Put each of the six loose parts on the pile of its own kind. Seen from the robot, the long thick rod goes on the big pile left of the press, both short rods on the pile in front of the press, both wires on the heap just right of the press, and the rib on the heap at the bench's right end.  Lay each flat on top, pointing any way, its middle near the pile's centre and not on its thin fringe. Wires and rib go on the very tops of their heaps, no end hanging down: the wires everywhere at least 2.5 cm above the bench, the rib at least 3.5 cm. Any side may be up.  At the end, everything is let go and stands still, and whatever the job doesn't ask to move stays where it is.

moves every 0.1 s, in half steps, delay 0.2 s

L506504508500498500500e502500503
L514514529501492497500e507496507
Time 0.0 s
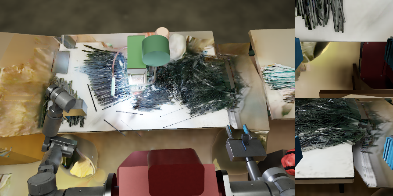C567 R607761326496537593600502503074e608725190 L414760336499600500600501504074e400730297

L525528555502482496500e513494513
L531540575502476496500e519490518
L530548585503476498500e526486521
L526554589506474501500e527486523
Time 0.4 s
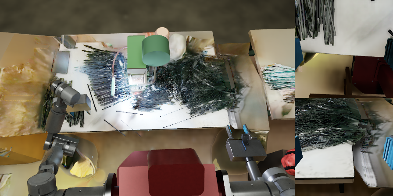C567 R607761326496537593600502503074e608725190 L419765345502600501599498515074e403729299

L517556583508476504500e526486521
L509548571509482506500e524486518
L501540552504486507500e519488514
L498524530502492503500e511490509
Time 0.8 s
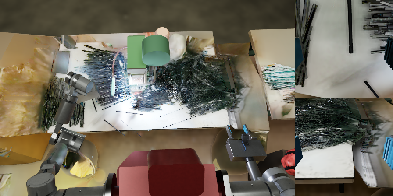C567 R607761326496537593600502503074e608725190 L424776363500600506594498533074e409727303

L498508511e501498502
L494502499
L494502499
L496502498
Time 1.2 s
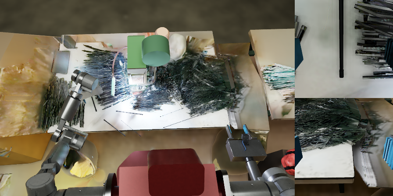C567 R607761326496537593600502503074e608725190 L425780369498600508593499538074e412725305

L496500498
L496502498
L497500499
L494508506500500500460
L492516513501500502460
L493516514501502502467
L494514513500502500480
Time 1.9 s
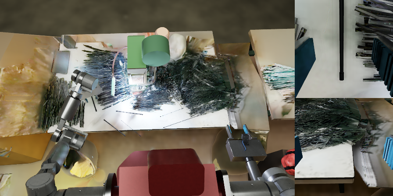C567 R607761326496537593600502503074e608725190 L425782370498600508593499538045e411725305

L495512511500500500492
L496510508
L496510508
L496510508
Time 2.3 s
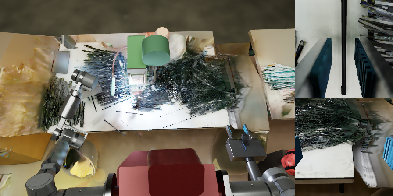C567 R607761326496537593600502503074e608725190 L423785372497600508593500537020e411724306

L496508508
L497506507
L496506505
L496506505
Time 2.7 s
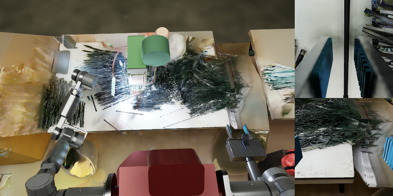C567 R607761326496537593600502503074e608725190 L422787374497600508593500538019e411723306

L498506504
L498506504
L499504503
L501504502
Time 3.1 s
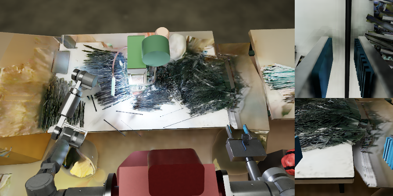C567 R607761326496537593600502503074e608725190 L421788375497600508593500538019e412722307

L500504500
L500504500
L500504500
L500504500
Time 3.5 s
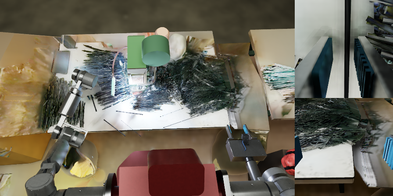C567 R607761326496537593600502503074e608725190 L421789375497600508593500538019e412722307

L500506500
L500506500
L500504500
L500504500
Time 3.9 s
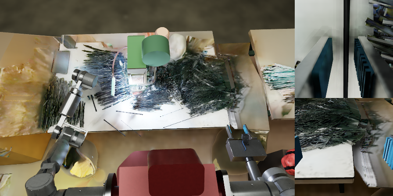C567 R607761326496537593600502503074e608725190 L421789376497600509593500538019e412722307

L500504500
L500504500
L500504500
hold
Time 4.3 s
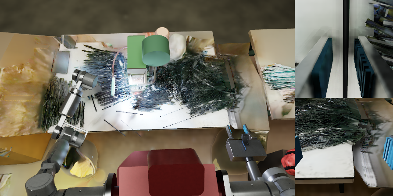C567 R607761326496537593600502503074e608725190 L421790376497600509593499538019e412722307

hold
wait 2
L499504498
L499504498
hold
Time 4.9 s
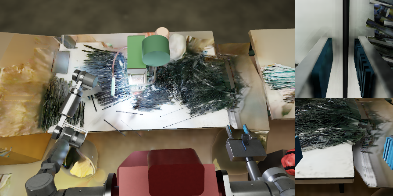C567 R607761326496537593600502503074e608725190 L421791376497600509593500537019e412722307

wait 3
L501504502
L500506500
hold
hold
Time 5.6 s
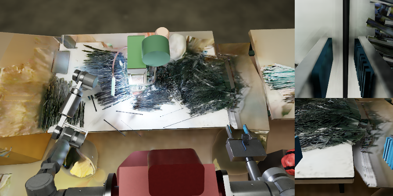C567 R607761326496537593600502503074e608725190 L421791376497600509593500537019e412722307

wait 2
L501502502500500500495
L501502502500500500495
L499506496498502501495
L500500500500500500495
L500506493498502501495
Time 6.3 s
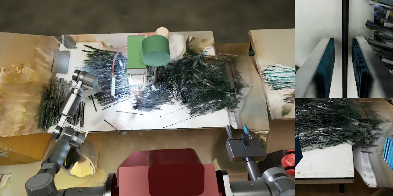C567 R607761326496537593600502503074e608725190 L421791376497600509593500537015e412722307

L501500497498502501495
L501502497500500500495
L499500498500500500495
hold
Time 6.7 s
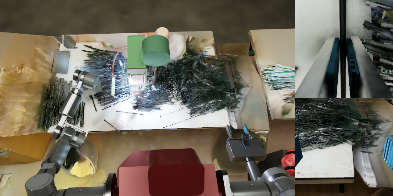C567 R607761326496537593600502503074e608725190 L422791376497599509593500537006e412722307

hold
hold
hold
L500488500500500500508
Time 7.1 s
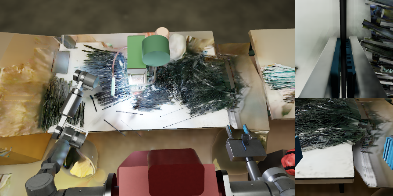C567 R607761326496537593600502503074e608725190 L422791376497599509593500536004e412722307

L500476500
L500472500
L501472502
L499472503
L499472503
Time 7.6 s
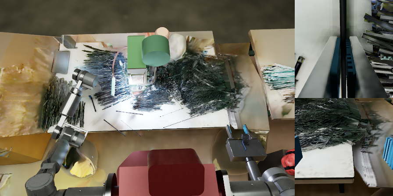C567 R607761326496537593600502503074e608725190 L421787375496600508593501536005e412722307

L501472502
L501478502
L500490500
hold
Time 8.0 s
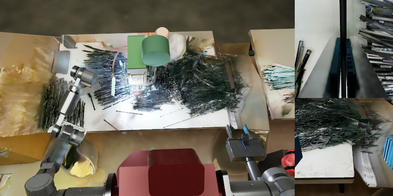C567 R607761326496537593600502503074e608725190 L421782375496600508593501536005e412720308

hold
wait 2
L503498505500498500500e502496503
L505498511503490498500e505494504
L510496522508482497500e508494504
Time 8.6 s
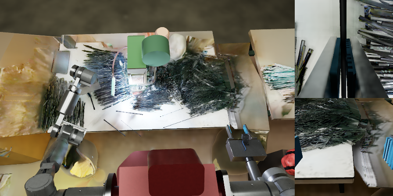C567 R607761326496537593600502503074e608725190 L421781375496600508593501537005e412720308

L514496532508476497500e511488509
L517494539509470496500e516482513
L519492547513466494500e518482512
L523490552514462493500e519482514
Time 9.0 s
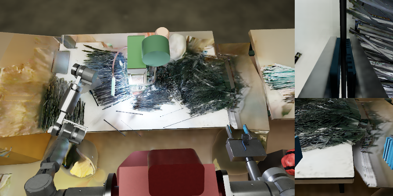C567 R607761326496537593600502503074e608725190 L423780380497599512586496551005e413718310

L524486554516458492500e521478513
L525484555517458489500e521478513
L525484555517458489500e523474513
L524482554517458489500e523474513
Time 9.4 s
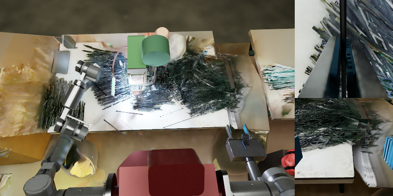C567 R607761326496537593600502503074e608725190 L428778392498597522565485574005e417713313

L524480551516462487500e522474512
L524480547514464488500e522474512
L521480542514468488500e518476509
L517480537512474489500e514482507
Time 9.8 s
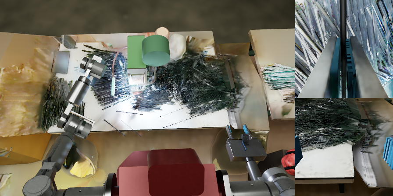C567 R607761326496537593600502503074e608725190 L433774403498594533537470588005e422709315

L513486527508478490500e513482506
L511490519507484493500e509488503
L506492513505492497500e506496501
L502498503e503496501
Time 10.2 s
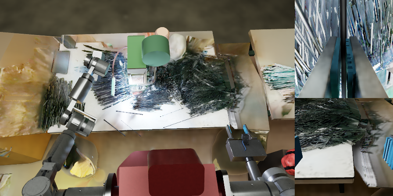C567 R607761326496537593600502503074e608725190 L437771410498592540516461591005e425704317

hold
hold
hold
hold
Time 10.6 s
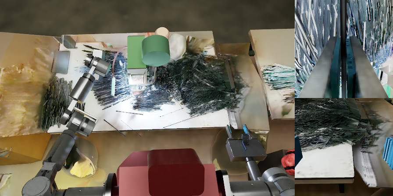C567 R607761326496537593600502503074e608725190 L438770411498591541514459590005e426704317

L501522502e506500501
L501566502e513504498
L500574500e516504499
L502534499e509500499
L502506499
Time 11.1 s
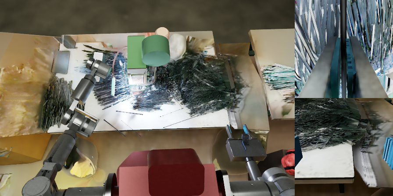C567 R607761326496537593600502503074e608725190 L437778411498591541513459590005e427704317

hold
hold
hold
hold
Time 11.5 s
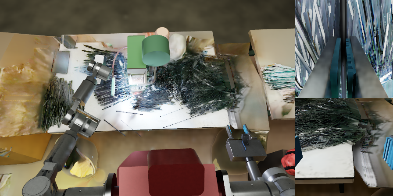C567 R607761326496537593600502503074e608725190 L437781411498591541514459590005e428705316

L500500500500500500514
L500498500500500500514
L500498500500500500505
hold
L501488497
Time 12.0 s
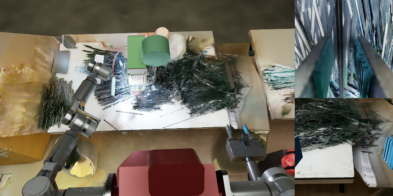C567 R607761326496537593600502503074e608725190 L438781411498591542514459590018e428705316

L501476494
L498474494
L498474494
L501474494
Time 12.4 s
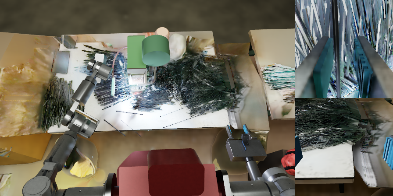C567 R607761326496537593600502503074e608725190 L438777411498591542514459590018e427706316

L500476493
L498476494e482498502
L498474494e482496502
L499472496
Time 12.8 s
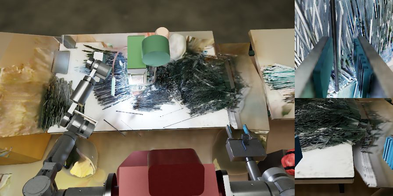C567 R607761326496537593600502503074e608725190 L438771410498591542514459590018e425708316

L501472494
L500474493
L501478494
L499488498
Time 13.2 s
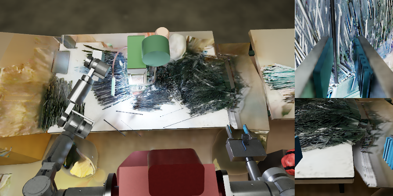C567 R607761326496537593600502503074e608725190 L438766408498591542514459590018e422707316

L500496500
hold
hold
R499502506501502504500e496506505
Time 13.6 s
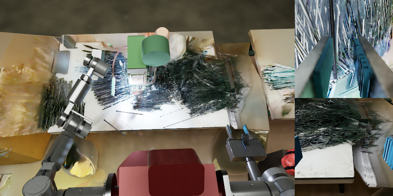C567 R607761326496537593600502503074e607726191 L438764408498591542514459590018e422707316

R497506521501510519500e488524518
R492510542500516536500e477546537
R479510559499520549500e467562558
R461506574499520560500e461570574
R440496586501516569500e455570588
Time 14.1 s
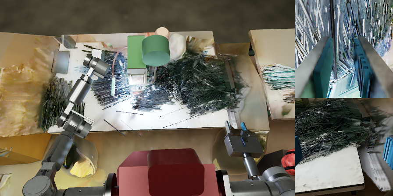C567 R606762332497537593598521495074e604732196 L438764408498591542514459590018e422707316

R417484592498510573500e451564600
R400470591497502572500e452554604
R395458580498496566500e457540598
R400452567498492554500e463526585
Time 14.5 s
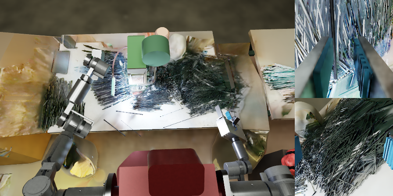C567 R591761350488535593573567484074e595746215 L438764408498591542514459590018e422707316

R420454549499492539500e473516568
R450470526501494523500e484508537
R482488509500496507500e494502516
R497498502
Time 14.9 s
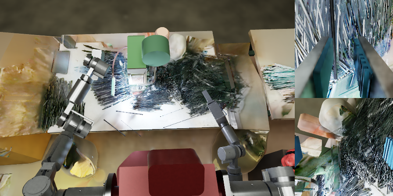C567 R572752363472528592544589487074e588751231 L438764408498591542514459590018e422707316

hold
hold
hold
R488502503498498504500e498500504
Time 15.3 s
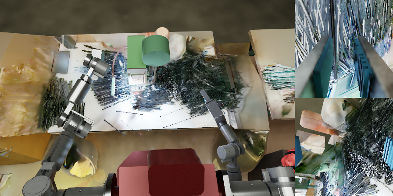C567 R570752363470528591543589486074e587752233 L438764408498591542514459590018e422707316

R451510509492492510500e497504521
R403518514486482519500e497508543
R362526513478472524500e494508564
R335532504466468525500e494506585
R321538492458464521500e494502600
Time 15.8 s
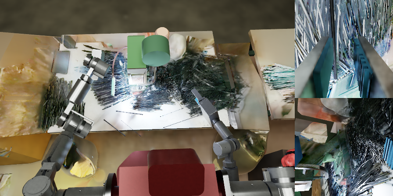C567 R556755365458532585535592482074e586753240 L438764408498591542514459590018e422707316

R323540476454462514500e492492611
R343548463447464504500e492482621
R376560451443470490500e493468623
R422562451443480476500e493456623
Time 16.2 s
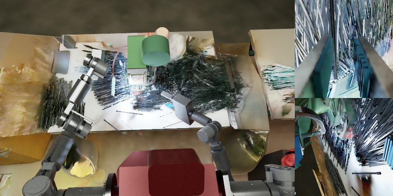C567 R518765361433549556529586459074e585752261 L438764408498591542514459590018e422707316

R469562458445490464500e491444619
R517554472450500457500e491434609
R553540486455510451500e490426600
R579520500462520451500e493424587
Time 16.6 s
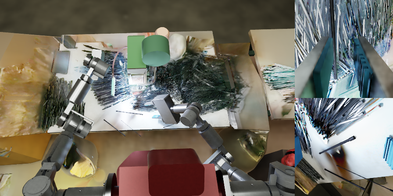C567 R504779351441579519549553431074e583742287 L438764408498591542514459590018e422707316

R594506507470526451500e494426571
R592490516478528457500e493432558
R580478516485526467500e494444542
R561478512491522475500e496458529
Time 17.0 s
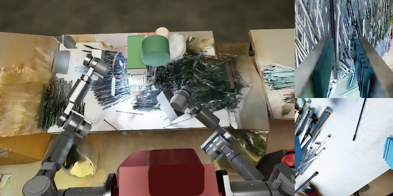C567 R521783351476597501548513413074e581727304 L438764408498591542514459590018e422707316

R534486508494512484500e497474517
R512494504498504494500e497488507
hold
hold
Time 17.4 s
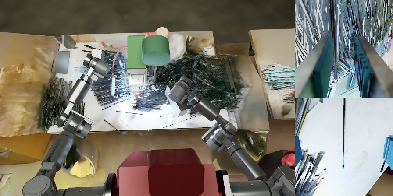C567 R533780353492600497537500407074e581719310 L438764408498591542514459590018e422707316

hold
hold
R500510500500500500460
R502518499498500501460
R502518499498500501467
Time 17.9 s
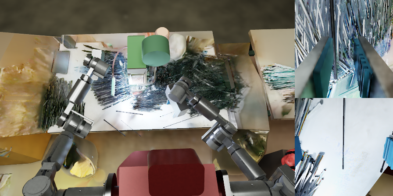C567 R533780353492600497537500407063e581719310 L438764408498591542514459590018e422707316

R502516499500502500480
R500516500500500500492
R500514500e512500504
R500512500e513500506
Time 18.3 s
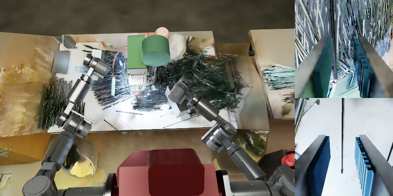C567 R533783353492600496537499407022e581720310 L438764408498591542514459590018e422707316

R501510502
R500510500
R502510499
R500508500501502502500
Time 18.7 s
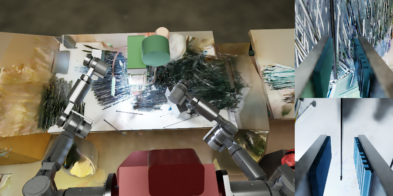C567 R533786353492600496537499407020e582720310 L438764408498591542514459590018e422707316

R500508500
R500506500
R500506500
R500508500e509494506
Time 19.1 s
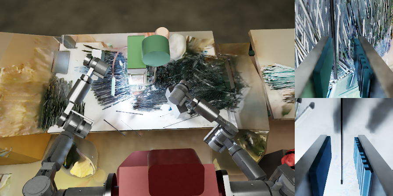C567 R533787353491600496537500407020e583721310 L438764408498591542514459590018e422707316

R500510500e509494506
R503510501
R500508500
R500508500
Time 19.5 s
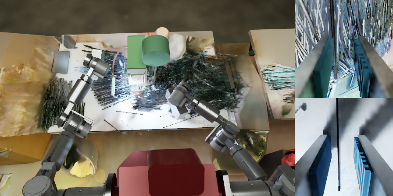C567 R533790352492600496537499407020e584721310 L438764408498591542514459590018e422707316

R500506500
hold
hold
hold
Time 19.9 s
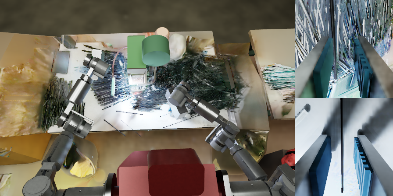C567 R533791353491600497536500407020e584721310 L438764408498591542514459590018e422707316

hold
R500502500
R500504500
hold
hold
hold
hold
R500502500
R500504500
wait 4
R500502500500500500495
R498502501500500500495
R500502500500500500495
R499500498500500500495
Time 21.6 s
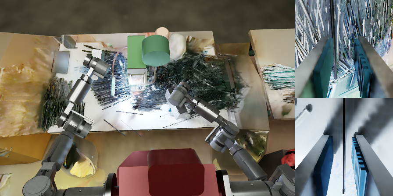C567 R533791353491600497536501407016e583721310 L438764408498591542514459590018e422707316

R499500498500500500495
R502502499500500500495
R502502499500500500495
R499502498499500498495
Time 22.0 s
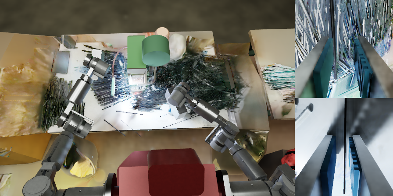C567 R533791353491600498537501407010e583721310 L438764408498591542514459590018e422707316

R504504499
hold
hold
hold
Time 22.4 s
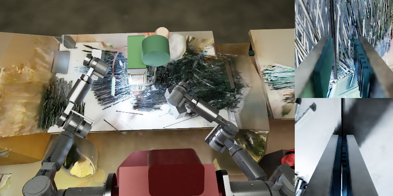C567 R532791354492600498537501407001e583721310 L438764408498591542514459590018e422707316

R501488497
R501476497
R500472500
R500474500
R500472500
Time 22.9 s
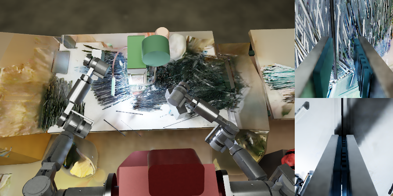C567 R533789352492600497537500407001e583720310 L438764408498591542514459590018e422707316

R500484500
hold
hold
hold
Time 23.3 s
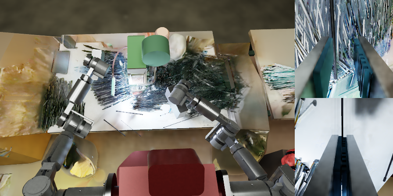C567 R533785352492600497537500407001e584719311 L438764408498591542514459590018e422707316

R498496523507504503500e504498502
R497482586524512508500e508490509
R501460653544520512500e513478516
R511434692555524514500e516472521
R519412694558520514500e516470521
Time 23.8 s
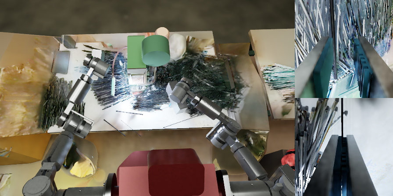C567 R532782365488599509531513406001e585717312 L438764408498591542514459590018e422707316

R520408660549514513500e516476516
R512436598532508508500e509484511
R506476534511504502500e502494503
R502496506
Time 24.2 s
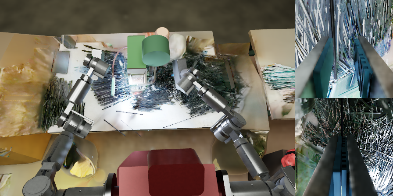C567 R536765401483587547515550415001e588712316 L438764408498591542514459590018e422707316

hold
hold
hold
R498530501e497512492
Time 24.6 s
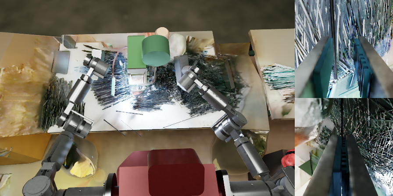C567 R537763405483585550514552416001e588712316 L438764408498591542514459590018e422707316

R498588501e489532481
R501598497e490536478
R502550496e495520489
R499512498
hold
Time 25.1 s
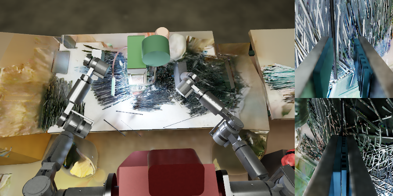C567 R537778404483585549513552415001e586716314 L438764408498591542514459590018e422707316

hold
hold
R501498502502500499518
R500498500502500499518
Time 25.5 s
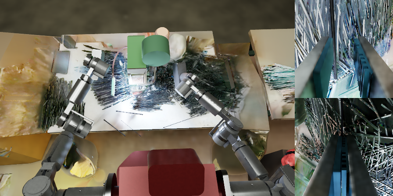C567 R537779404483585549513552415001e586716313 L438764408498591542514459590018e422707316

R502500499500500500506
hold
R502488496
R503476493
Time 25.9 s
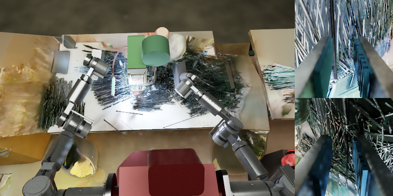C567 R536778404483585550514553416018e586716313 L438764408498591542514459590018e422707316

R503472493
R503474493
R503474493
R504474495
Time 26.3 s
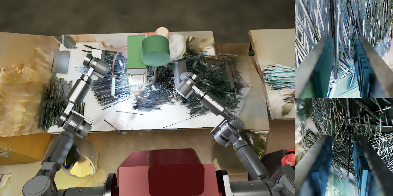C567 R536774403483585550514553416018e588716314 L438764408498591542514459590018e422707316

R504472495
R504480495
R503492498
hold
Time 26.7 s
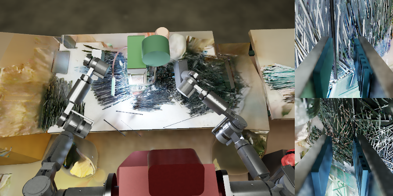C567 R536768402483585550514553416018e590716315 L438764408498591542514459590018e422707316

hold
hold
R497506485496498501500e503504498
R492524448486498500500e503514493
R487540401473496499500e504524488
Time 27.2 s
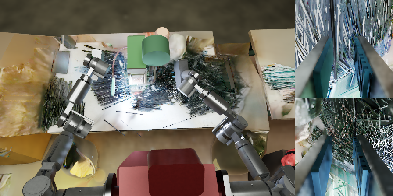C567 R537768401483585550514552416018e591716315 L438764408498591542514459590018e422707316

R488548359463492496500e506530484
R494546333458488492500e508534480
R507536327457486490500e506536477
R516522333462486489500e506536477
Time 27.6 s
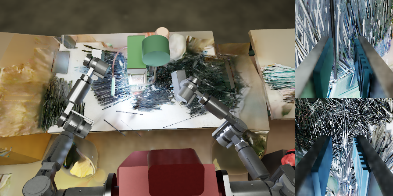C567 R535775378483594530519533408018e592721312 L438764408498591542514459590018e422707316

R528512354468486488500e507530478
R529504392476486489500e505522482
R518500437486492493500e502514489
R507500478494498499500e499504496
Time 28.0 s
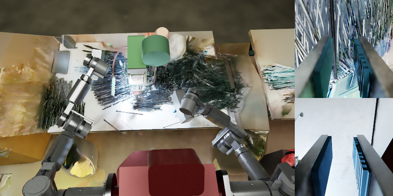C567 R539779344490599502531505405019e593727308 L438764408498591542514459590018e422707316

hold
hold
hold
hold
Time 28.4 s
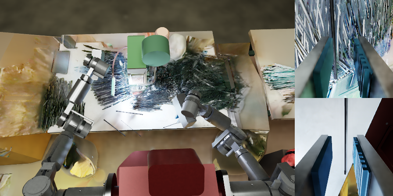C567 R540779339491600498533501405019e594729306 L438764408498591542514459590018e422707316

R506508501
R510516501
R512518499
R511518502
R509516503502498499500
R508514502
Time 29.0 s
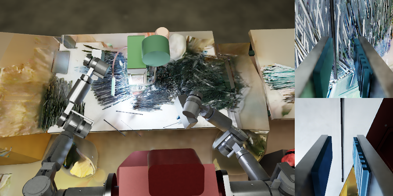C567 R543782339491600497533500406019e596730305 L438764408498591542514459590018e422707316

R507512500
R507510500
R507510500
R506510501
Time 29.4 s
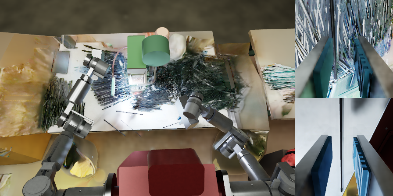C567 R545785339492600497534500406019e597732304 L438764408498591542514459590018e422707316

R506508501e509496503
R506508501e511496505
R506508501
R503506501
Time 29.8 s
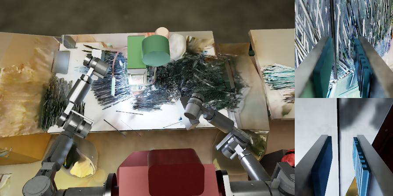C567 R546788339492600497534500406019e599732304 L438764408498591542514459590018e422707316

R501506502
R501508502
R500510500
R500510500
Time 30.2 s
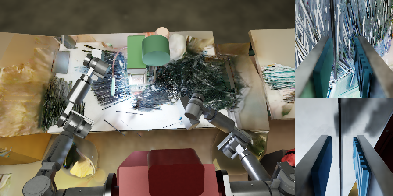C567 R546788340492600498534501406019e600732304 L438764408498591542514459590018e422707316

R500508500
R500508500
R500506500
hold
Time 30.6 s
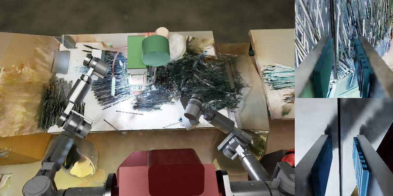C567 R546790340492600498534501406019e600733304 L438764408498591542514459590018e422707316

hold
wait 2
R500500500499500498495
R500500500499500498495
R500500500500500500495
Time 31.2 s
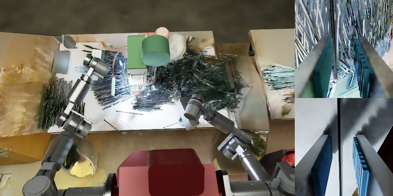C567 R546791340492600498534501406018e600733303 L438764408498591542514459590018e422707316

R500500500500500500495
R500500500500500500495
R500500500500500500495
R500500500500500500495
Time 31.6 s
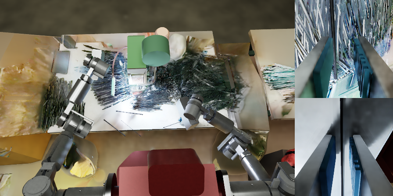C567 R546791340492600498533501406011e600733304 L438764408498591542514459590018e422707316

R500500500500500500495
hold
hold
hold
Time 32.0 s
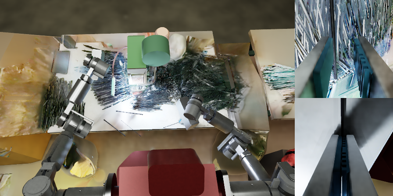C567 R546791340492600498533501406001e600733304 L438764408498591542514459590018e422707316

R500500500500500500508
R500488500
R500476500
R500474500
R500472500
R500472500
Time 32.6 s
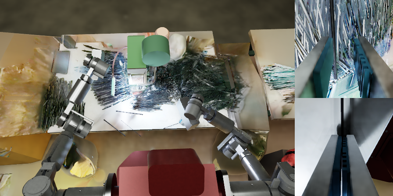C567 R547789339492600497534500406001e600732304 L438764408498591542514459590018e422707316

R500472500
R500472500
R500478500
R500490500
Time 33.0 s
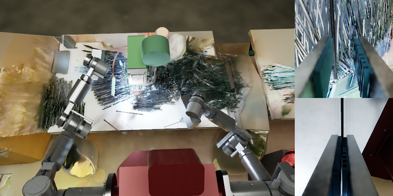C567 R547783339492600497534500406001e599731306 L438764408498591542514459590018e422707316

hold
hold
hold
R509498532504506502500e507492507
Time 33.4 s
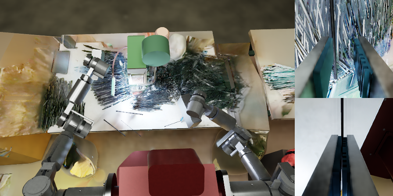C567 R547781339492600497534500406001e600729307 L438764408498591542514459590018e422707316

R540488610515522504500e524476522
R586468697532540505500e543456536
R635442746542548506500e555442540
R669420743547548505500e558436536
R669416695542542501500e551444526
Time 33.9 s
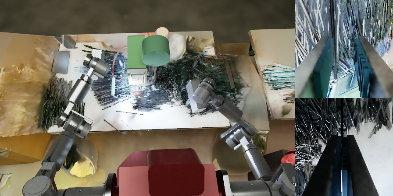C567 R559776369490598515514516402001e605723312 L438764408498591542514459590018e422707316

R616436617526524499500e530462516
R548476540509508499500e512486507
R507496507
hold
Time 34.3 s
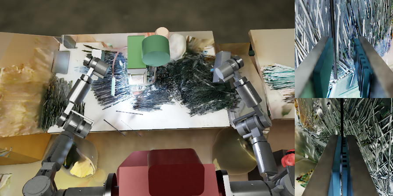C567 R589761404497591541490540409001e614713317 L438764408498591542514459590018e422707316

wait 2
R498530501e498514494
R498588501e495536482
R501600497e496540479
R501550497e498520489
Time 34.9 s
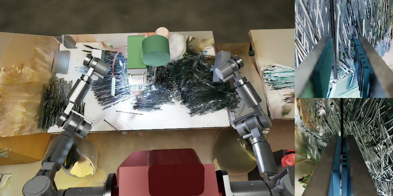C567 R589766405496591542489541409001e614714316 L438764408498591542514459590018e422707316

R502510499
hold
hold
hold
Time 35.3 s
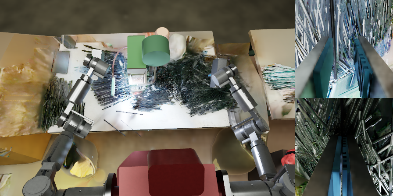C567 R589777403497592540490540409001e614719314 L438764408498591542514459590018e422707316

R500500500500500500518
R500500500500500500518
R500498500500500500505
hold
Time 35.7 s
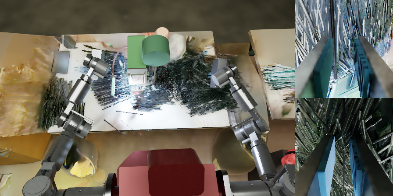C567 R589777404497591540490540409016e614719314 L438764408498591542514459590018e422707316

R501488497
R499476496
R501472494
R501474494e496502501
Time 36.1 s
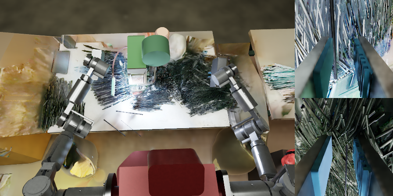C567 R588775404496591541490540409019e614719314 L438764408498591542514459590018e422707316

R501474494e493504500
R501476494
R501476494
R501472494
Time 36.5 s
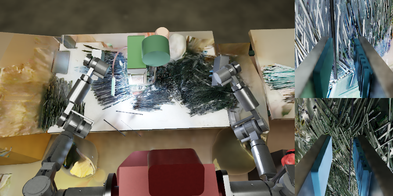C567 R589769402496591541490540409019e614718314 L438764408498591542514459590018e422707316

R498472494
R501472494
R501472494
R501476494e491500501
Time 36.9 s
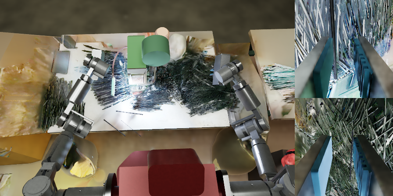C567 R588764401496591541490540409019e614717315 L438764408498591542514459590018e422707316

R501488497e490504499
hold
hold
hold
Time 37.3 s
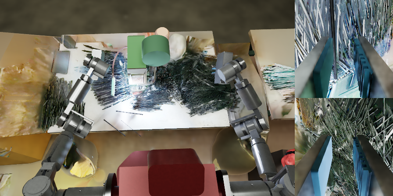C567 R589759401496591541489541409019e614717315 L438764408498591542514459590018e422707316

L499502496e497504499
L497506485498500501500e494512494
L496512469495502503500e489522491
L497522452492502506500e486534486
L495526438491502508500e483544478
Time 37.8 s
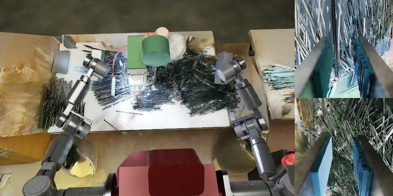C567 R589759401496591541489541409019e614717315 L438764406497591541515460590018e420709315

L496528426491504508500e478550471
L494530412489506509500e475554466
L489530401489506509500e473556463
L490528391488506508500e474554457
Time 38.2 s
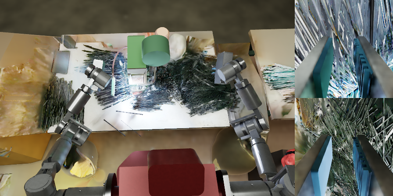C567 R589759401496591541489541409019e614717315 L437769391493594535519467592018e416719310

L488526388487506509500e476550456
L488522388488506508500e478546457
L486516396490506507500e477540458
L484514407490504507500e480532463
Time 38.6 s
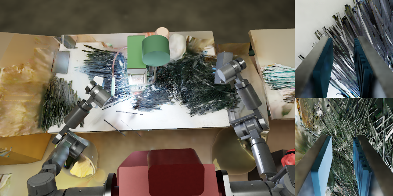C567 R589759401496591541489541409019e614717315 L435775368489596527525476594018e411730301

L487508420492504506500e485526467
L490506442495504503500e488520474
L493504468e493510486
L497502488e498504494
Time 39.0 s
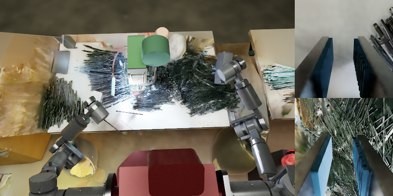C567 R589759401496591541489541409019e614717315 L432777350485597522529483594018e407736294

hold
hold
hold
hold
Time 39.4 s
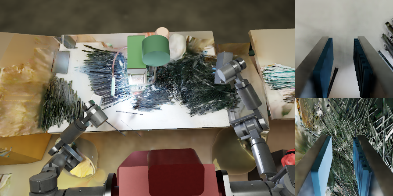C567 R589759401496591541489541409019e614717315 L431778347485597521529484594018e407738292

L518506473489512505500e512498507
L547518416469540518500e532498515
L554516382460558529500e544498519
L533506408471548524500e536498514
L512502463488522511500e513498506
L503500493
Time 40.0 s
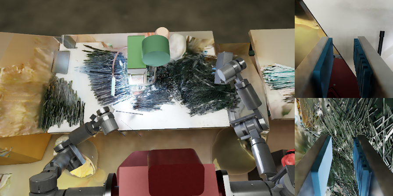C567 R589759401496591541489541409019e614717315 L439781329475597506556509582018e412738294

hold
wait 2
L541504511497500488500e517496508
L636506534489500462500e555482526
L709494546483502442500e583470538
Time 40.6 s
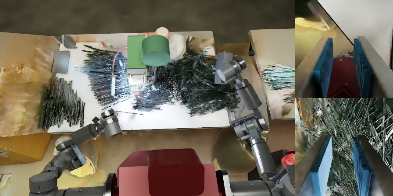C567 R589759401496591541489541409019e614717315 L441781327473596504560513579018e415737296

L675480532486502450500e567472528
L577486511494500477500e527488511
L514496503
hold
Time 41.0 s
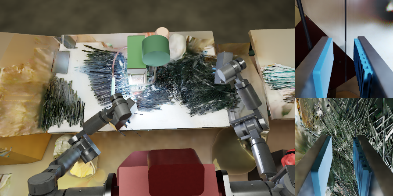C567 R589759401496591541489541409019e614717315 L475779334506600495563500577018e427732301

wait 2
L500510500
L499520498
L499520498
L499518498
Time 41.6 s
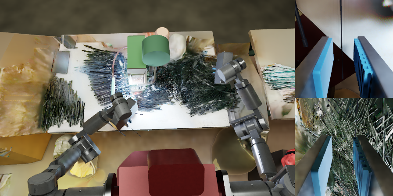C567 R589759401496591541489541409019e614717315 L476780334507600495563499577018e427732301

L499516498
L500514500
L500512500
L499512498
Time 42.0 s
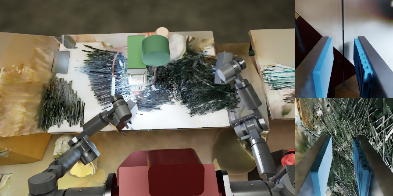C567 R589759401496591541489541409019e614717315 L476784333507600495563499577018e426734300

L497512499
L500510500
L500508500
L500508500500498500500
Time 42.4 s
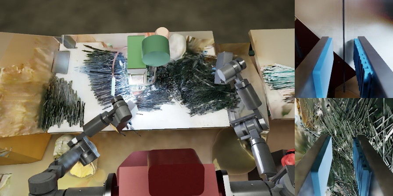C567 R589759401496591541489541409019e614717315 L475786333507600495563499577018e426735299

L500508500
L500506500
L500504500
L499504498
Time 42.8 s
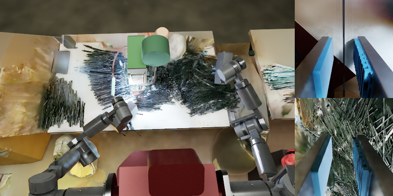C567 R589759401496591541489541409019e614717315 L475788333507600495563499578018e426735298

L500504500
L500506500
L500506500
L500504500
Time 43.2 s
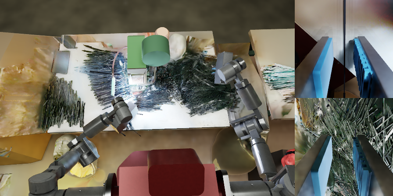C567 R589759401496591541489541409019e614717315 L475789333507600495563500578018e426736298

L500504500
L498504501
L498504501
L500506500e507508493
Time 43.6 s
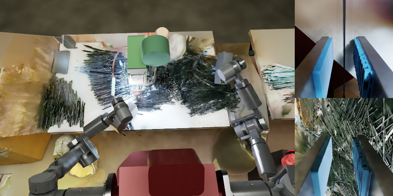C567 R589759401496591541489541409019e614717315 L475790333507600495563500578018e426736297

L500506500e507508493
hold
hold
hold
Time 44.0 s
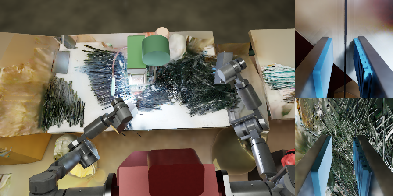C567 R589759401496591541489541409019e614717315 L475791333507600495562500578018e426737297

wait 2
L500502500500500500495
L500502500500500500495
L500500500499500498495
L502500499499500498495
L502502499500500500495
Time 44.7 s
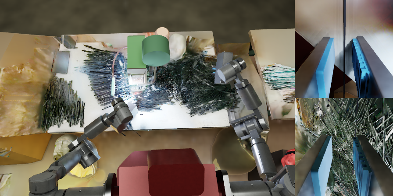C567 R589759401496591541489541409019e614717315 L475791334507600495562499578015e426737297

L500500500500502500495
L500500500500502500495
L496504501501502502495
L498500501
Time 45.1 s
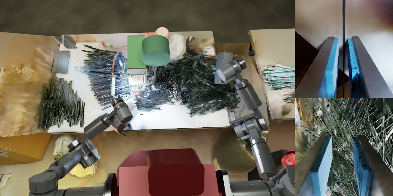C567 R589759401496591541489541409019e614717315 L475791334508600495562499578006e426737297

hold
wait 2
L500488500
L500476500
L500472500
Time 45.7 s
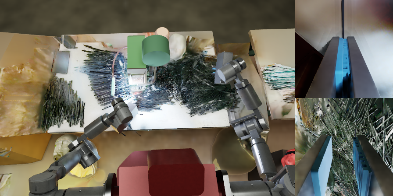C567 R589759401496591541489541409019e614717315 L475791333507600495563499578000e426737297

L500472500
L500472500
L500484500
hold
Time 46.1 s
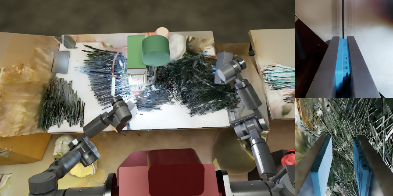C567 R589759401496591541489541409019e614717315 L475786333507600495563500578000e427736298

hold
hold
L509502503500494500500e507498503
L532504508500484500500e521494506
L558504514502474499500e537488509
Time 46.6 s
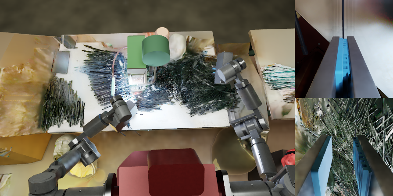C567 R589759401496591541489541409019e614717315 L475784333507600495562500578000e428735299

L580504519503466498500e550484510
L590502519506460498500e556480508
L587502519506460498500e558478507
L579498517508466497500e552478506
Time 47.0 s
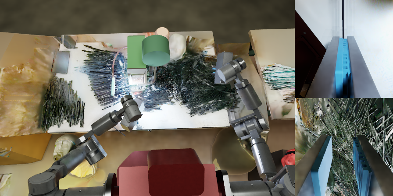C567 R589759401496591541489541409019e614717315 L488785336509600498543498590000e436732300

L562498514506472498500e541480504
L539496508503484498500e526486502
L515498504502494499500e510496501
hold
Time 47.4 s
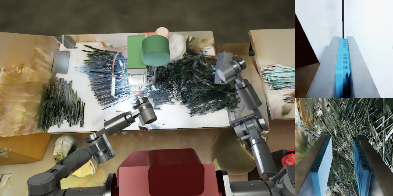C567 R589759401496591541489541409019e614717315 L504785339510599504520494598000e446728301

hold
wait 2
L498510501e498504497
L500530500e496510493
L500532500e496510493
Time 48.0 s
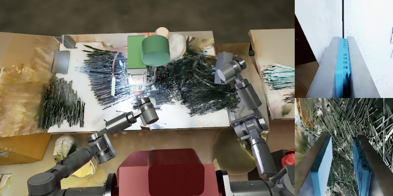C567 R589759401496591541489541409019e614717315 L505785340510599505518493598000e447727301

L497516499e498506497
L497504499
hold
hold
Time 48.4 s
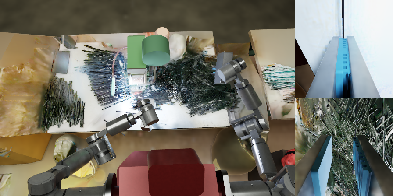C567 R589759401496591541489541409019e614717315 L505789340510599505518493598000e446728300

hold
L500500500500500500518
L500500500500500500518
L500498500500500500506
hold
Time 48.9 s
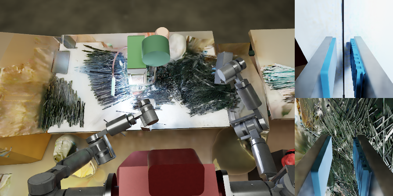C567 R589759401496591541489541409019e614717315 L505789340510599505518493598015e446728300

L500488500
L500476500
L500472500
L499472498
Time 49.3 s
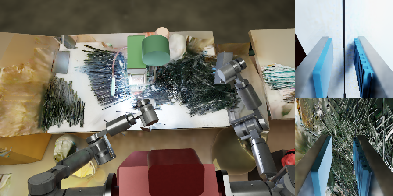C567 R589759401496591541489541409019e614717315 L505788340510599505518493598018e446728301

L499472498
L500472500
L500472500
L500480500
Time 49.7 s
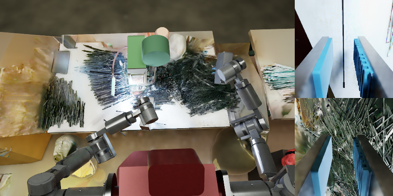C567 R589759401496591541489541409019e614717315 L504782340510599505518493598018e447727302

L500492500
hold
hold
hold
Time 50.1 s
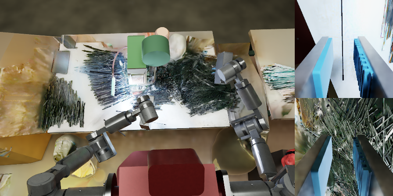C567 R589759401496591541489541409019e614717315 L504779340510599505518493598018e446725303

L471504517500500507500e492490510
L406508553496496522500e474468529
L358504575492490532500e462452544
L383496559494490523500e467458534
L452492525498496508500e486482514
L492496506
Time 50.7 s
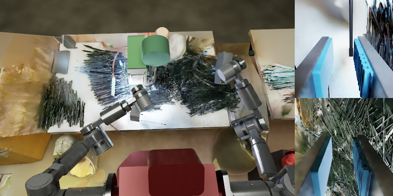C567 R589759401496591541489541409019e614717315 L484780351494600502515499599018e442719308

hold
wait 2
L500510500500500500495
L499520498500500500495
L499520498
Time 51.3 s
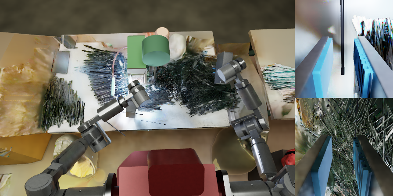C567 R589759401496591541489541409019e614717315 L480779353492600502513499599017e440717310

L497518499
L497516499
L499514498
L500512500
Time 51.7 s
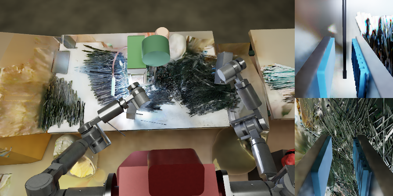C567 R589759401496591541489541409019e614717315 L481783352492600501514500599015e440719309

L500512500
L499512498
L497510499
L498508501
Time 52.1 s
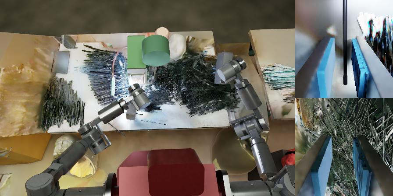C567 R589759401496591541489541409019e614717315 L481786352492600501514500599015e440720309

L500508500
L500506500501498502500
L500504500
L500504500
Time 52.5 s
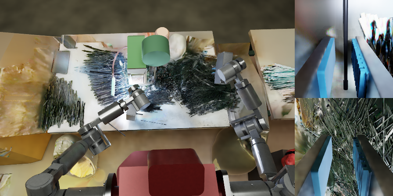C567 R589759401496591541489541409019e614717315 L480788352492600501513500599015e440720308

L500504500
L500506500
L500506500
L500504500
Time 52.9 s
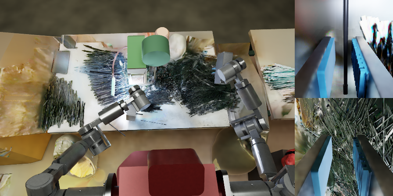C567 R589759401496591541489541409019e614717315 L480789352491600502513500599015e440721308

L500504500
L500504500
L500504500
L500506500
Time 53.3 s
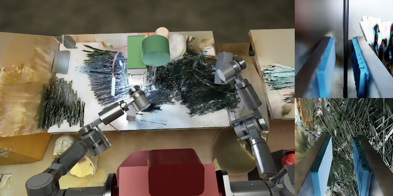C567 R589759401496591541489541409019e614717315 L480790352491600502513500599015e440721308

L500506500
L500504500
L500504500
hold
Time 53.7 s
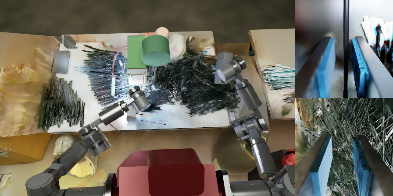C567 R589759401496591541489541409019e614717315 L480791352491600502512499599015e440721308

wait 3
L498500501500500500495
L500500500500500500495
L500502500500500500495
L500500500500500500495
L500500500500500500495
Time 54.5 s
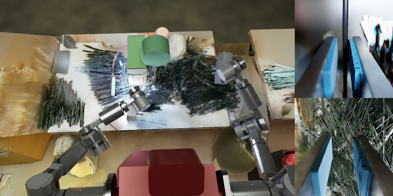C567 R589759401496591541489541409019e614717315 L480791352491600502513499599008e440721307

hold
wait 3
L500488500500500500508
L500476500
L500472500
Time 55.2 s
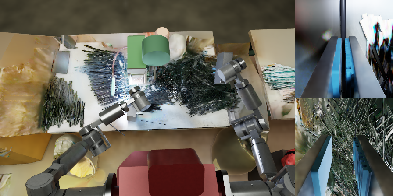C567 R589759401496591541489541409019e614717315 L480791352491600502513499599003e440721308

L500472500
L500472500
L500484500
hold
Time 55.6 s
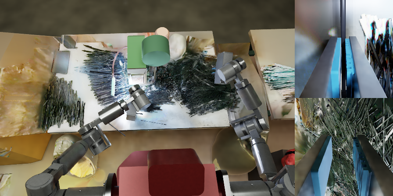C567 R589759401496591541489541409019e614717315 L480785352491600502513499599004e440720308

hold
hold
L509502503504504499500e502506496
L533504507517510496500e508524483
L562502507529516493500e515542468
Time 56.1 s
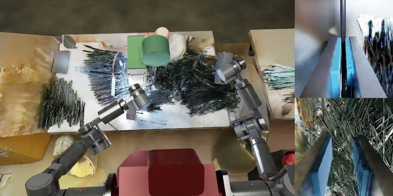C567 R589759401496591541489541409019e614717315 L480784352491600503514499599004e441720308

L581494499534516489500e520550458
L580486494532514486500e518544459
L557488491519510489500e510530472
L520496494507504496500e504512488
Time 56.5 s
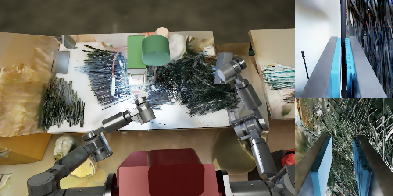C567 R589759401496591541489541409019e614717315 L493783353499597524523477595004e443727303

L503498498
hold
hold
hold
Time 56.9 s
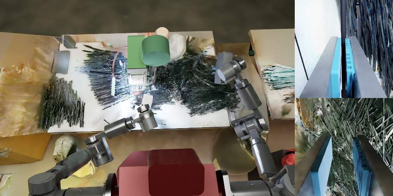C567 R589759401496591541489541409019e614717315 L499781352503595530525470592004e445730299

L518488527512502497500e507498500
L558458577538506492500e523492499
L587426605554512491500e534488497
L573430581545514492500e528490498
L531468532518506495500e509496499
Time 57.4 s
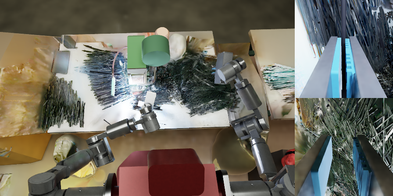C567 R589759401496591541489541409019e614717315 L506775363508588546526453584004e447730299

L506494506
hold
hold
hold
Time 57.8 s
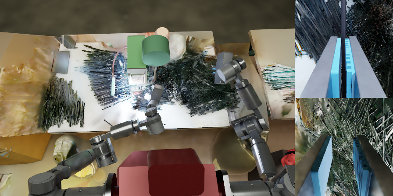C567 R589759401496591541489541409019e614717315 L514769370513580558528441576004e450729298

L501530502e498508494
L501588502e491526479
L499598498e492528477
L497550495e495514489
L499510498
hold
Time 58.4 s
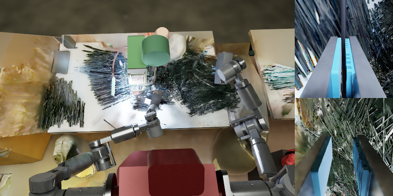C567 R589759401496591541489541409019e614717315 L513784370513581557528442576004e448733295

hold
hold
hold
L500500500501500502515
L500500500501500502515
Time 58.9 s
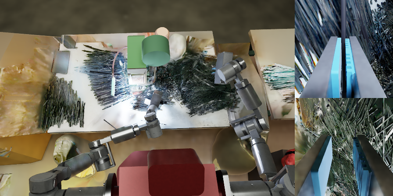C567 R589759401496591541489541409019e614717315 L513784370513581558528441576004e448733295

L502500499500500500505
L502498499e514512478
L499488496e518514476
L497478492
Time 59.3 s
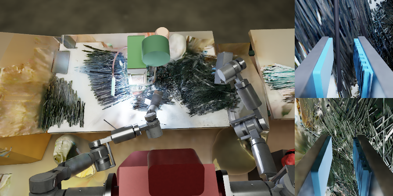C567 R589759401496591541489541409019e614717315 L513784370513580558528441575018e448733295

L496474491
L497474492
L499474491
L499478491
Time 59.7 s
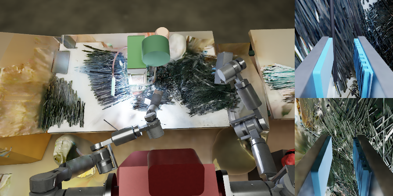C567 R589759401496591541489541409019e614717315 L513779369513580558527441576018e450735293

L497478492
L497474492
L497472492
L497474492
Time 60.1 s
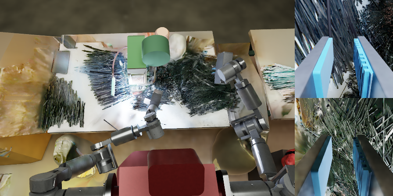C567 R589759401496591541489541409019e614717315 L512774367512580558528441576018e450734293

L497474492
L498476494
L499488498
hold
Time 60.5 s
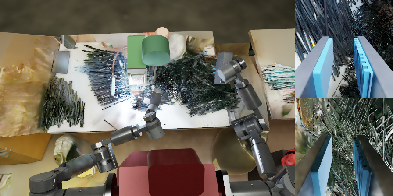C567 R589759401496591541489541409019e614717315 L512768365512580558528441576018e451733294

hold
hold
L486508493495500503500e498504497
L451526477484502508500e482512498
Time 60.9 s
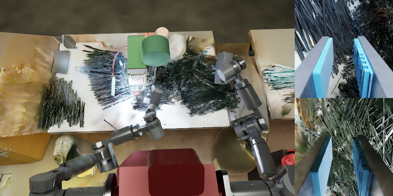C567 R589759401496591541489541409019e614717315 L512767365513580558528441576018e451733294

L408542456472504516500e462520497
L375550435464508522500e449524496
L360548416457514522500e440526492
L355536405455518523500e437524492
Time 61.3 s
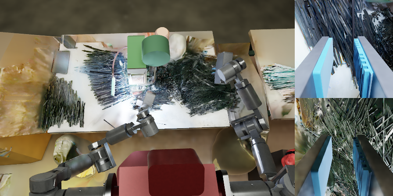C567 R589759401496591541489541409019e614717315 L499773358507589546535455582018e446735294

L361518403457522519500e437520492
L380506414464524514500e443516490
L404500432473520511500e453512491
L443498461484512506500e471508493
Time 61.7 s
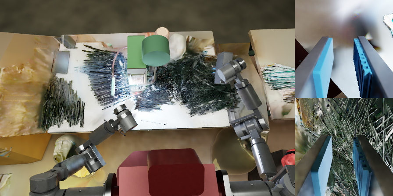C567 R589759401496591541489541409019e614717315 L469779338496599515553489584018e433740292

L478498486494504502500e491504497
L496500498
hold
hold
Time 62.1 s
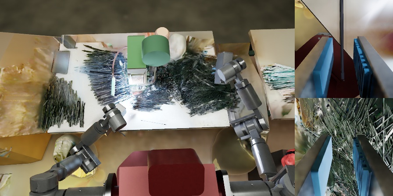C567 R589759401496591541489541409019e614717315 L458779331493600506559499580018e427741292

hold
L497510499500502500500
L494518502
L494520502
L494518502500502500500
L495516503
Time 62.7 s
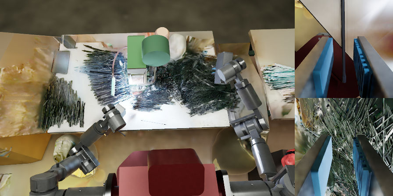C567 R589759401496591541489541409019e614717315 L458781331494600505560500580018e426742291

L497514502501502502500
L496512501
L496512501
L497512502
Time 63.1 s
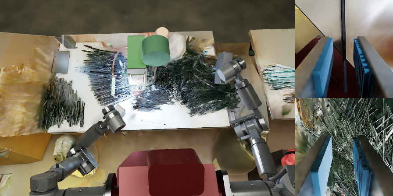C567 R589759401496591541489541409019e614717315 L457785331493600506561500579018e424743289

L498510501500502500500
L498508501
L497508502
L498506501
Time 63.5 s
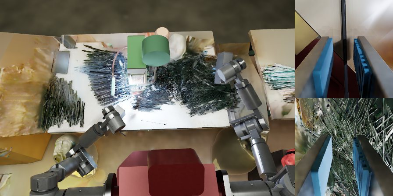C567 R589759401496591541489541409019e614717315 L456787331493600506562500578018e423743289

L497506499
L498506501
L500506500
L500504500
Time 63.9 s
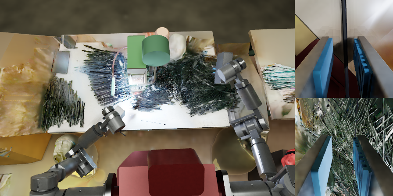C567 R589759401496591541489541409019e614717315 L456788332493600506562500578018e422744288

L500504500
L500506500
L500506500
L500504500
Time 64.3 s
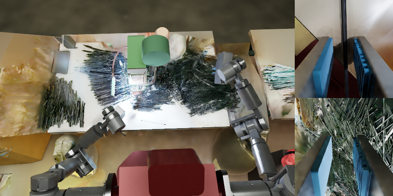C567 R589759401496591541489541409019e614717315 L456789332493600506562500578018e422744288

L500504500
L500504500
L500506500
L498506501
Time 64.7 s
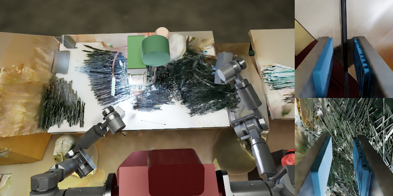C567 R589759401496591541489541409019e614717315 L456790332493600506562500578018e422744287

L498504501
hold
hold
hold
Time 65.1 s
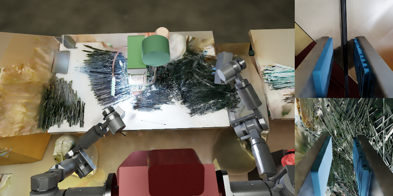C567 R589759401496591541489541409019e614717315 L456791332493600506562500578018e421744287

hold
L500500500500502500495
L500500500500502500495
L499502498500500500495
L500500500500500500495
L500500500500500500495
L500500500500500500495
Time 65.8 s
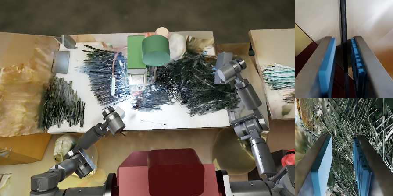C567 R589759401496591541489541409019e614717315 L456791332493600506563499578013e421744287

L500500500500500500495
L500500500500500500495
L502500499
hold
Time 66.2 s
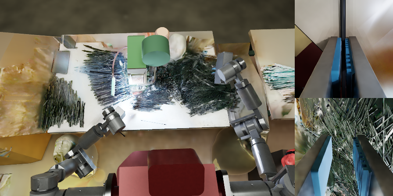C567 R589759401496591541489541409019e614717315 L456791332493600506563499578003e421744287

hold
L500500500500500500508
L500488500
L500476500
L500472500
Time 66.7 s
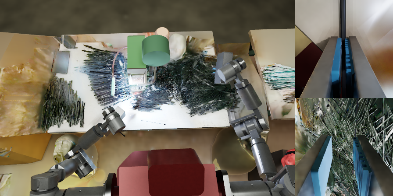C567 R589759401496591541489541409019e614717315 L455791332493600506563500578003e421744287

L500472500
L501472502
L501484502
hold
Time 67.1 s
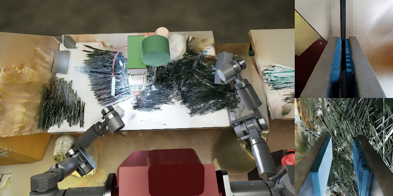C567 R589759401496591541489541409019e614717315 L455786331492600506563500578004e422743289

hold
hold
L510502508503496498500e502500499
L535506534516486494500e514500500
L567506568527478489500e530498502
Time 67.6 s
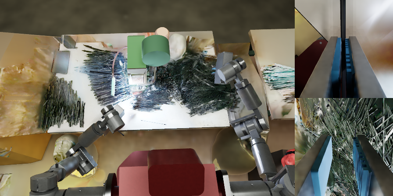C567 R589759401496591541489541409019e614717315 L455784332493600506562499578004e424742290

L594500594538472484500e544496504
L610488607545470482500e549494506
L621472609548476478500e551492504
L623458601548482475500e550490503
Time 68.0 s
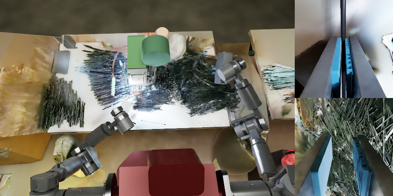C567 R589759401496591541489541409019e614717315 L471785348499596528545476586004e430742290

L613448583544488476500e544490502
L592450559533494481500e534492501
L557468532520498487500e522494500
L521488510507500496500e506500498
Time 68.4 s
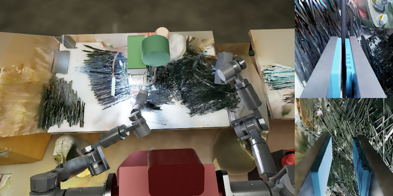C567 R589759401496591541489541409019e614717315 L496776368509581558527442577004e440740291

L503498501
hold
hold
hold
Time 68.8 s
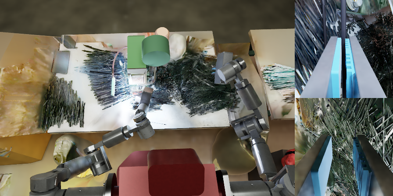C567 R589759401496591541489541409019e614717315 L501772371512576563524436573004e442740291

L499522503e494506494
L499566503e488518482
L502574499e487520480
L499536496e491510489
L499506498
hold
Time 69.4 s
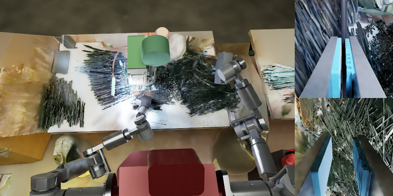C567 R589759401496591541489541409019e614717315 L501784370512577563524436573004e441742288

hold
hold
L500500500502500499515
L500500500502500499515
L500500500500500500505
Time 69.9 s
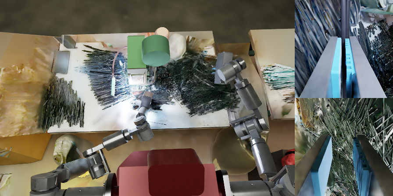C567 R589759401496591541489541409019e614717315 L502784371512577563524436573008e441742288

Le511506488
L499488496e513508484
L499478491
L498474489
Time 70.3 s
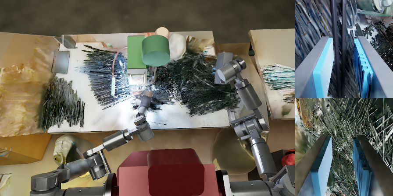C567 R589759401496591541489541409019e614717315 L501783371512576564524436573018e441742287

L499474491
L499474491
L497476492
L497476492
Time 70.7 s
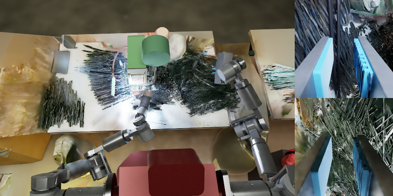C567 R589759401496591541489541409019e614717315 L501778369512576564523435573018e442743287

L497476492
L499474491
L499474491
L499474491
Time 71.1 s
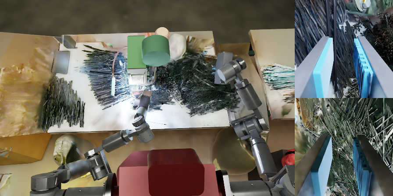C567 R589759401496591541489541409019e614717315 L500773367512576564523436573018e443742287

L497476492
L501488497
hold
hold
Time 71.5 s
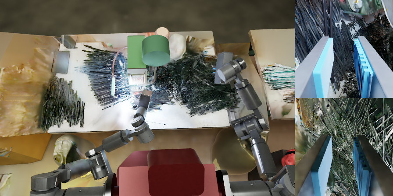C567 R589759401496591541489541409019e614717315 L500768365512576564523435573018e444742287

hold
hold
hold
hold
hold
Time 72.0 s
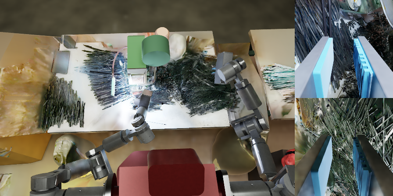C567 R589759401496591541489541409019e613717315 L500767365512576564524435573018e444741287

R487506494499500503500e496504498
R452522474494500506500e482512495
R407538447488500508500e466520492
R369552419483500511500e454530485
R347558393478500514500e444536477
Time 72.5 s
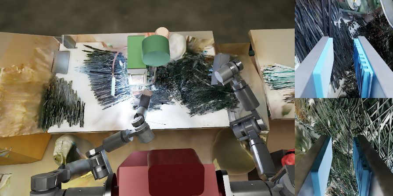C567 R582762397494592539488538408019e611718315 L500767365512576564524435573018e444741287

R337558371477500516500e438540472
R336550355476498514500e433540465
R348540344474498515500e434536462
R366526349476500514500e441530462
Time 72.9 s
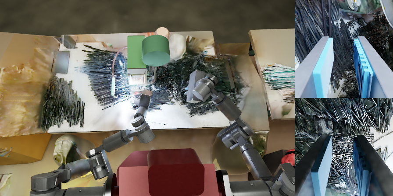C567 R549774373484596524484522404019e599726310 L500767365512576564524435573018e444741287

R394514366479500509500e449522467
R421506396484498506500e461514473
R455502439491498504500e477508484
R484500477e491504494
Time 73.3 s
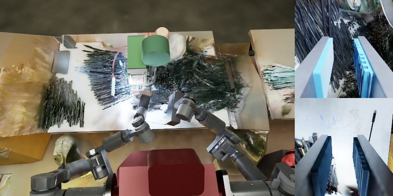C567 R522778343475597508482504402019e588732303 L500767365512576564524435573018e444741287

R498500494
hold
hold
hold
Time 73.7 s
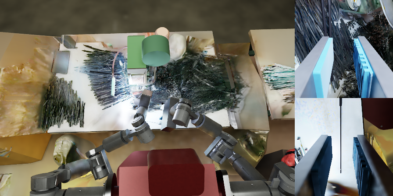C567 R518779337474596505484500401019e585733300 L500767365512576564524435573018e444741287

R504510502
R506518501
R504520499
R506518501500502500500e523498509
R506516501e526494514
R508516497
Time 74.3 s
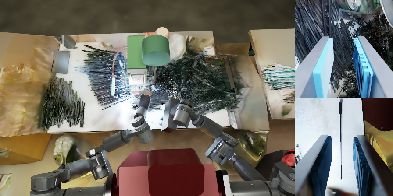C567 R519782336474597504483500402019e586734300 L500767365512576564524435573018e444741287

R506512501
R503512501
R503510501
R503508501e517494511
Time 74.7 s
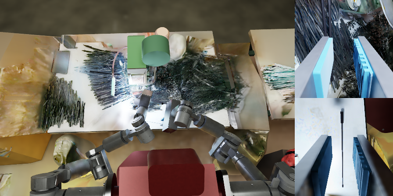C567 R520785337474597505482500402019e590734301 L500767365512576564524435573018e444741287

R503510501e518492512
R506510498
R503508501
R500508500
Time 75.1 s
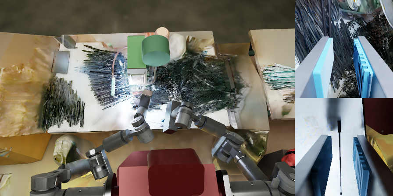C567 R521788336475597504482499402019e592733302 L500767365512576564524435573018e444741287

R500508500
R500510500e510494508
R500510500e511492509
R501510497
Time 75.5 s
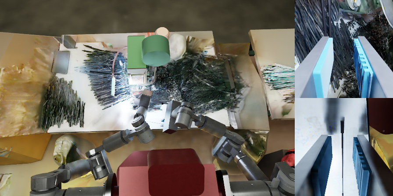C567 R521789336474597504482500402019e593733302 L500767365512576564524435573018e444741287

R500508500
R500506500
hold
hold
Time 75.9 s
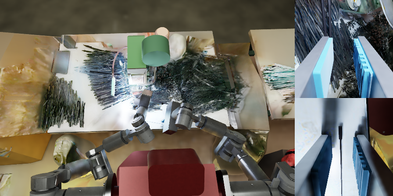C567 R521790336474597504482500402019e594733302 L500767365512576564524435573018e444741287

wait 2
R500500500500502500495
R500500500500502500495
R500500500500500500495
R500500500500500500495
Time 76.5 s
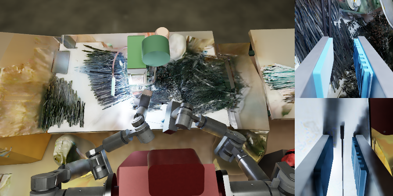C567 R521790337474597505482500402016e594733302 L500767365512576564524435573018e444741287

R500500500500500500495
R500500500500500500495
R499500498500500500495
R500500500500500500495
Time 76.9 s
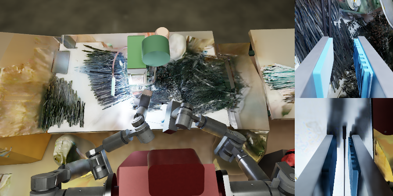C567 R521790337474597505482500402009e594733302 L500767365512576564524435573018e444741287

hold
hold
hold
hold
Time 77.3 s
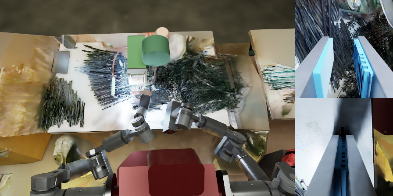C567 R521790337474596505482501402000e594733303 L500767365512576564524435573018e444741287

R500488500
R500476500
R498472501
R498472501
R501472502
R501484502
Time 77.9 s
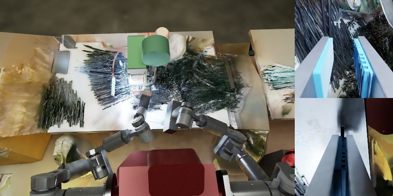C567 R522787336475597504481500402000e594732303 L500767365512576564524435573018e444741287

hold
hold
hold
R501500509e499498503
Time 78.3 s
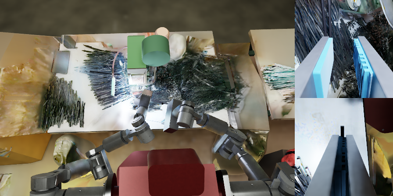C567 R522784337474597505481500402000e594731305 L500767365512576564524435573018e444741287

R505498533506498501500e503492508
R512494564511494502500e506486513
R521488592516492502500e508480519
R533484615520490501500e513476523
R542480628523488502500e514472524
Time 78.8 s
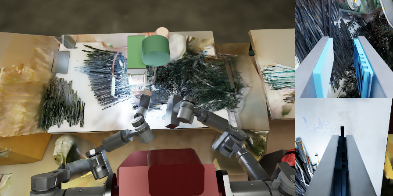C567 R523784346474596508485504401000e595729306 L500767365512576564524435573018e444741287

R550474633524490501500e514470524
R559468631525490498500e514468524
R564466625526490495500e514468522
R562466610524492496500e515472519
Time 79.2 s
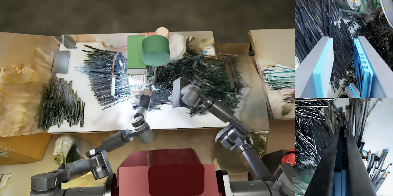C567 R533779373472593522494522402000e597723311 L500767365512576564524435573018e444741287

R557472589519494497500e512478514
R546476565514496496500e509482511
R526484538509498496500e504488507
R510494515e503498501
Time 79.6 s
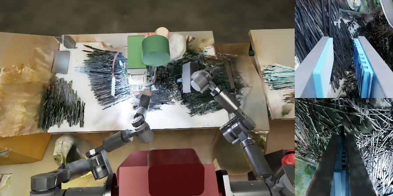C567 R545773395473590535501537407000e600717315 L500767365512576564524435573018e444741287

hold
hold
hold
hold
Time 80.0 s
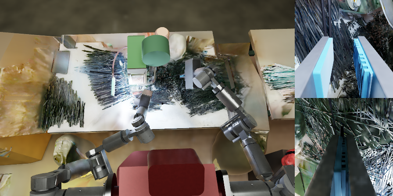C567 R548771399474589538502540408000e600716316 L500767365512576564524435573018e444741287

R500516500e499506498
R500544500e496516491
R500548500e493516490
R499524498e497508495
R499504498
hold
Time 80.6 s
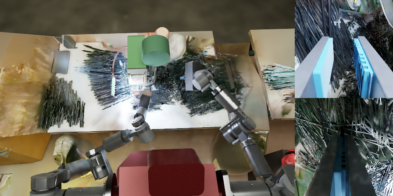C567 R549778400474589539501540408000e600718315 L500767365512576564524435573018e444741287

hold
hold
hold
R500500500498500501518
R500500500500500500518
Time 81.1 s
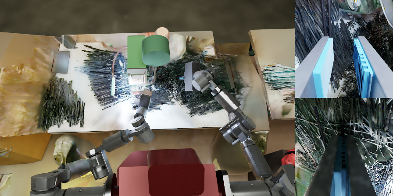C567 R548778399474589539502540409000e600718315 L500767365512576564524435573018e444741287

R500500500500500500506
hold
R502486499
R504476495
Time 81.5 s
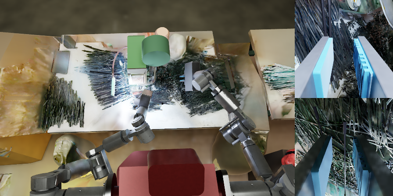C567 R549778399474589538502540408019e600718315 L500767365512576564524435573018e444741287

R506474494
R504474495
R504474495e499504498
R505476497e496506498
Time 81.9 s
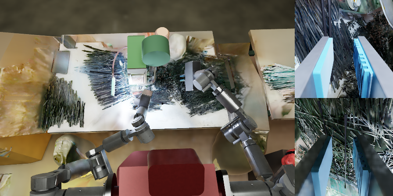C567 R548774398473589538502540408019e601718315 L500767365512576564524435573018e444741287

R501476494
R503474493
R504474495
R504474495
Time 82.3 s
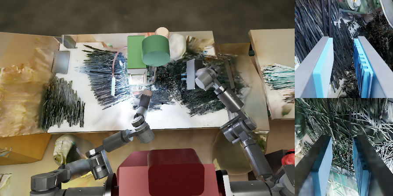C567 R549768397473588538502540408019e602718315 L500767365512576564524435573018e444741287

R504472495
R504476495
R502488499e492504498
Re491508497
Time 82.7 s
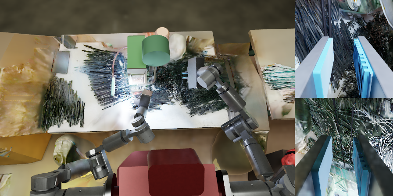C567 R550763396473588538502540409019e603717316 L500767365512576564524435573018e444741287

hold
hold
hold
hold
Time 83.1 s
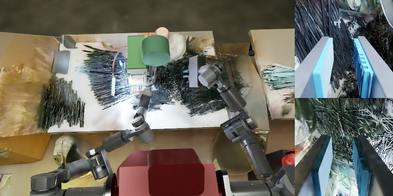C567 R551760397473588539501541409019e602717316 L500767365512576564524435573018e444741287

hold
hold
hold
hold
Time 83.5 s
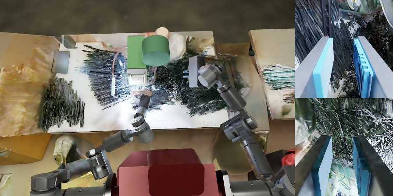C567 R551761397473588539502541409019e602717316 L500767365512576564524435573018e444741287

hold
hold
hold
hold
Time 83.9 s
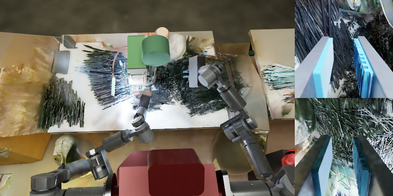C567 R551761397473588539502541409019e602717316 L500767365512576564524435573018e444741287

hold
hold
hold
hold
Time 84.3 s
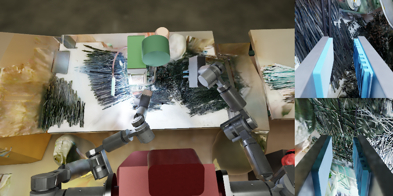C567 R551761397473588539502541409019e602717316 L500767365512576564524435573018e444741287

done
